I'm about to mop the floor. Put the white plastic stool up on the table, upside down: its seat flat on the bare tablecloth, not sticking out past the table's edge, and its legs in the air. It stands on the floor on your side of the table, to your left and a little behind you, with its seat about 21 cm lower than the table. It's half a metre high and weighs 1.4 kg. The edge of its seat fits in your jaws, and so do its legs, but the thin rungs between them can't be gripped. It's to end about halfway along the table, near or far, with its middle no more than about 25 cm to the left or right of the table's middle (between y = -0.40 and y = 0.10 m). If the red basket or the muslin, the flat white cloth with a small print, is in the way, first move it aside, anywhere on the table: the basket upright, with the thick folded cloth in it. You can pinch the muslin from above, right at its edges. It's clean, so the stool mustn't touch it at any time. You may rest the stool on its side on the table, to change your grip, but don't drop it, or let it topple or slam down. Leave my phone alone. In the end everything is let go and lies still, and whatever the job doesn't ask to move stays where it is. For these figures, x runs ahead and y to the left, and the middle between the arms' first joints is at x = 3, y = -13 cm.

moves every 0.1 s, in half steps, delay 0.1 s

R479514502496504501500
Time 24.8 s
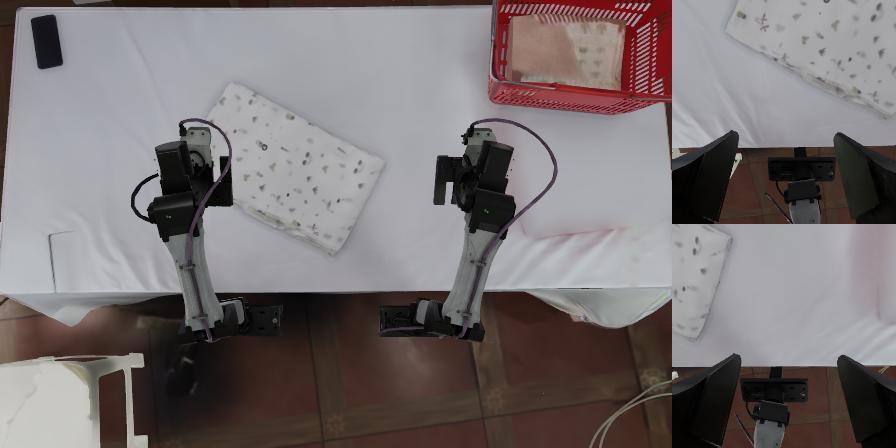C582 R569808311498588548600503497087 L431806312500587550600501497087

R457530504489510503500
R423558509480520505500
R401574513476530506500
R387596518469540506500
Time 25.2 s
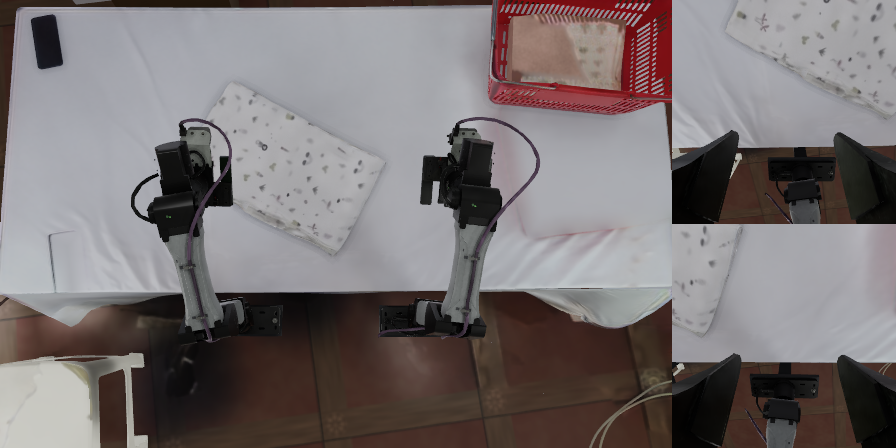C582 R560813311497591541600505497087 L431806312500587550600501497087

R384608521467548505500
R386618522468552503500
R388622522470554504500
R394630522470554504500
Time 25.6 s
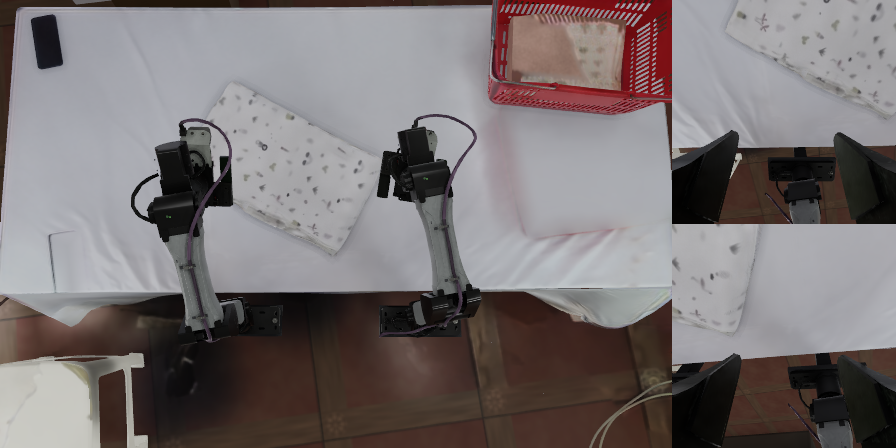C582 R540831313499597522598505482087 L431806312500587550600501497087

R398638521472552504500
R417644516474546503500
R428644511478540504500
R450620507484532506500
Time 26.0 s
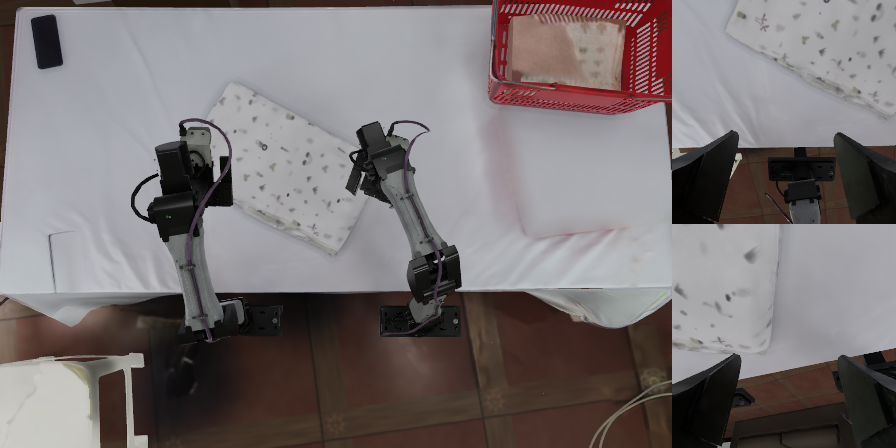C582 R525854316502600506592500462087 L431806312500587550600501497087

R465598507490524507500
R476556506494516507500
R483528501496510505500
R488512497497506503500
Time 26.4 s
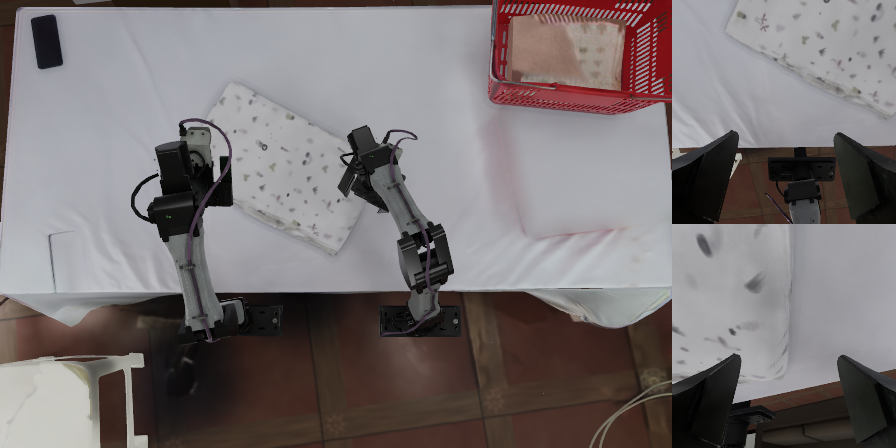C582 R521868317501600502588500452087 L431806312500587550600501497087

R492508492494504500500
R496508486492504500500
R496508484492504500500
R498506485492502500500
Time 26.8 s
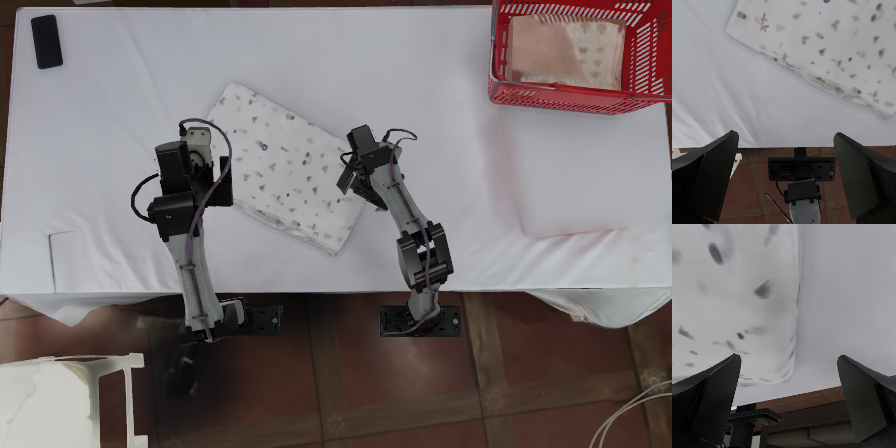C582 R520868318500600503587502451087 L431806312500587550600501497087

R498506485492500500500
R502506486494500498500
R503502488
R503500490
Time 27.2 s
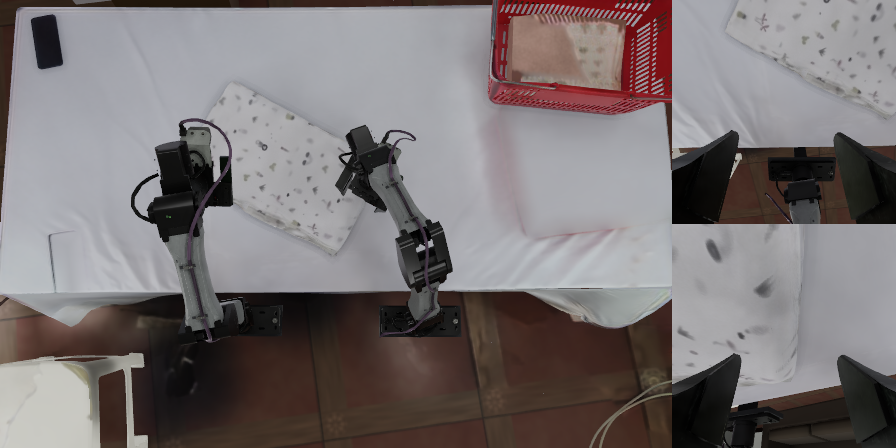C582 R519869318499600501587501450087 L431806312500587550600501497087

R504498495
R504498495
R504498495
R503498497
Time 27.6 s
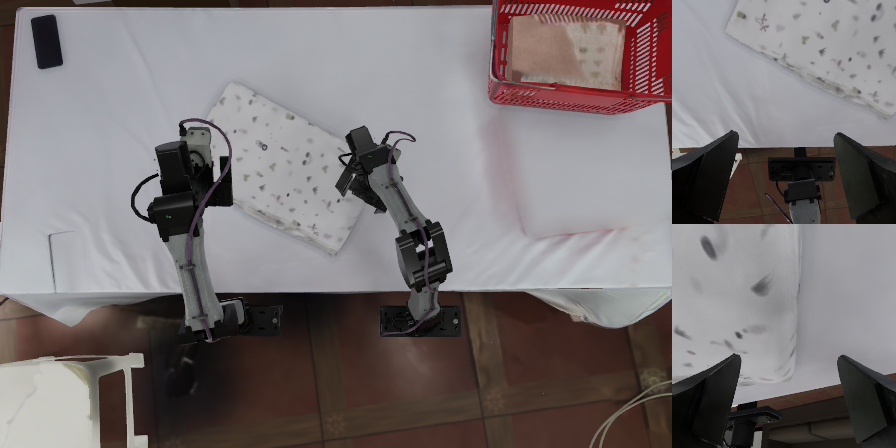C582 R519869317499600500587501450087 L431806312500587550600501497087

hold
hold
hold
hold
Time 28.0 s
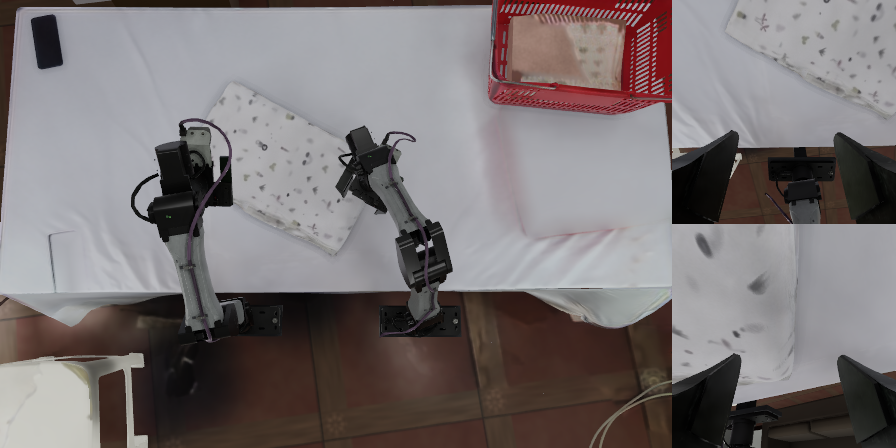C582 R520869316500600500587500450087 L431806312500587550600501497087

R500512500
R500524500
R499538502
R497548512
R492550521507500504500
R491550524509500505500
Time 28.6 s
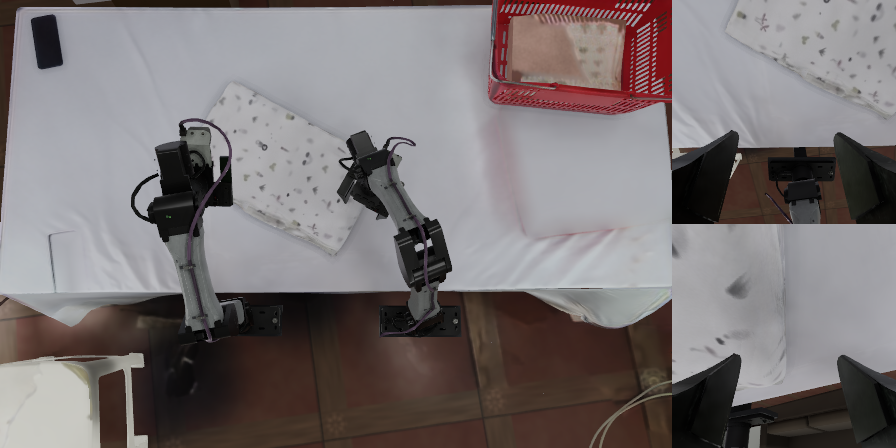C582 R521874313502600496587496450087 L431806312500587550600501497087

R490540526509500505500
R490534526511500505500
R490524526511500505500
R492516523510500503500
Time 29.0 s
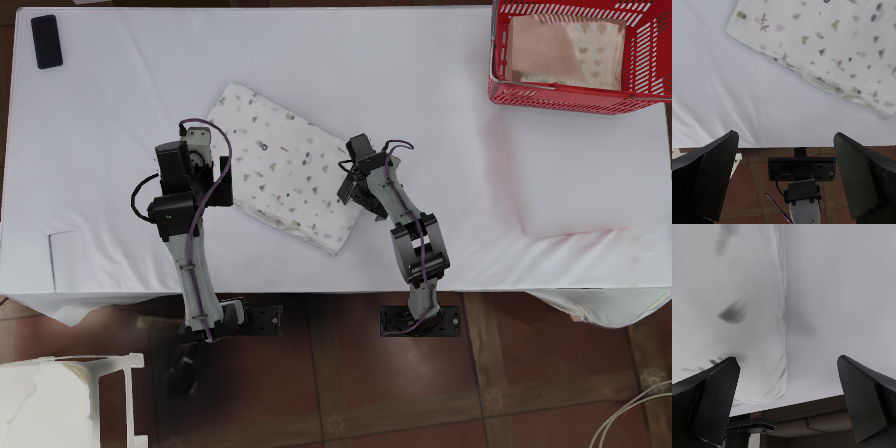C582 R521879313502600495587496450087 L431806312500587550600501497087

R492510523510500503500
R492508521508500502500
R492508521507500504500
R492508521507500504500
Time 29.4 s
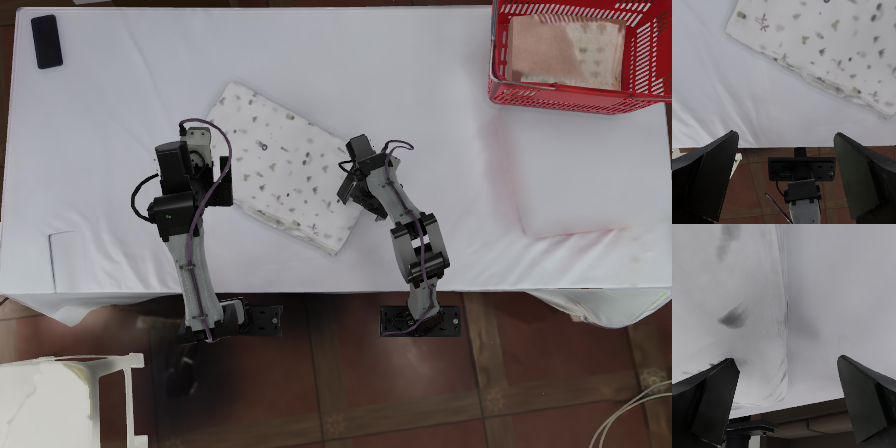C582 R521880314501600496587497450087 L431806312500587550600501497087

R493506519507500504500
R493504517508500502500
R496504513506500502500
R497502510
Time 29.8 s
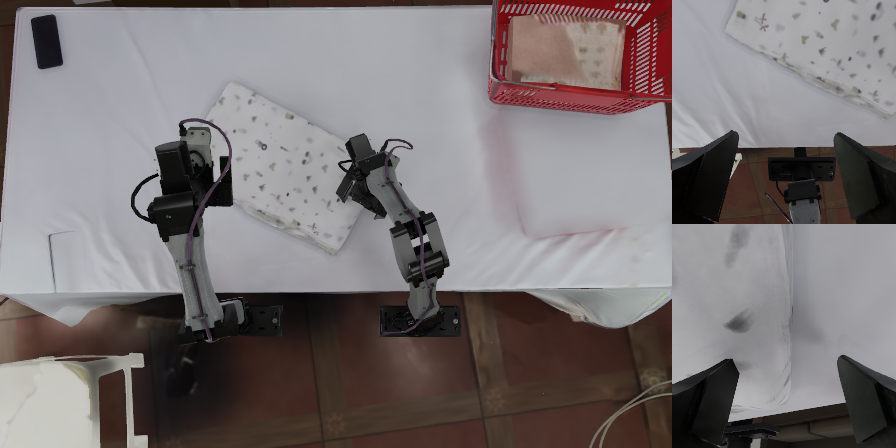C582 R520880315500600498587499450087 L431806312500587550600501497087

R499502504
hold
hold
hold
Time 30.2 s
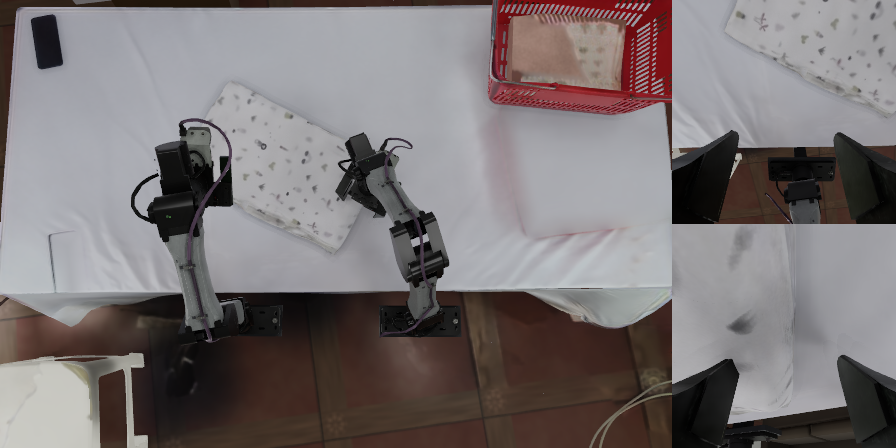C582 R520881316500600500587500450087 L431806312500587550600501497087

hold
R501508498
R501518498
R501524498
R501528496
R502530494
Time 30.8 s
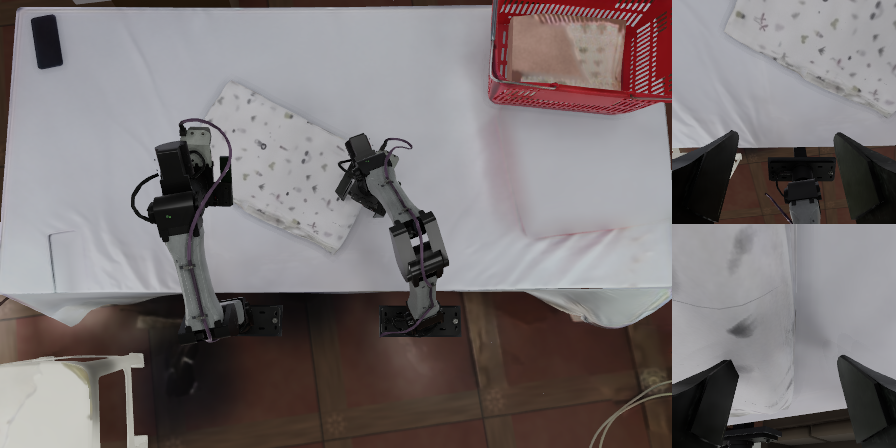C582 R519882317500600500587500450087 L431806312500587550600501497087

R504530495
R504526495
R504524493
R504522493
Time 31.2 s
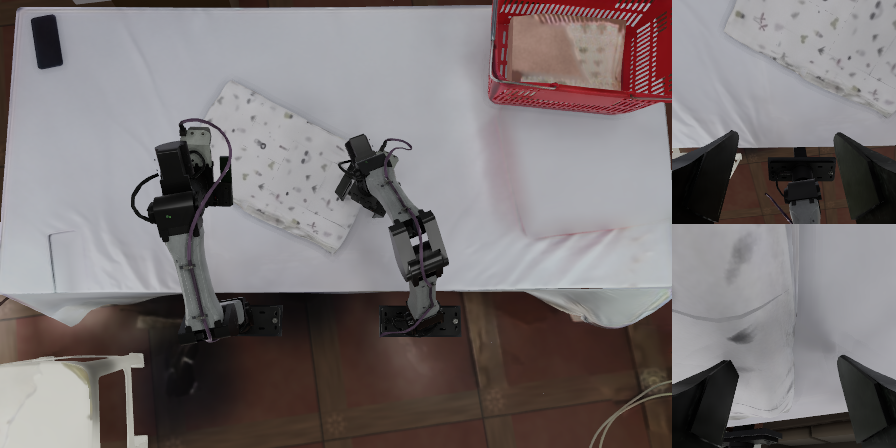C582 R519883317499600500587501450087 L431806312500587550600501497087

R504522493
R504522493
R504522493
R504522493
R504522493
R504522493
R504522493
R504522493
R504522493
R504522493
R504518495497500497460
R504514495497500497460
R513512491496500493460
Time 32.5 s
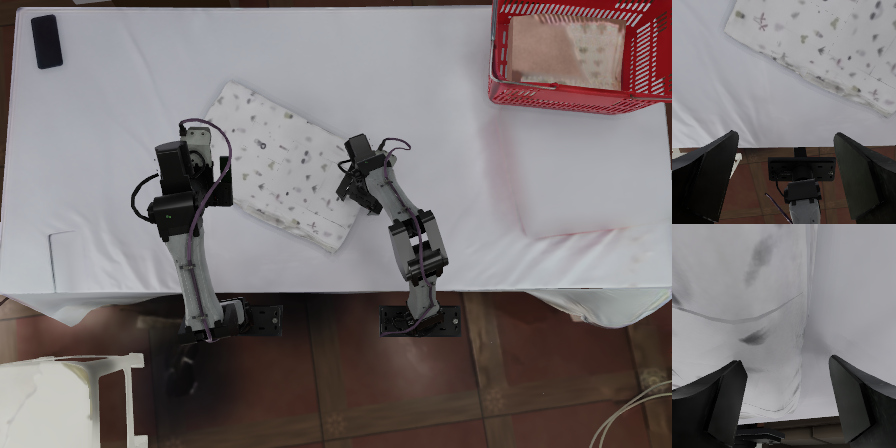C582 R517883318495600503587506450061 L431806312500587550600501497087

R528512481491500487460
R531512480490500485460
R528512481492500485463
R523512484494500486468
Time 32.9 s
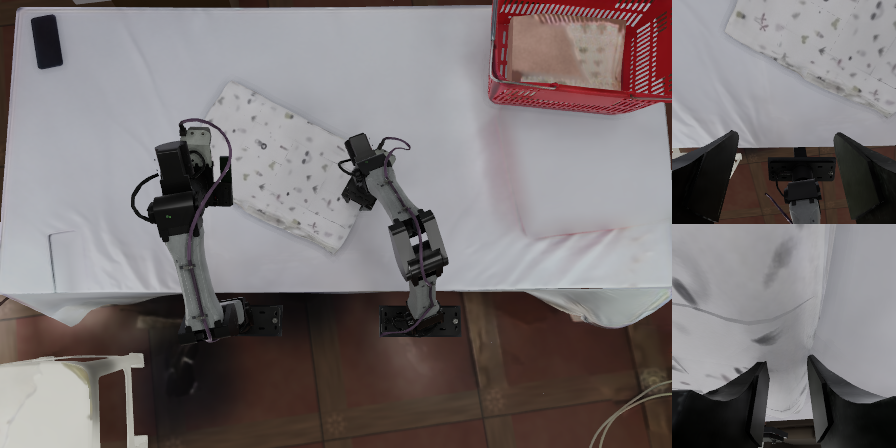C582 R517883318493600502586507450031 L431806312500587550600501497087

R520514487496500486473
R518514488495498488478
R513514489494498490483
R508514494496500493492
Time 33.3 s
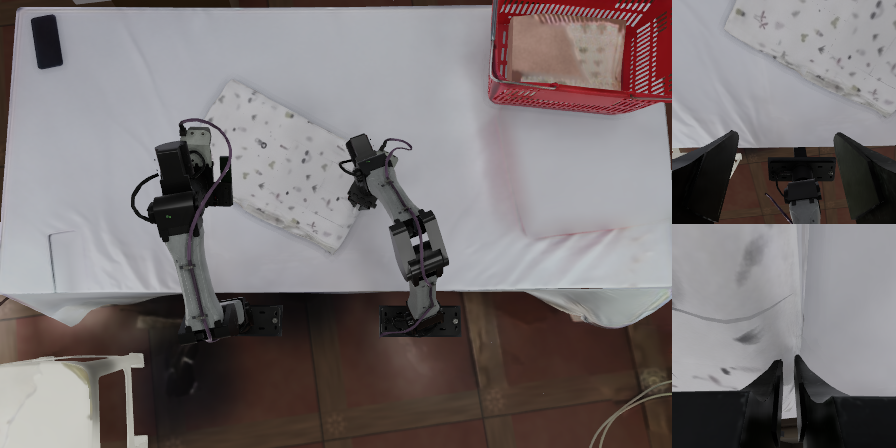C582 R518883317496600500586503450009 L431806312500587550600501497087

R508514494498500493492
R508500494498500493492
R508486494498500493492
R512468495498500493492
R514452496498500493492
R518442497498500493492
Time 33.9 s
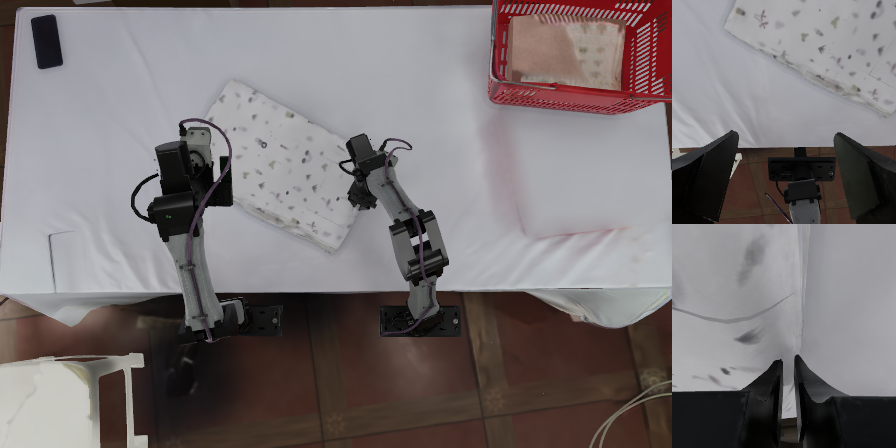C582 R518882317497600500586503450009 L431806312500587550600501497087

R524434496498498493492
R523440494500498494492
R521448493
R519454493
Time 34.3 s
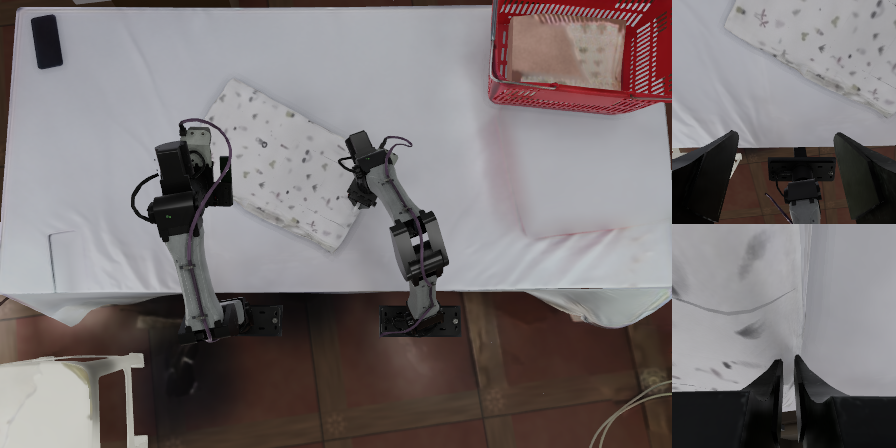C582 R518880317497600499586502450009 L431806312500587550600501497087

R519454493
R519454493
R519454493
R516458494
R514468494
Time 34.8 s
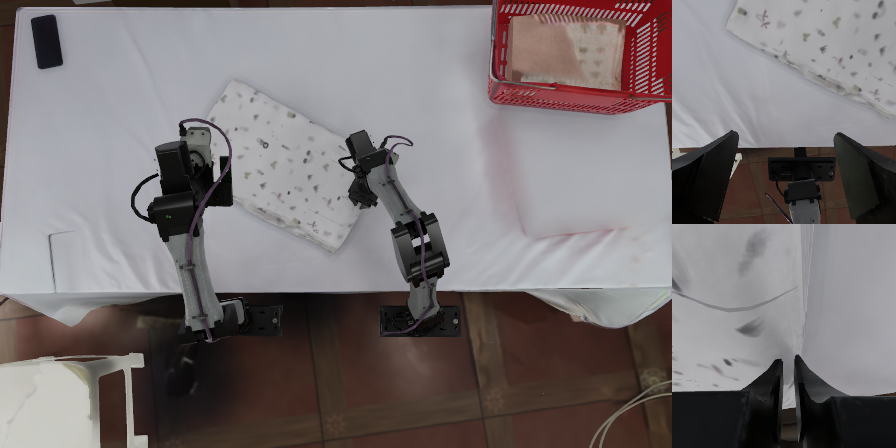C582 R519877317498600500587501450009 L431806312500587550600501497087

R512484493
R510498493
R505504495
hold
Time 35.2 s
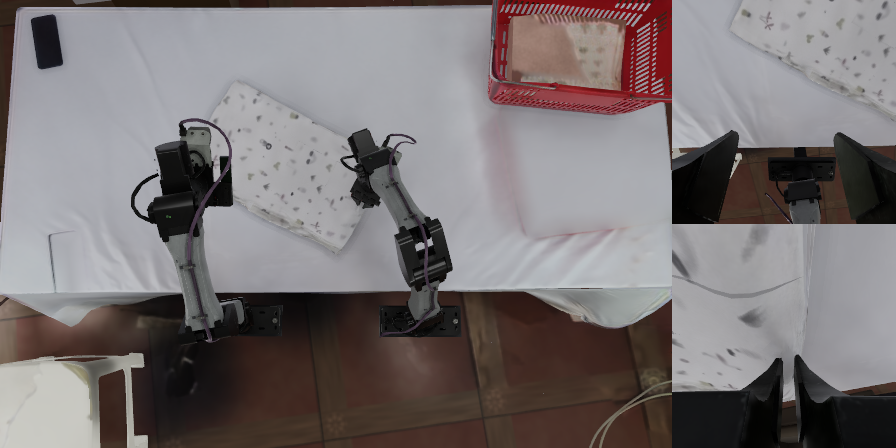C582 R521874316499600500587500451009 L431806312500587550600501497087

R498504499
R498504499
R498504499
R498504499
R498504499
R498504499
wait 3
R513504499 L476512489499492496500
R525504499500496500492 L452522480499486489500
R552504500500492500492 L414544459502474480500
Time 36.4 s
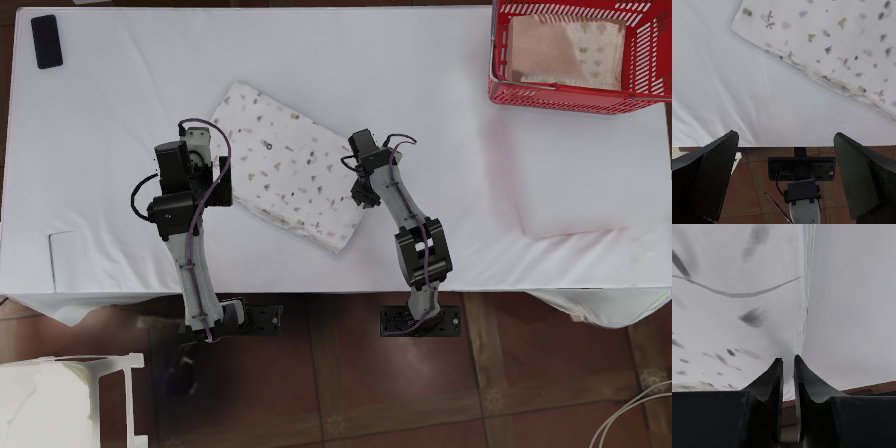C582 R521874316500600499587500451009 L429808311499588548600501500087

R571502497500488500492 L397548444510468474500
R594500498502484501492 L389556431520464472500
R606494499503480503492 L390558433529464473500
R614494501506476502492 L392564434536464475500
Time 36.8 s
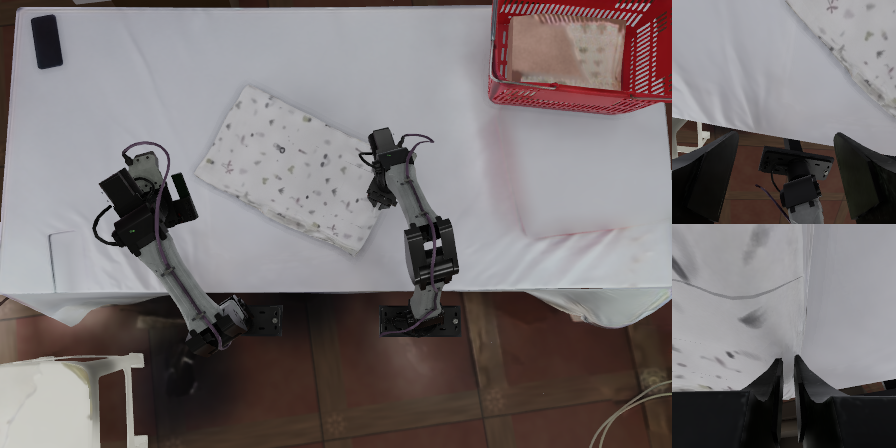C582 R533875316500600496589498454009 L408821299497589545595488529087

R618496502508474502492 L391566438540464478500
R616498502506472502492 L396570435544464483500
R618498502508472502492 L396570433546464490500
R617500504508472502492 L399580430548462493500
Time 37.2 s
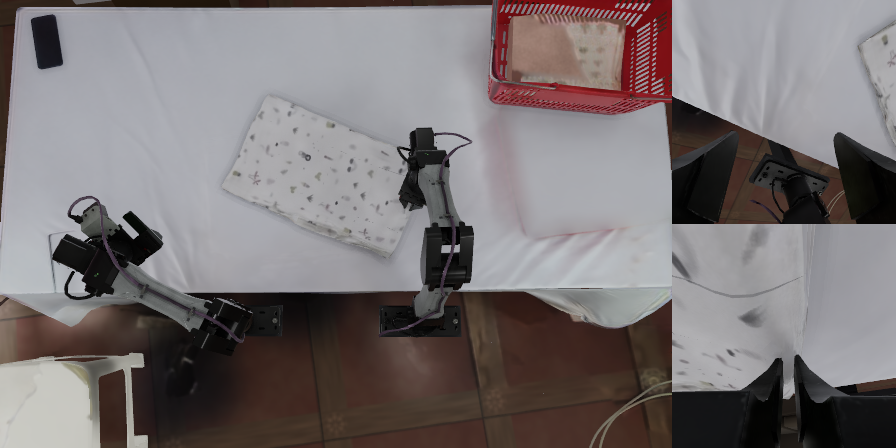C582 R553874315499600496592499460009 L389836281493584553578471555087

R620500503508474502492 L398586425550460493500
R617500504508474500492 L404592421551458496500
R618498509508474500492 L406590415552454500500
R618498515508476500492 L413590411551452504500
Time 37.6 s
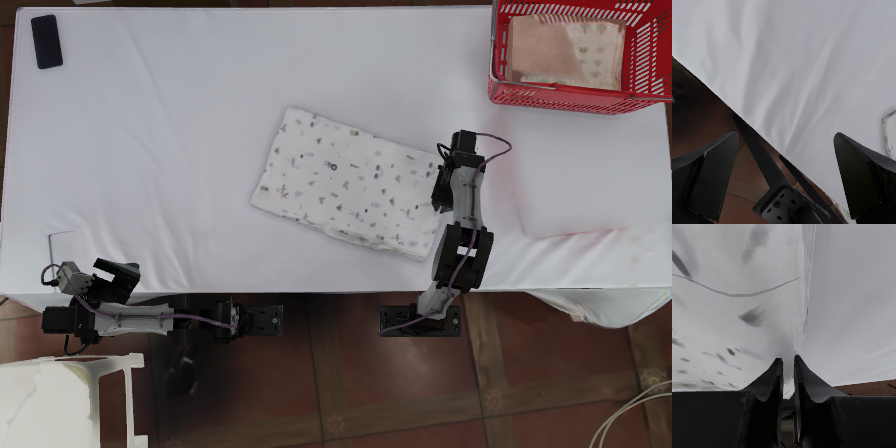C582 R573874313498600496594500467009 L374855264482575564555454570087

R622500518506476500492 L416588408550450508500
R621508512502478499492 L422590403547448509500
R620512503501480498492 L426590400547444509500
R619512498499480496492 L432590395547442509500
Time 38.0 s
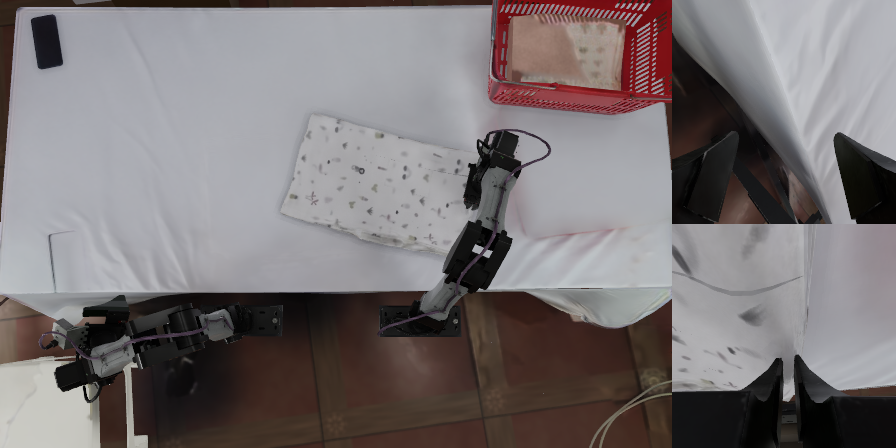C582 R593872315500600501596501473009 L364875244462564567530440574087

R621510499499482496492 L435590390547440509500
R623510499500482494492 L442590388547438511500
R623510498500484492492 L447590385545438511500
R621510497500484492492 L456590386545438511500
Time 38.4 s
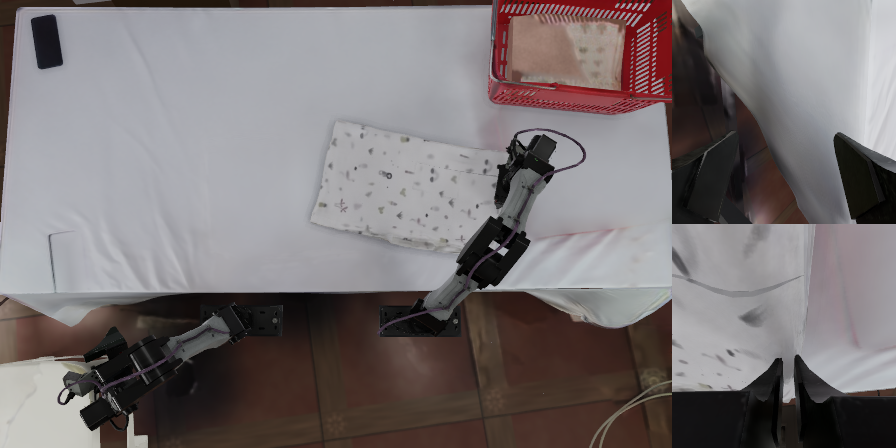C582 R612873315503600504598498478009 L357895224439553560502426568087

R623510498500486492492 L459590382542438512500
R623516498500486492492 L458584378540438513500
R623524498500488492492 L457578373537438517500
R618534496500488494492 L460572376534438518500
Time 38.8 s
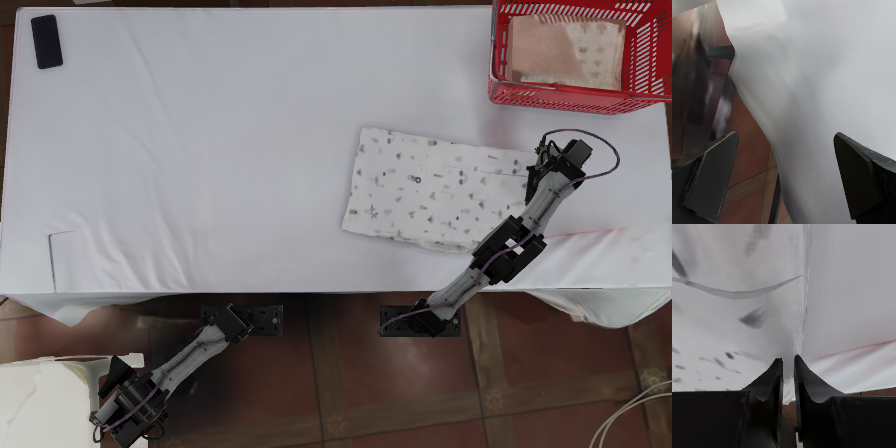C582 R632873315507599507598494482009 L354917206421545542478416549087

R615542497500488494492 L465572380534436518500
R600542499499490496492 L468568387532434518500
R587540500499490498492 L468568387531432515500
R570534501498492499492 L467558395529432516500
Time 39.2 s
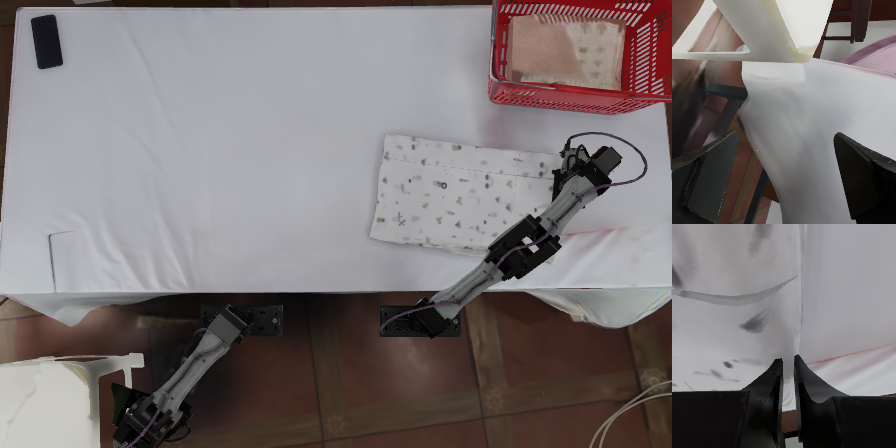C582 R650877315511599508598490485009 L351934190409537520468408525087

R560530500498492499492 L466550399526432520500
R549526497498494501492 L472532417522442519500
R543524496498494501492 L478520431518450518500
R528524496 L485500452513466514500
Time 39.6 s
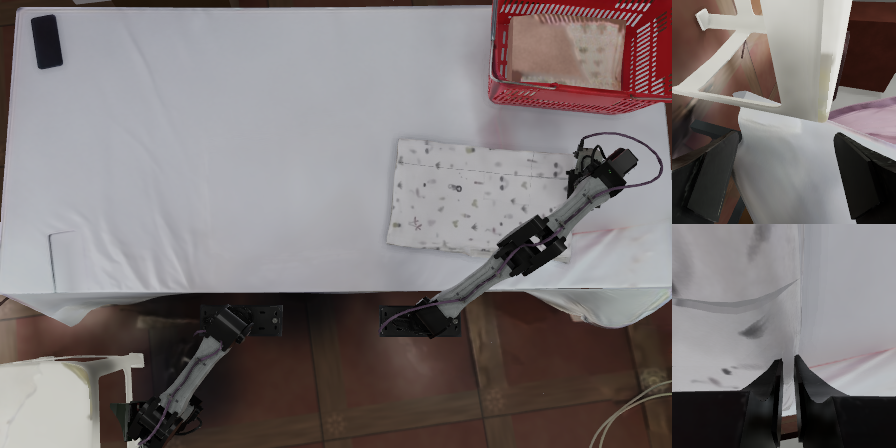C582 R660878315513599509598488487009 L347946177405531495469405504087

R514524496 L488492468505480512500
R503524497 L495490482502488509500
R502524499 L496494491500494506500
R502524501 L499498496
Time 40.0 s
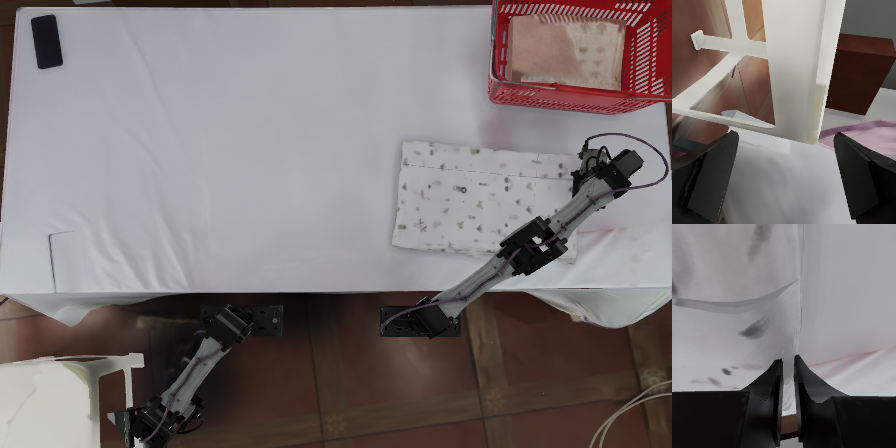C582 R662878315513599509599488488009 L346945172405528485472404497087

R502524501
R502522501
R501516498
R501508498
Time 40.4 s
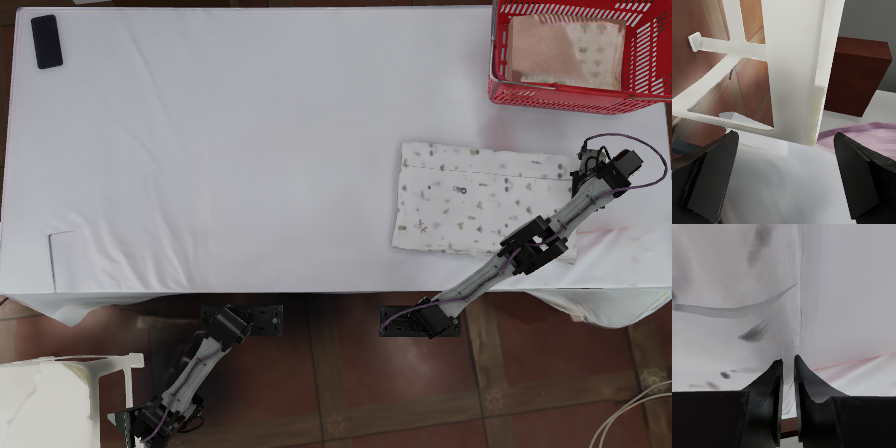C582 R663880315512599508599489489009 L346945172405527484473404496087

R500504500
R500504500
hold
hold
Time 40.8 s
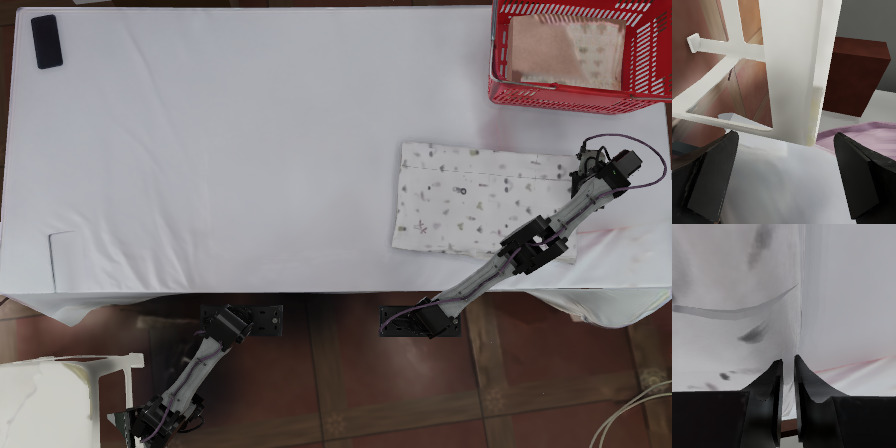C582 R663881315512599508599489489009 L346945172405526484474403497087

hold
hold
R500500500500502500537 L488502499
R500500500500502500537 L476502495499500502500
R500500500500502500529 L456502494501498504500
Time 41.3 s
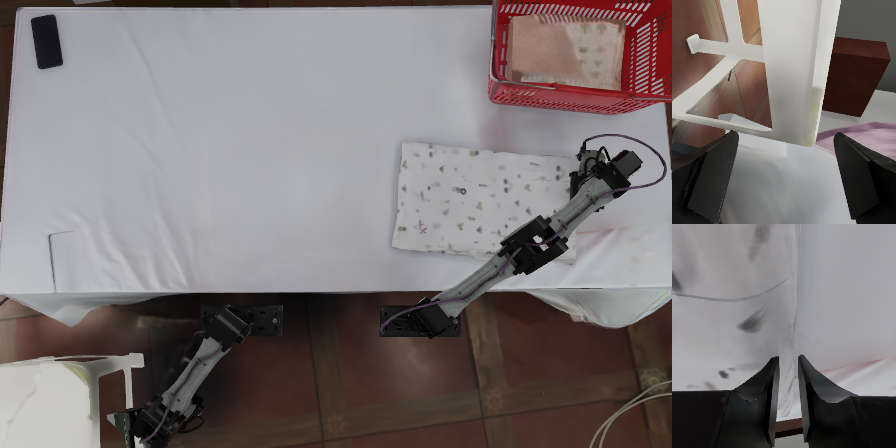C582 R663881314512599507599489489030 L345945171405525483475403497087

R495502503 L442504498503500505500
R495488503 L432508504505500504500
R495472503 L429510503507500504500
R491446502 L429516503510498503500
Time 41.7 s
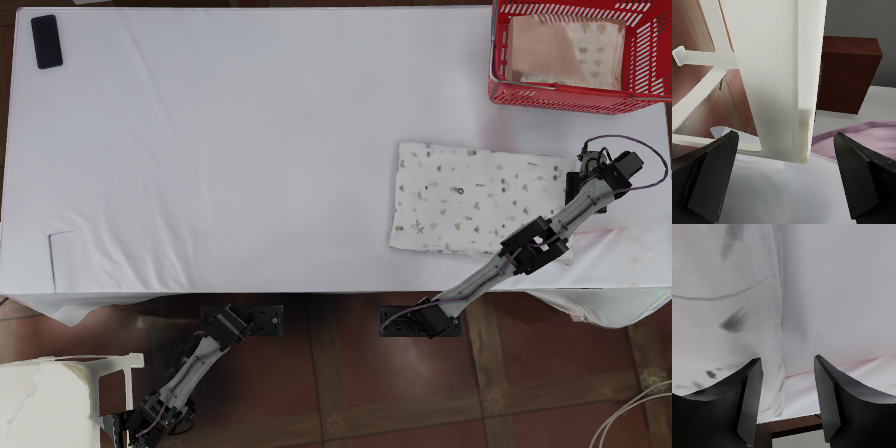C582 R664881314512599507599489489045 L336943169403519484481402502087

R488426499 L431520501510498501500
R476408489501500502500 L432524504511498499500
R466402482499498502500 L431524501511498497500
R455408475 L431524501511498497500
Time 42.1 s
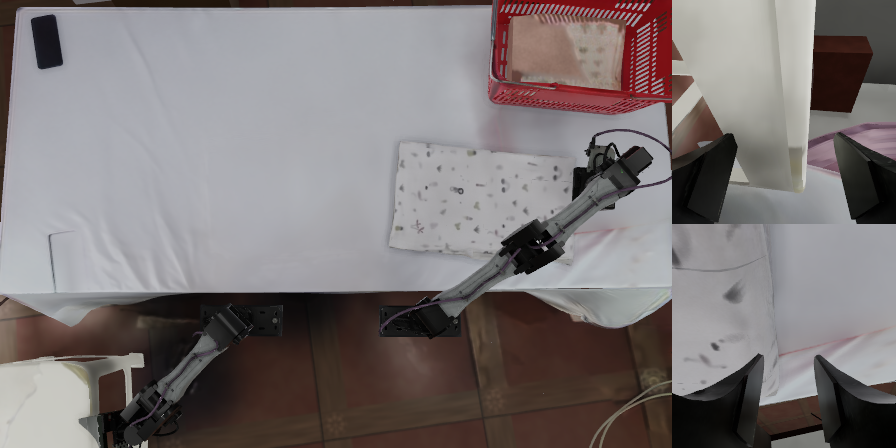C582 R664871314514599508599487489045 L324943168402513484486401503087

R455394475 L431524501511498497500
R466384482506496493500 L441526502512498495500
R472380488510496488500 L453528503513496491500
R479402492509496490500 L463530504513496489500
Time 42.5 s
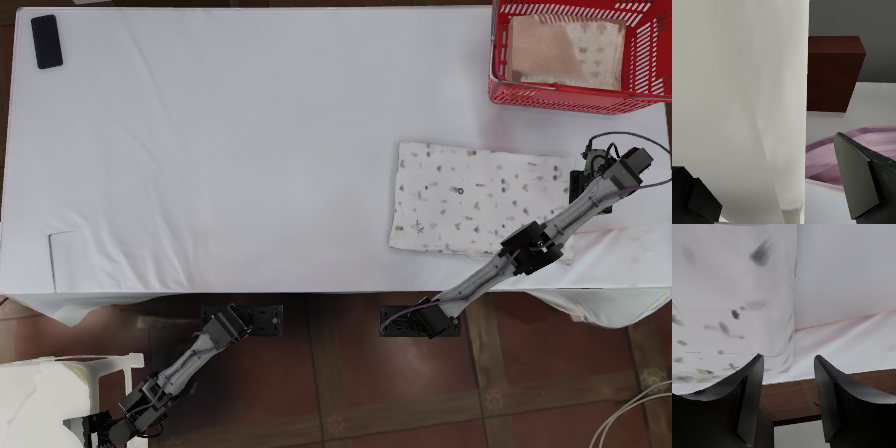C582 R659864310509599505599491489045 L313943168402509484490401503087

R483436495506496493500 L468528503512498489500
R486460498 L478524504509498490500
R487466501 L488522505509498490500
R489464501504498495500 L494522507508500492500
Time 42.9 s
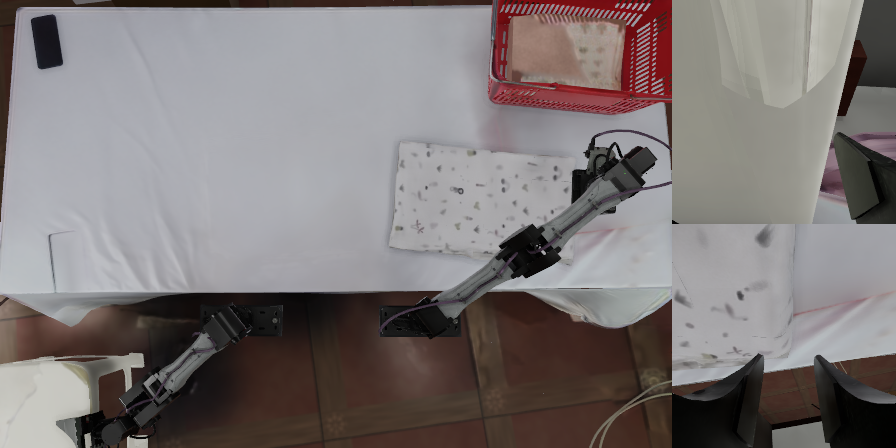C582 R658858309511599506599490490045 L309944167402511483489401501087

R489464501505498495500 L496518507506500493500
R493462502505498495500 L496516507506500493500
R499466504506500493500 L495514509506500493500
R501480504 L495512509505500495500
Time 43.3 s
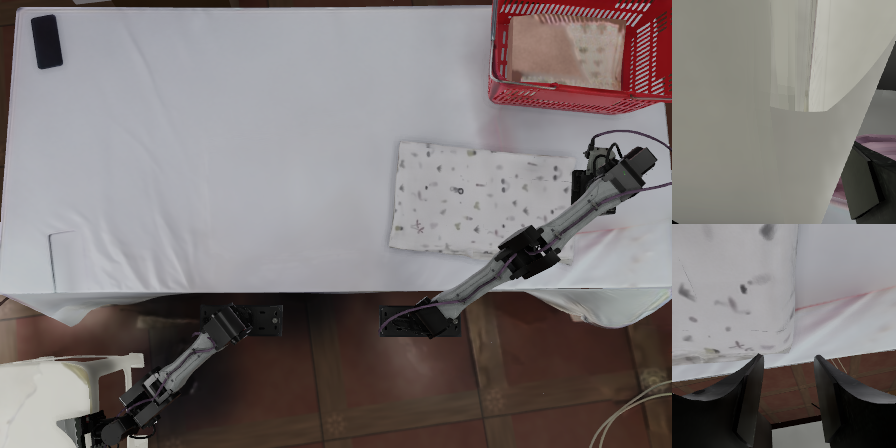C582 R657856309512599507599489490045 L309945167402513483487401499087

R501492504 L496508507
L498506508
L498504506
R501502502 L498502506
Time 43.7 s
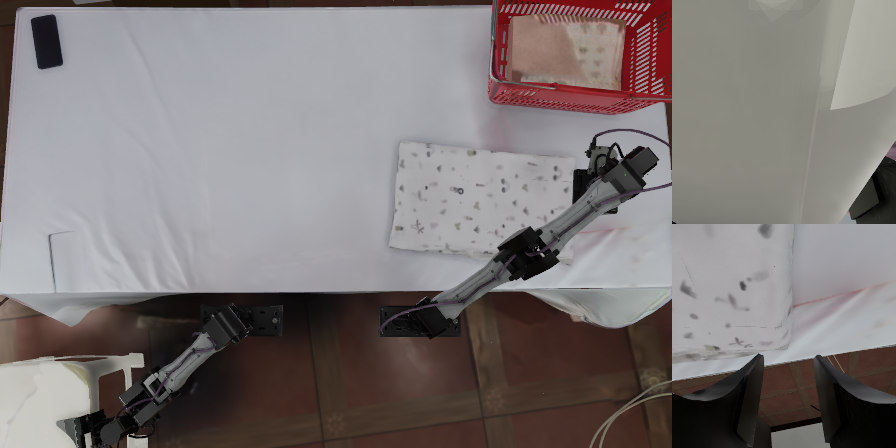C582 R657854309513599508599488490045 L309946167403515481486401498087

L498500506
L498500506
L498500506
L498500506
L498500506
L499500504
L499500504
L498500506
L498500506
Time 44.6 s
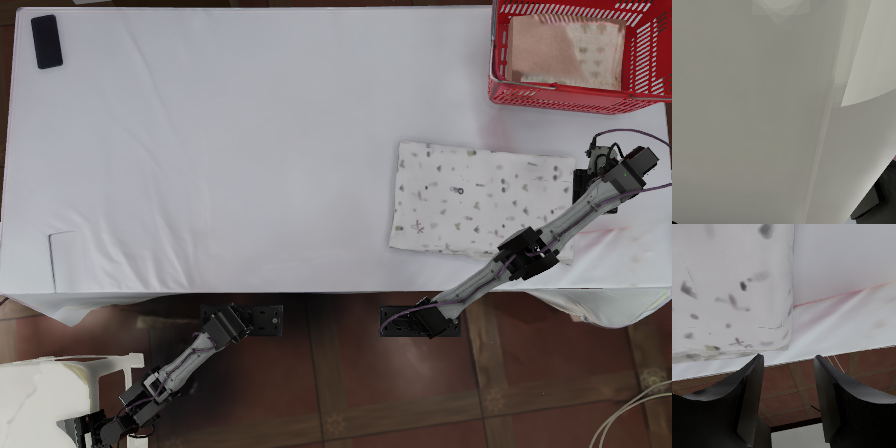C582 R657854309513599508599488490045 L309947167403515481485401497087

L499500504
L499500504500502500460
L499498504500502500460
L499500504500502500460
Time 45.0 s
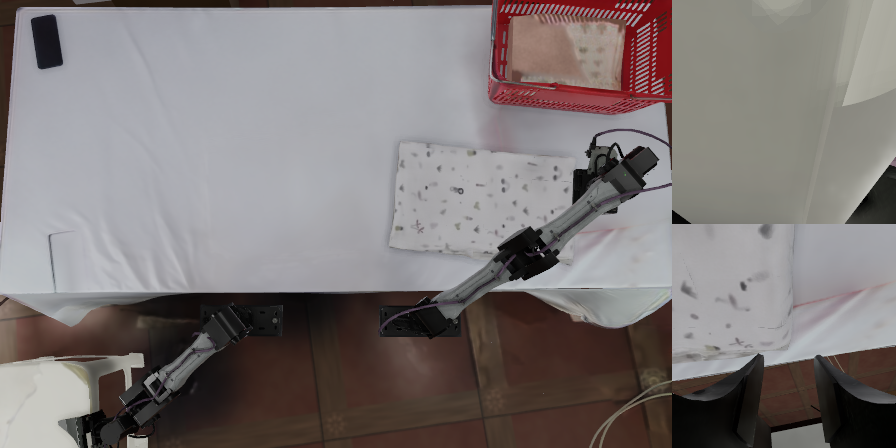C582 R657854309513599508599488490045 L309946167403514481486401497061

L501506504499502498460
L501506504495504496460
L501506504493504496460
L501506504493504496460
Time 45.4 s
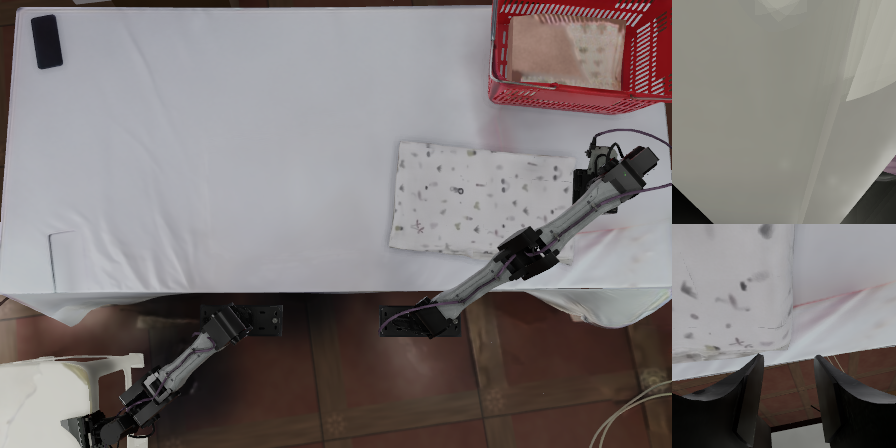C582 R657854309513599508599488490045 L309946167403514481487401494048

L501506504493504496490
L501508504493504496490
L501506504493502496490
L501506504493502496490
L501506504495502496490
L501506504495502496490
L501502502493508494490
L502498501494514492490
L504488499494524490490
L505476495493536488490
L513456491494550484490
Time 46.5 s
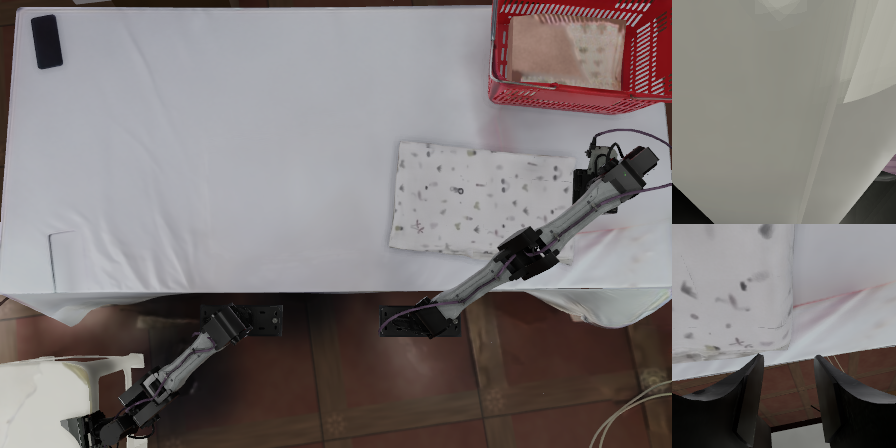C582 R657854309513599508599488490045 L309945167403515483485401495049

L522436490495562482460
L535400487497570481460
L546370484502574480460
L558334485501568475460
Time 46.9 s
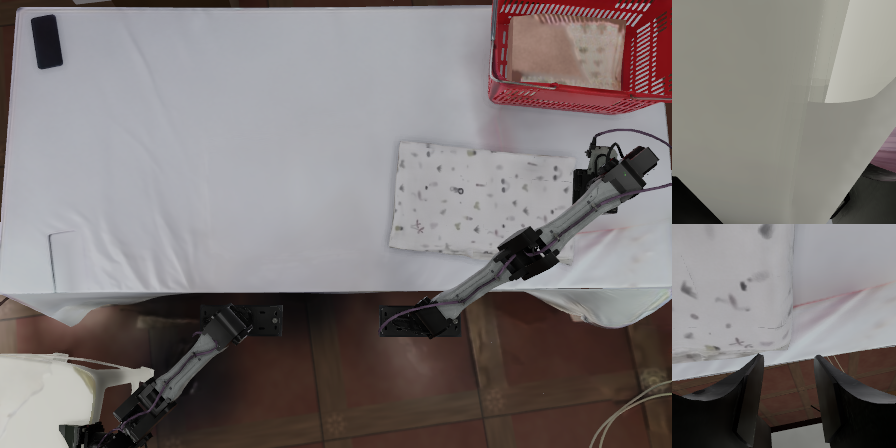C582 R657854309513599508599488490045 L311940164404527505473404506055

L566306486501558473460
L579290491495544467460
L585280487486532463460
L590292490478522459460
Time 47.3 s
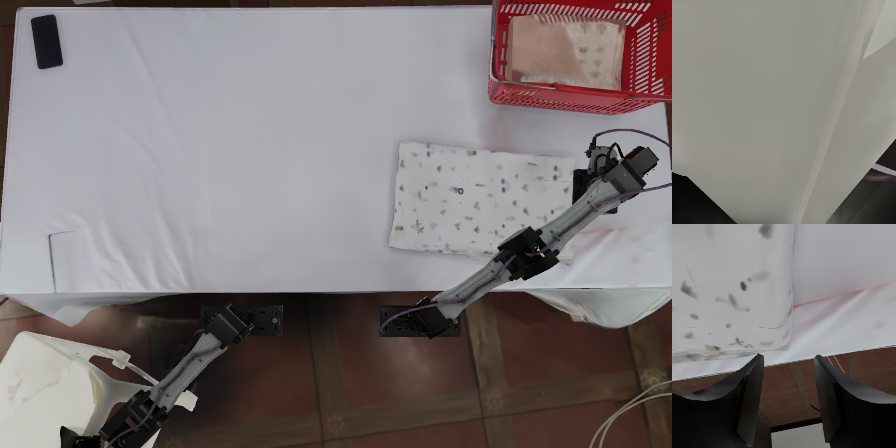C582 R657854309513599508599488490045 L320921167417546533459411522043

L594302483475514457460
L580280489479512471460
L551244489479514488460
L518218497477516502490
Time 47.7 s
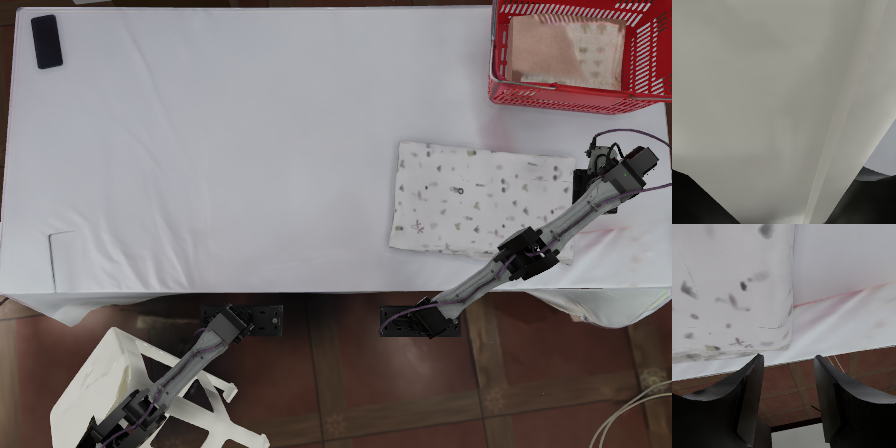C582 R657854309513599508599488490045 L345919172453581536433441545041

L498218499473516509490
L493240509468518510490
L506272523468518501490
L526302534471518492490
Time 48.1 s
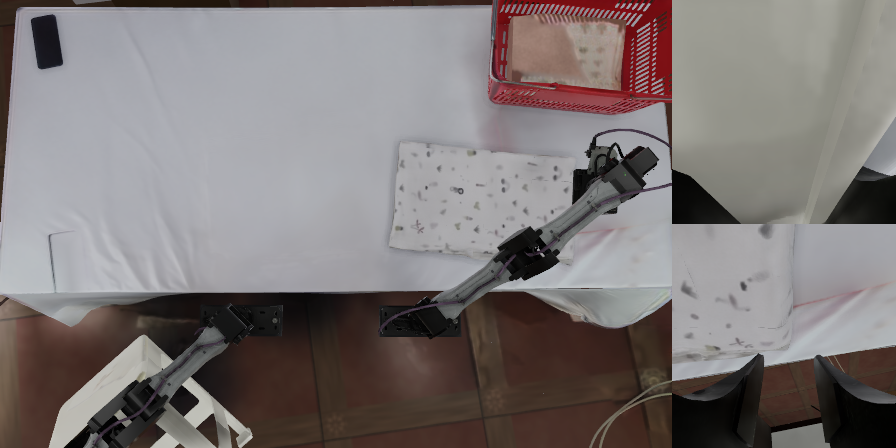C582 R657854309513599508599488490045 L350896174466589532444454569041

L544324542472514482490
L555332541471514479490
L559332535466512480490
L553328525460514487490
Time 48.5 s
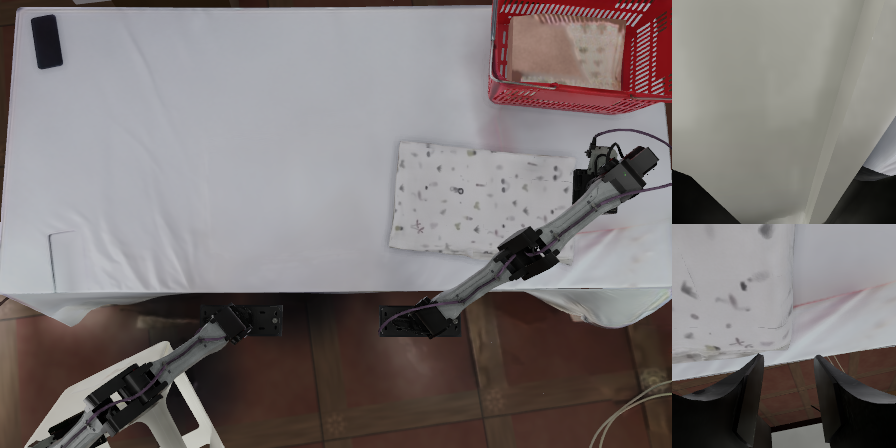C582 R657854309513599508599488490045 L354884183481594529463466587041

L545326517452516495490
L537326510448518502490
L535332508443520503490
L530340498442516508490
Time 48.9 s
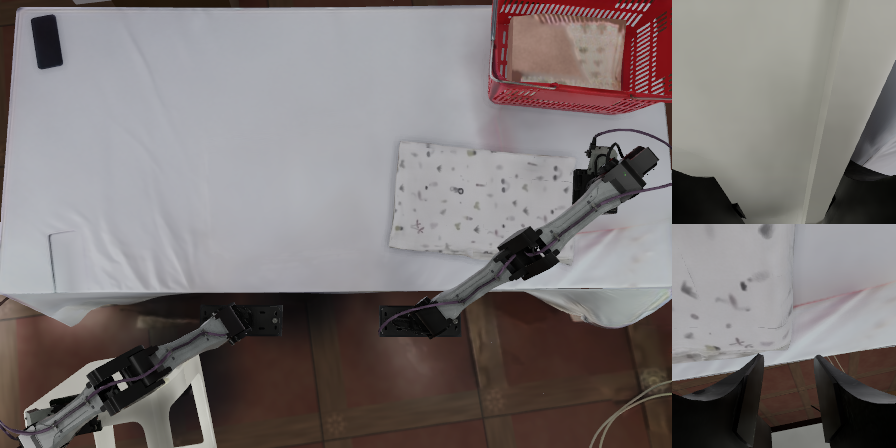C582 R657854309513599508599488490045 L360872193494597522487477597041

L531348492439514510490
L529358485443506511490
L529364477442500513490
L526376466446490514490
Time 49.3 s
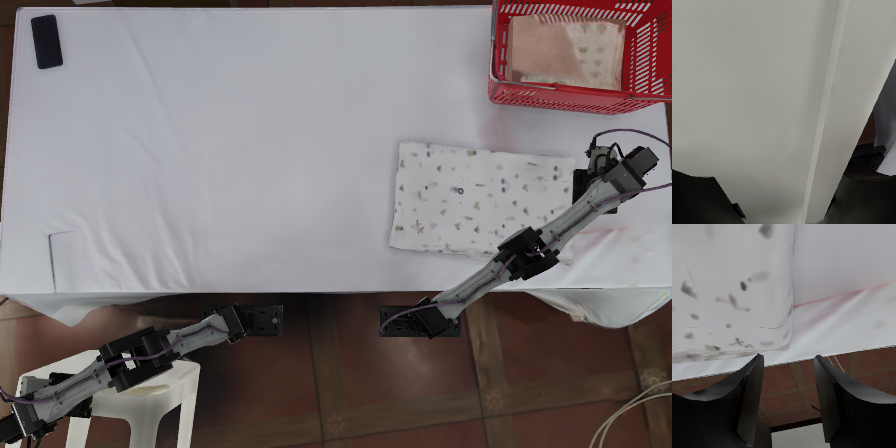C582 R657854309513599508599488490045 L361862201495599512515488598041

L523384457448482516490
L518392445451472517490
L511400439453466520490
L508404436455462520490
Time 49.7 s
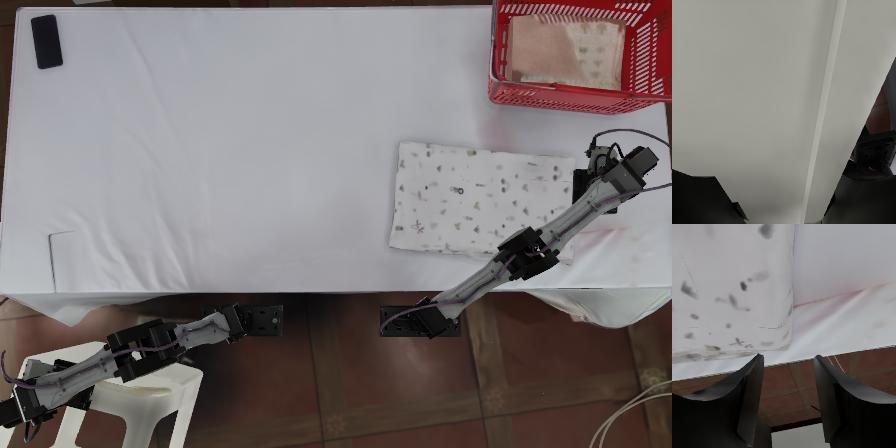C582 R657854309513599508599488490045 L363859204497600509526492596041

L506404435455462520490
L503402437456462523490
L502402436456462523490
L501406438458462523490
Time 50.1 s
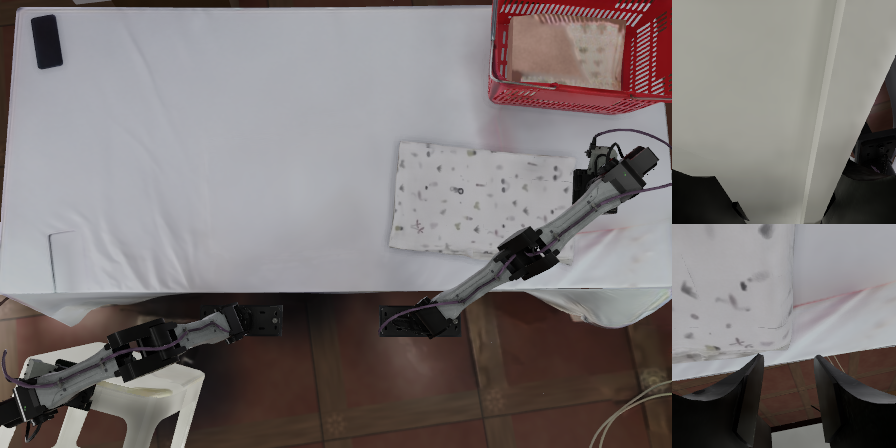C582 R657854309513599508599488490045 L364858204497600507527494596041

L499416444461464520490
L498432449466466517490
L500452454472470511490
L502476463478474504490
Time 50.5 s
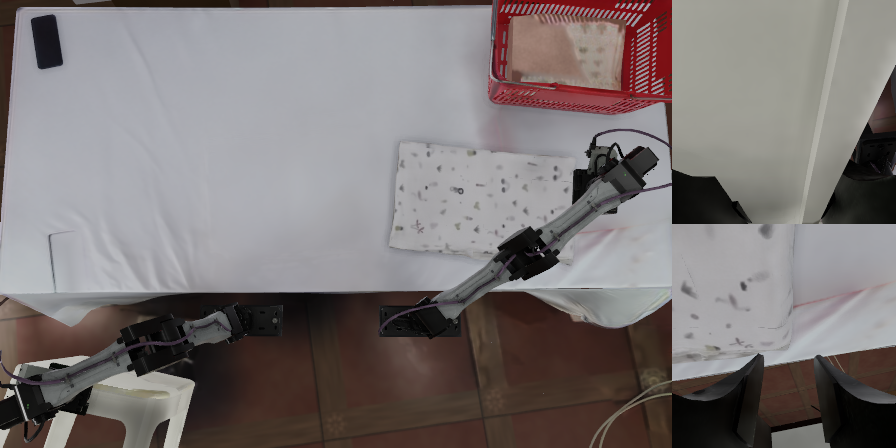C582 R657854309513599508599488490045 L364848201489599498521504598041

L502494471484480499490
L502504480488488499490
L498504485492494500490
L495504488494498500490
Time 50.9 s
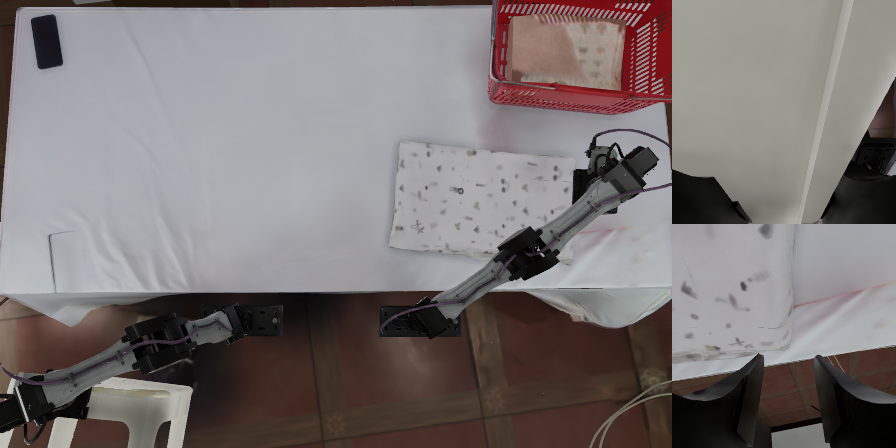C582 R657854309513599508599488490045 L365846198489599491511510599041

L494506492
L493506494
L493506494
L493506494
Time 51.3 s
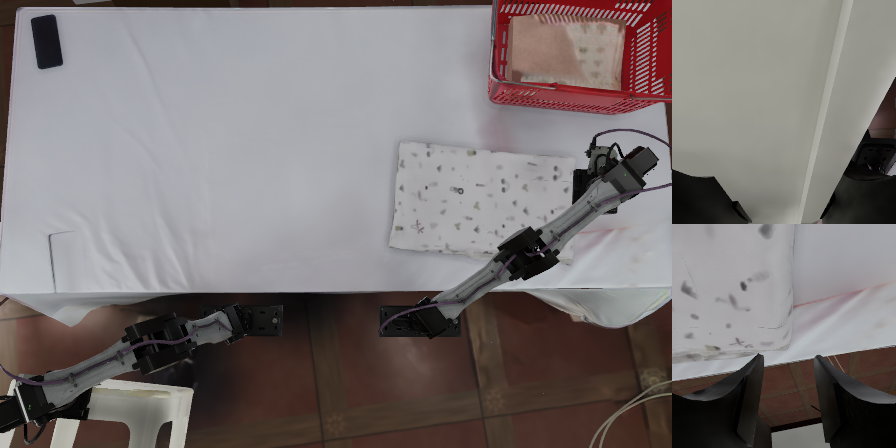C582 R657854309513599508599488490045 L365846197489599490510511599041

L495506496
L497506497
L500506500
L502506501
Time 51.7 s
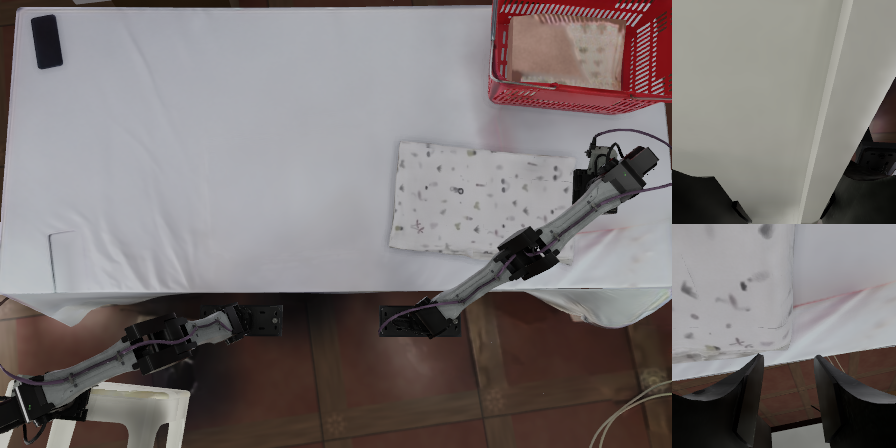C582 R657854309513599508599488490045 L364846197488599489510513599041

L503504503
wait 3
L503492505496508499490
L504486509492512500490
L505470518482522503490
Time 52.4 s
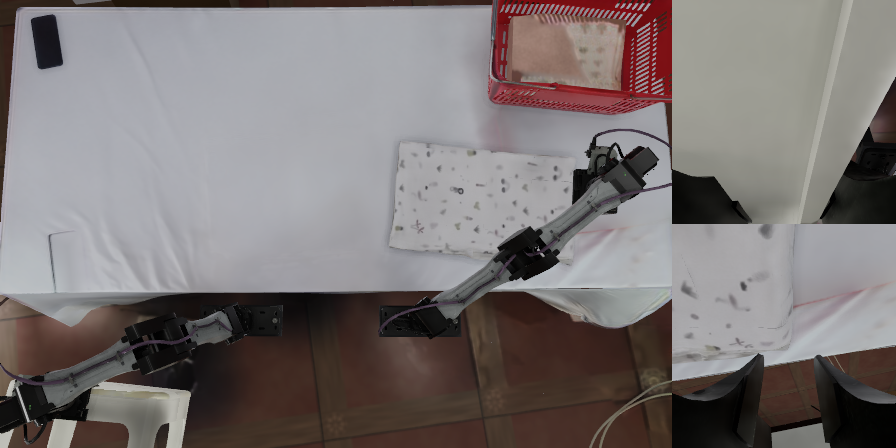C582 R657854309513599508599488490045 L364846197489599488511513599041

L504452528473530507490
L501426540465540515490
L492408543456546523490
L486400544452550530490
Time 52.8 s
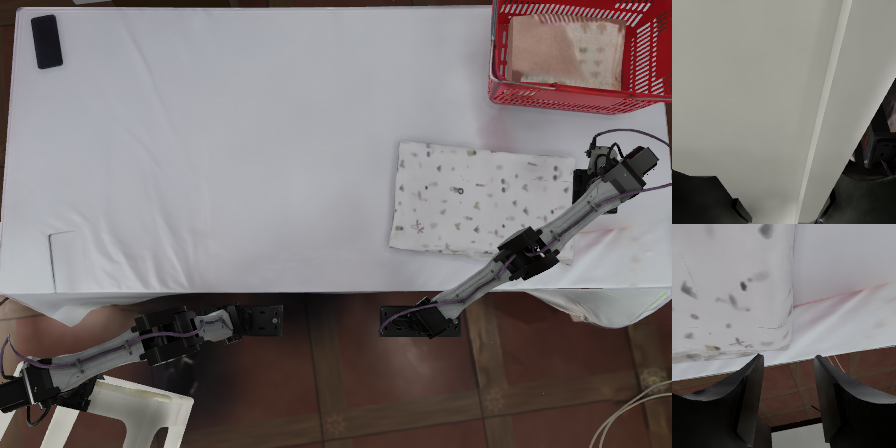C582 R657854309513599508599488490045 L367843203488597481525521594041

L479400538447548535490
L473404536443544540490
L467404534442540544490
L463402543444538551490
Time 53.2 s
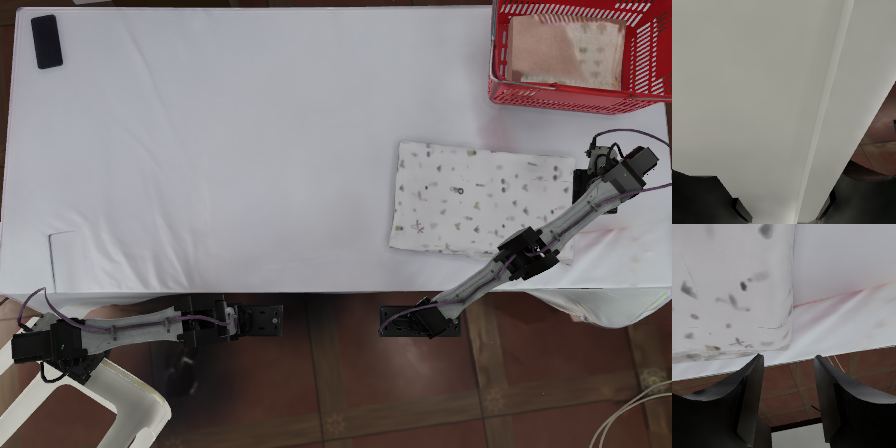C582 R657854309513599508599488490045 L370832215471592472548539578041

L455396550446538559490
L448392564449538569490
L443386575452538574490
L443384590461536580490
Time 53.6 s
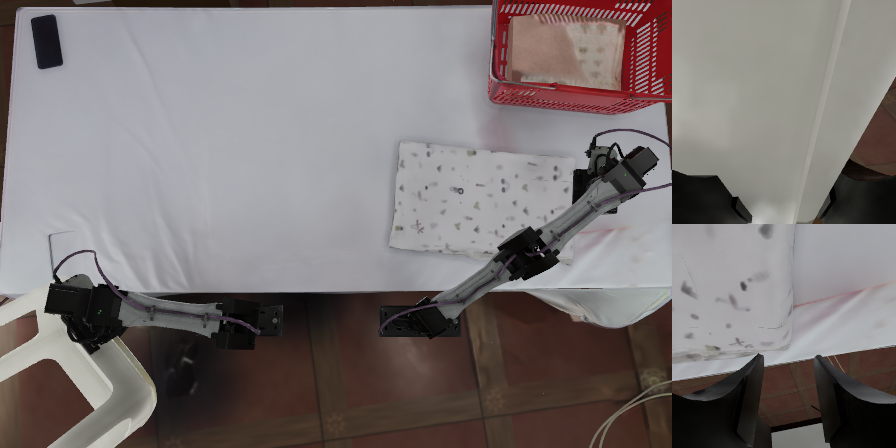C582 R657854309513599508599488490045 L374827229454583468564556553042

L446380603467534586490
L455384616477534589490
L465388629489534588490
L475396663509542586490
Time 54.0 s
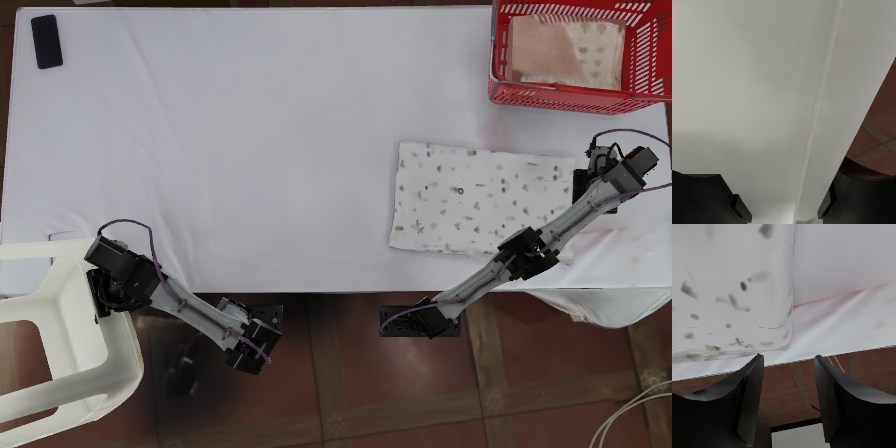C582 R657854309513599508599488490045 L377823244433568471566573518042

L487406694525548580490
L507424710535552568490
L528434701534548562490
L550440670532534555490
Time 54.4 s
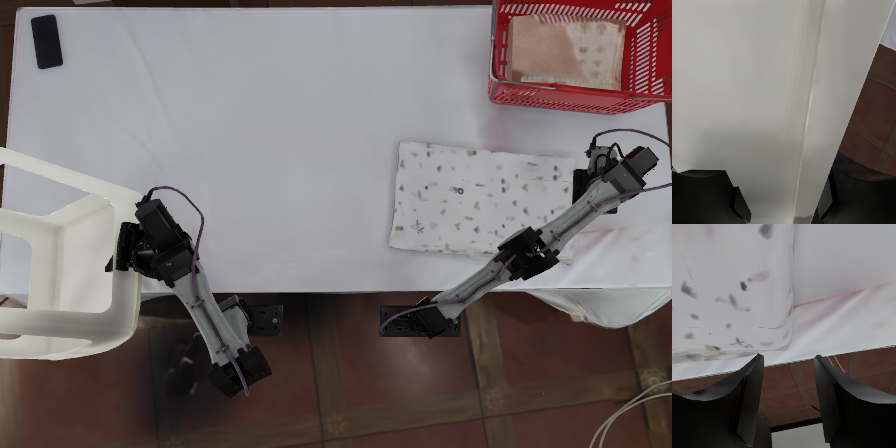C582 R657854309513599508599488490045 L384820274417555506555583493043

L560444646529524552490
L570446634528516549490
L577446632532514549490
L588446631539512544490
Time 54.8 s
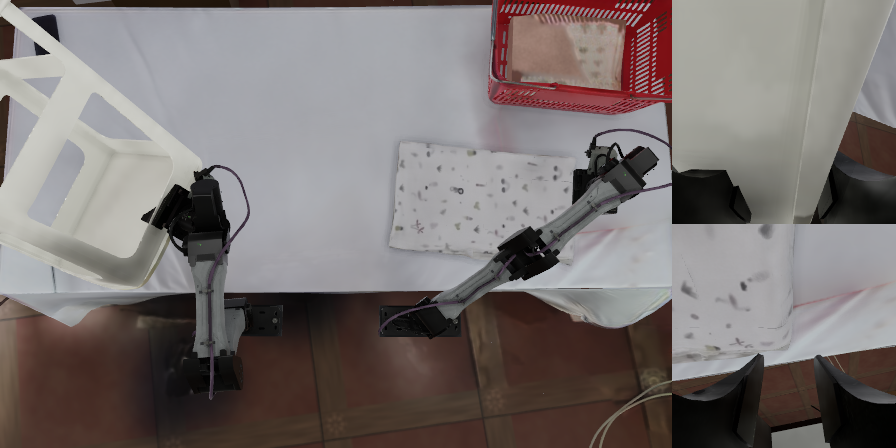C582 R657854309513599508599488490045 L401825300424552539545585474043

L596444629545512540490
L606446626548510536490
L611448621549510533490
L618452612548508530490
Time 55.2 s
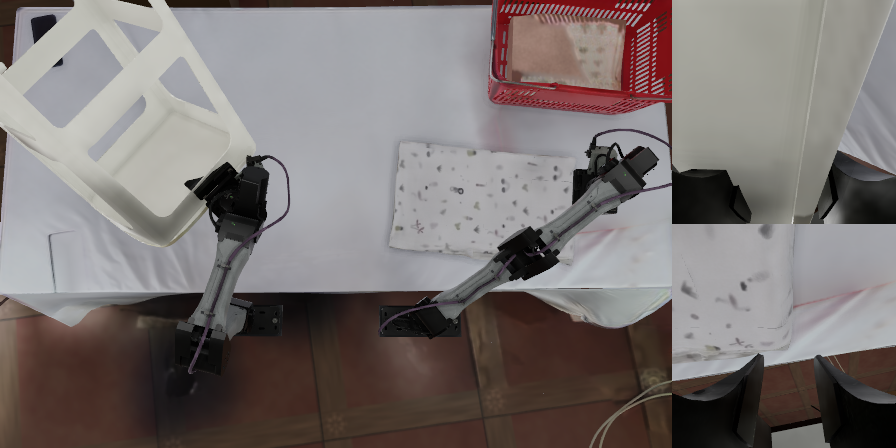C582 R657854309513599508599488490045 L424830320436548560532587464044

L624458606549510526490
L636474601544514521490
L644474601545516517490
L648490600543520510490
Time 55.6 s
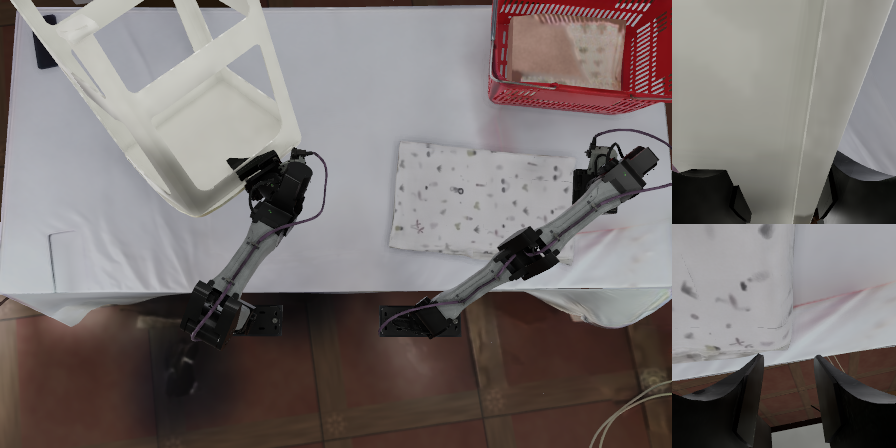C582 R657854309513599508599488490045 L446836334446540574518592464043

L651500599540522507490
L635512590537520502490
L619524579534518499490
L587540560528514496490
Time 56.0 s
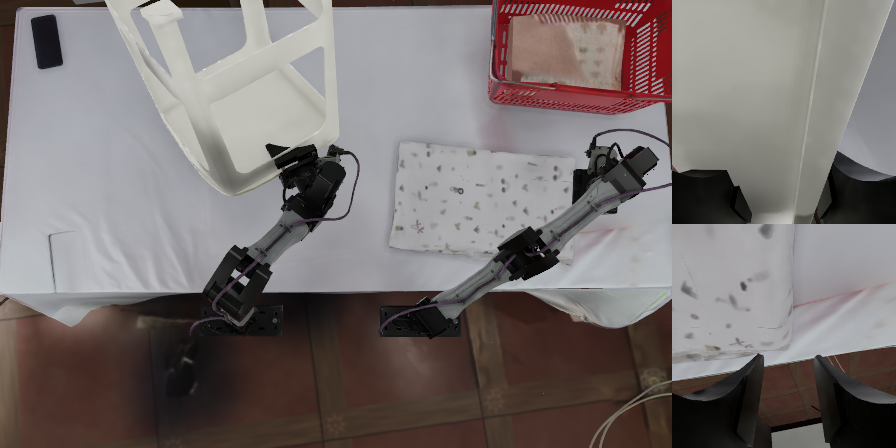C582 R657854309513599508599488490045 L466844344455531584508595469043

L560552544524508494490
L539554532518506495490
L529560523514504496490
L523566515511506499490
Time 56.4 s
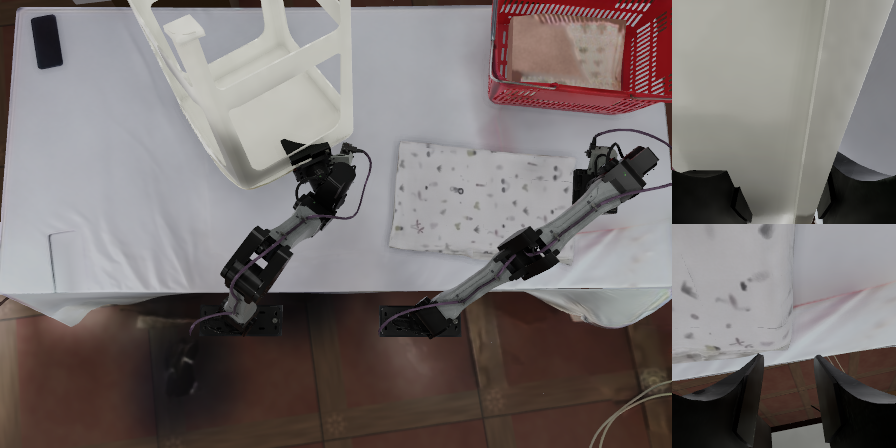C582 R657854309513599508599488490045 L472851350458525587509597477042

L520574510506506502490
L517580507503506505490
L515584504498508508490
L514574502495508509490
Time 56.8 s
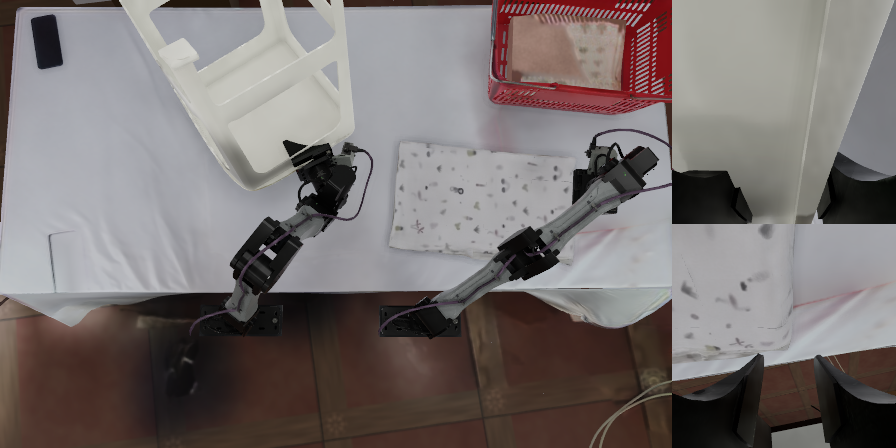C582 R657854309513599508599488490045 L473857351457521588513598484042

L513562499490510512490
L511554499488510513490
L509552498486512513490
L509552498486512513490
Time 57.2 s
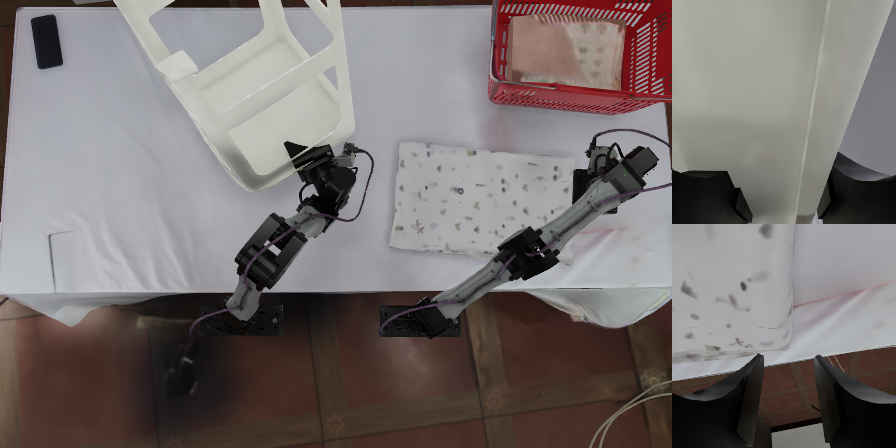C582 R657854309513599508599488490045 L474859351457519588514598486042

L509552498486512513490
L510550501487510511490
L508544500487510511490
L506534500487508509490
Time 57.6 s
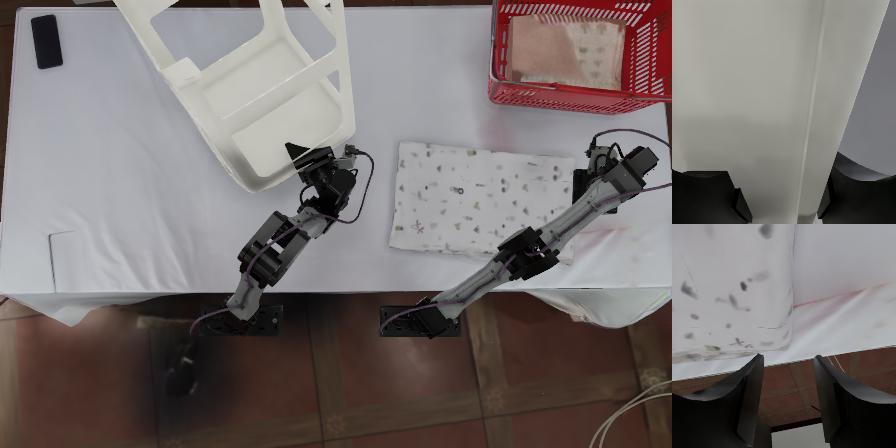C582 R657854309513599508599488490045 L474861351457518589513598486041

L502528501487508509490
L502526501488506507490
L502524501488506507490
L502522499488506507490
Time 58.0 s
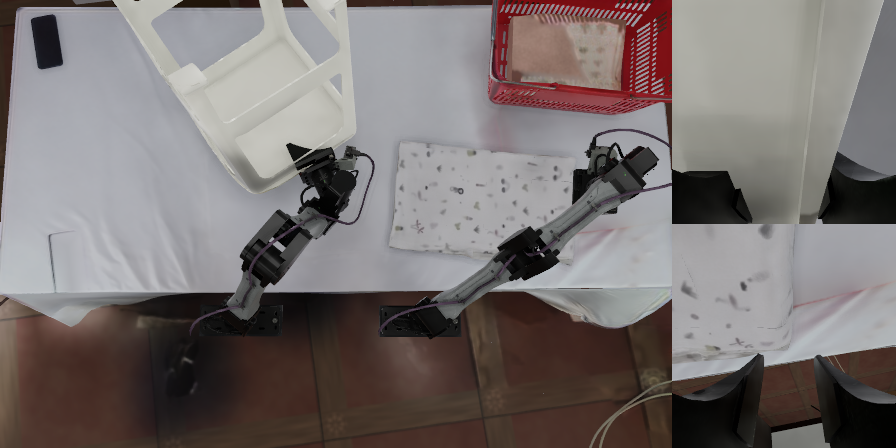C582 R657854309513599508599488490045 L475863351458518589512598486041

L501516498490504506490
L499512498492502506490
L497510497493502504490
L497510497493500504490
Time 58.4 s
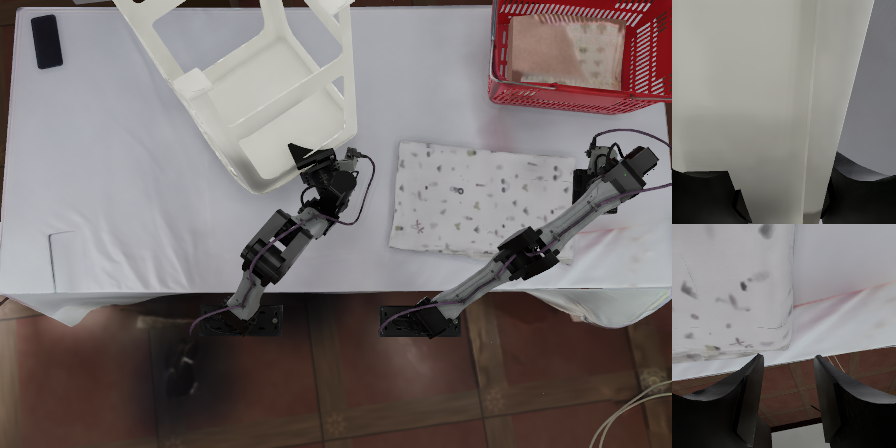C582 R657854309513599508599488490045 L476864351460520590511598484041

L497510495495500505490
L499508498495500505490
L497506497495500503490
L497506497
L497506497
L495504496
L497502497
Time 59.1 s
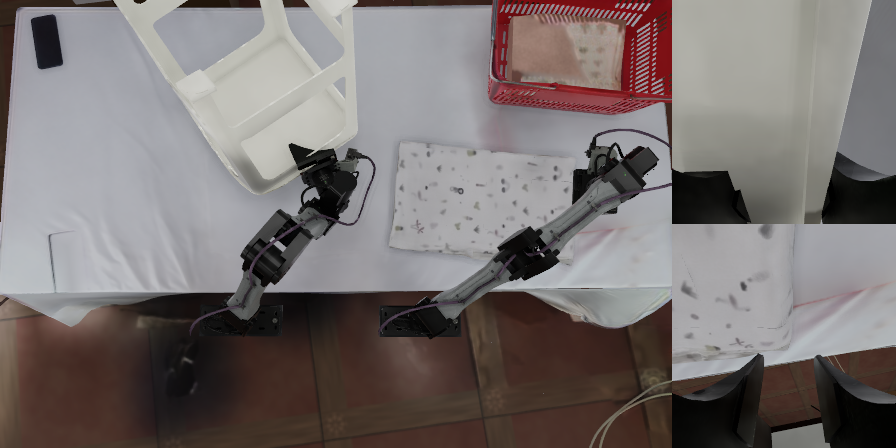C582 R657854309513599508599488490045 L476864351461520590511598483041

L497502497
L497502497
hold
hold
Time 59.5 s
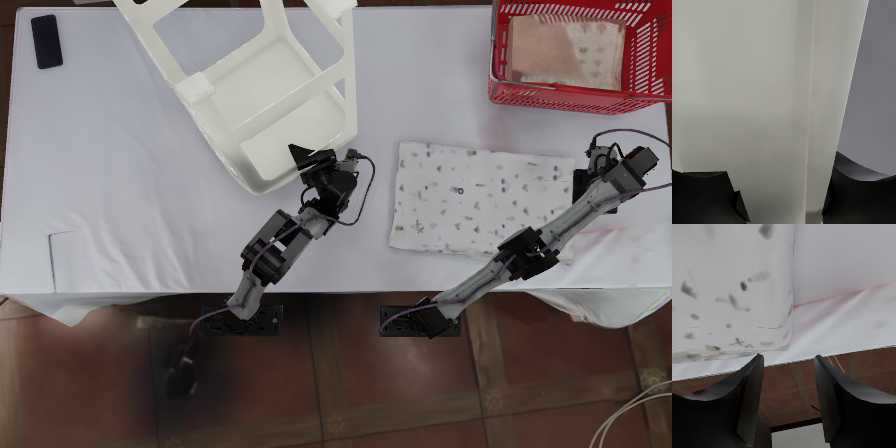C582 R657854309513599508599488490045 L476865351461521590510598481041

hold
L498498501495500503540
L499498504491500504540
L501508504485500494540
L506500514494496476508
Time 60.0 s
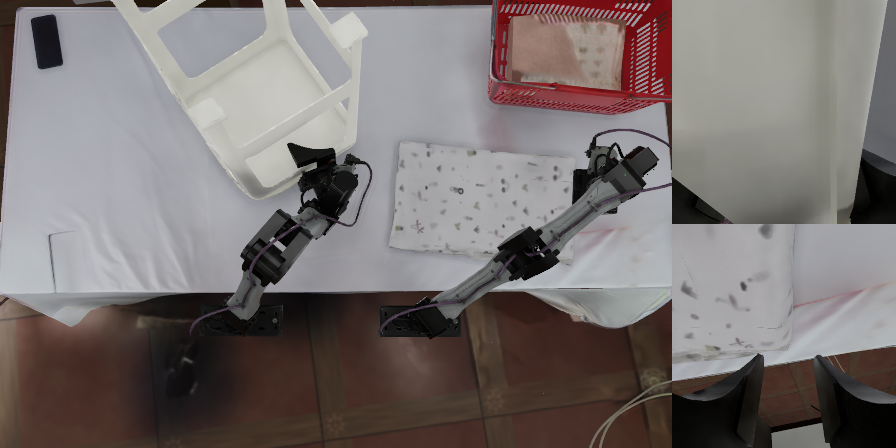C582 R657854309513599508599488490045 L474870349460529587499595467081

L513490520500492463500
L514498516496494462500
L520502510495494459500
L524502503494496461500
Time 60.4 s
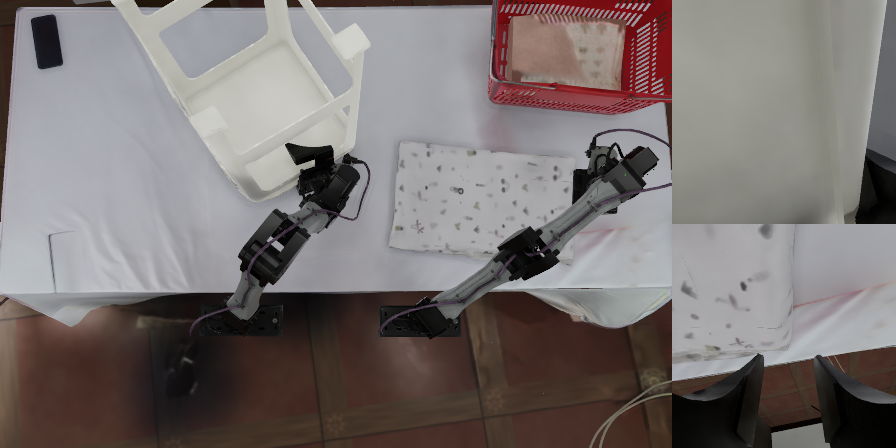C582 R657854309513599508599488490045 L473873349458540581502590457086

L534496491500496463500
L537490479503496468500
L542488468509496469500
L549486460513496470500
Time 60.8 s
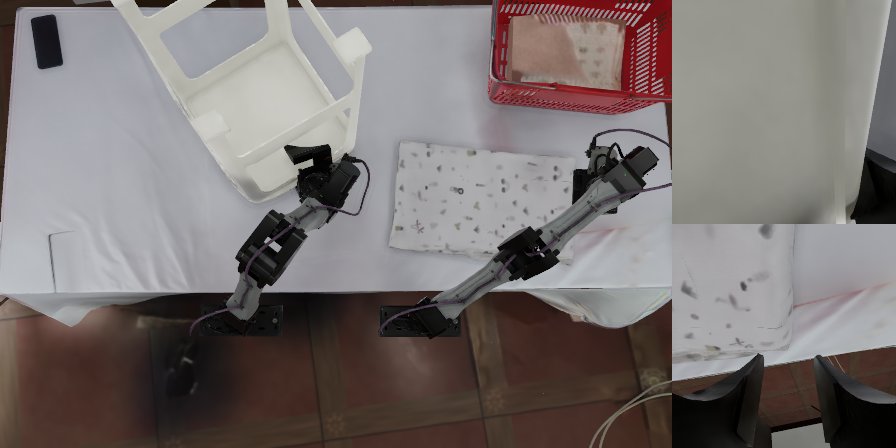C582 R657854309513599508599488490045 L473875347458549577506586449086

L552486456517496469500
L550486454519494468500
L549484452521492469500
L548484449521492469500
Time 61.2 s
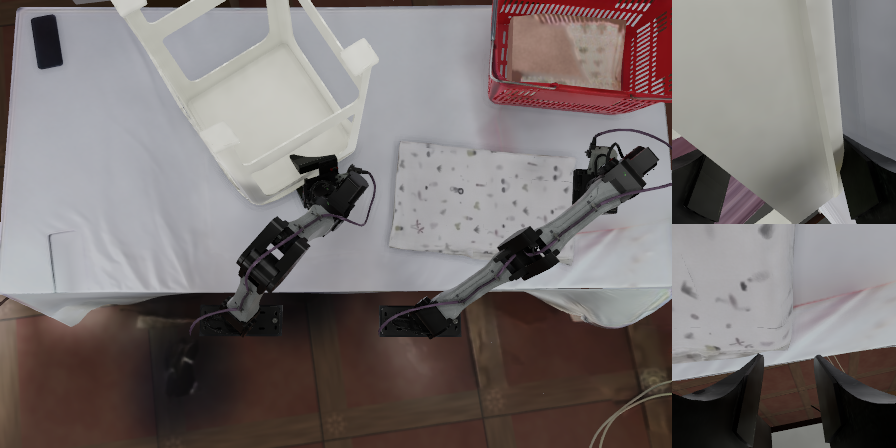C582 R657854309513599508599488490045 L477875340460551576505584446087

L546474447521490469500
L547466445524490467500
L540446453526486468500
L537432457530486469500
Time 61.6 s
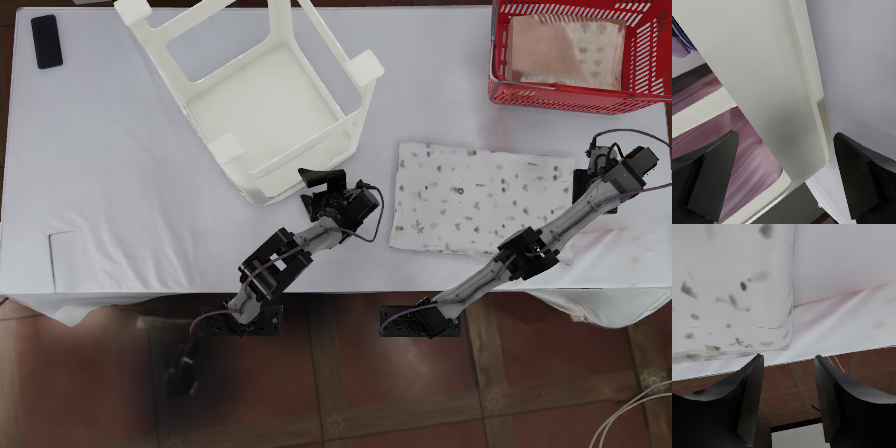C582 R657854309513599508599488490045 L482873330461552576503583445087

L532422468530486469500
L535416479532486468500
L531434494530486467500
L526456503528486466500
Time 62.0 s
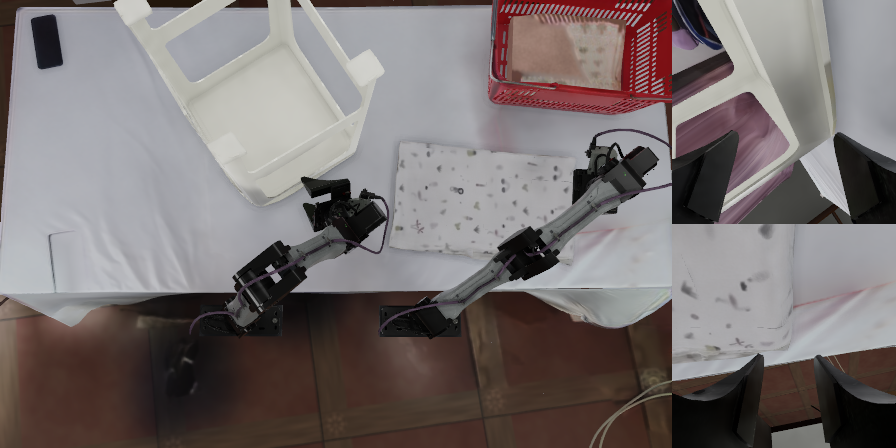C582 R657854309513599508599488490045 L484865324461550577502584447087

L521474506526488468500
L524480509526488468500
L528480510526490466500
L528480512527490464500
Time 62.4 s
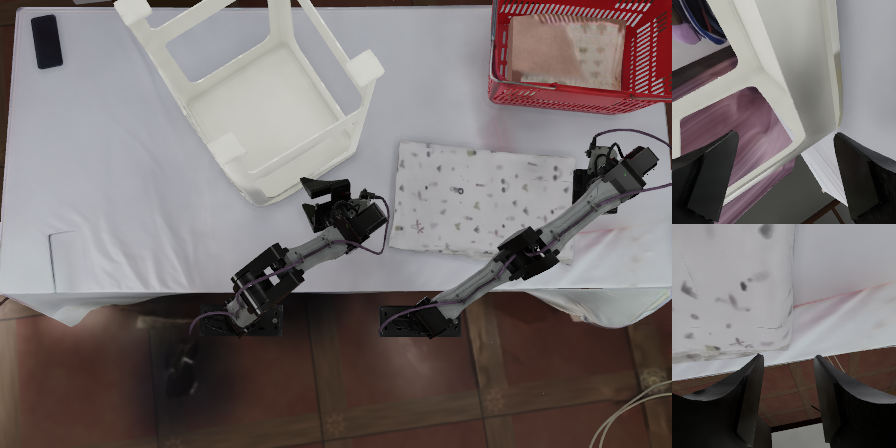C582 R657854309513599508599488490045 L484863323459549577502585447087

L530482513524492465500
L526484511521492469500
L521490512518494474500
L516498509514496481500
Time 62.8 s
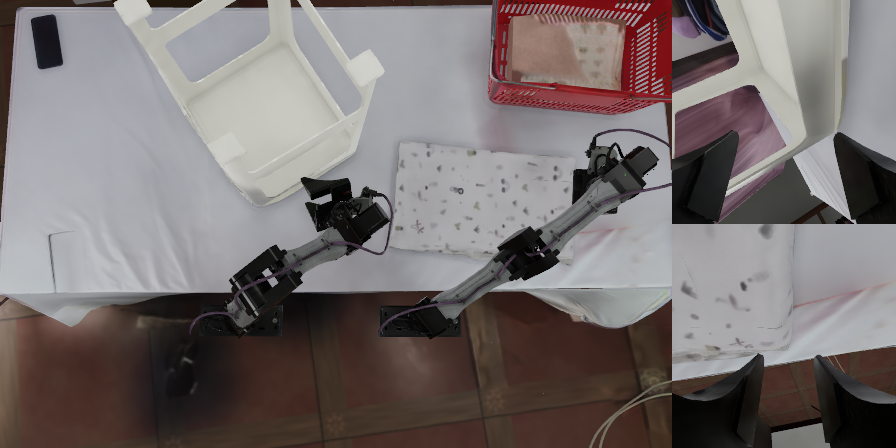C582 R657854309513599508599488490045 L485860323461547579510588453087

L511502505508498488500
L506502502504498495500
hold
hold
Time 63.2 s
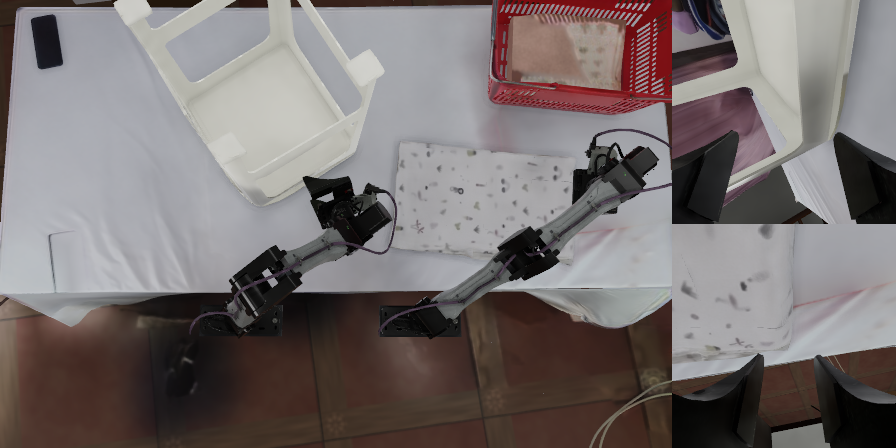C582 R657854309513599508599488490045 L487860324463545581517589458087

hold
hold
hold
hold
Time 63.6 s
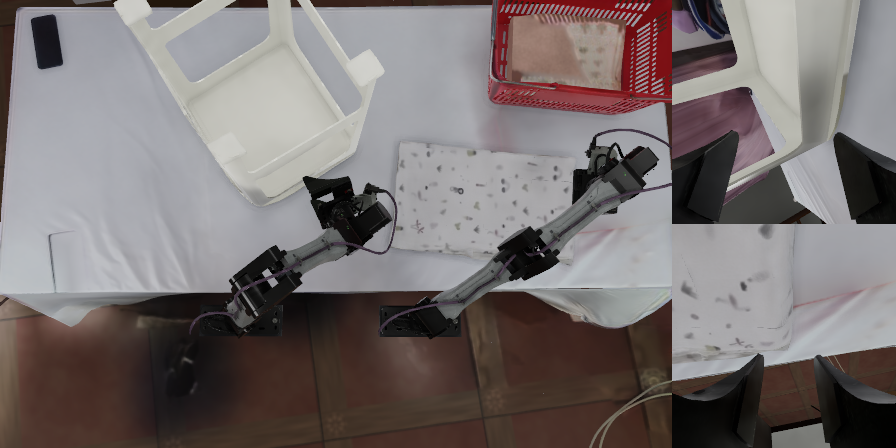C582 R657854309513599508599488490045 L487860324463545581517589458087

hold
L498504499
L496504499
L498504499
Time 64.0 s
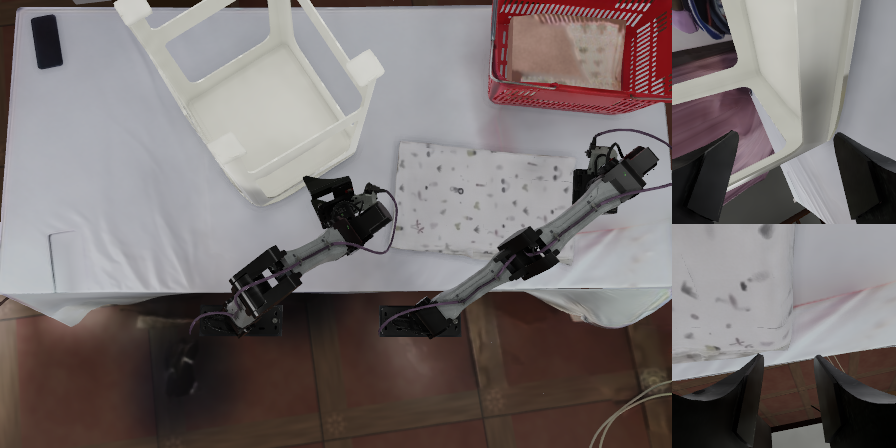C582 R657854309513599508599488490045 L487860324463545581518589458087

L498504499
L498504499
L498504499
hold
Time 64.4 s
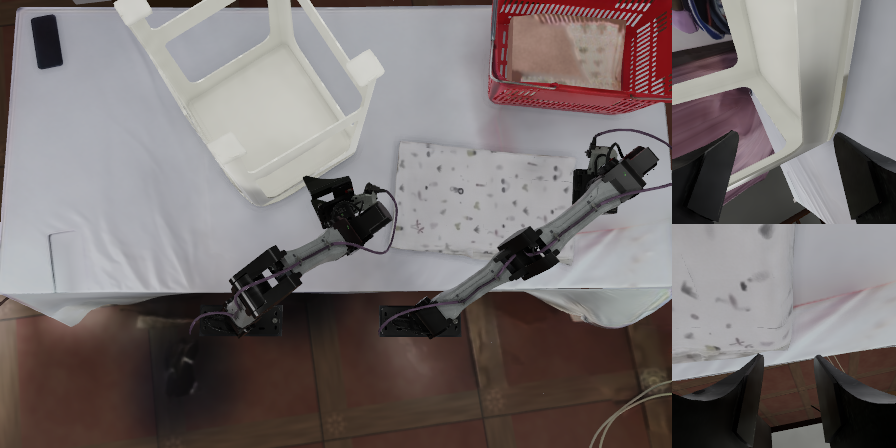C582 R657854309513599508599488490045 L487860324463545581518589458087

done
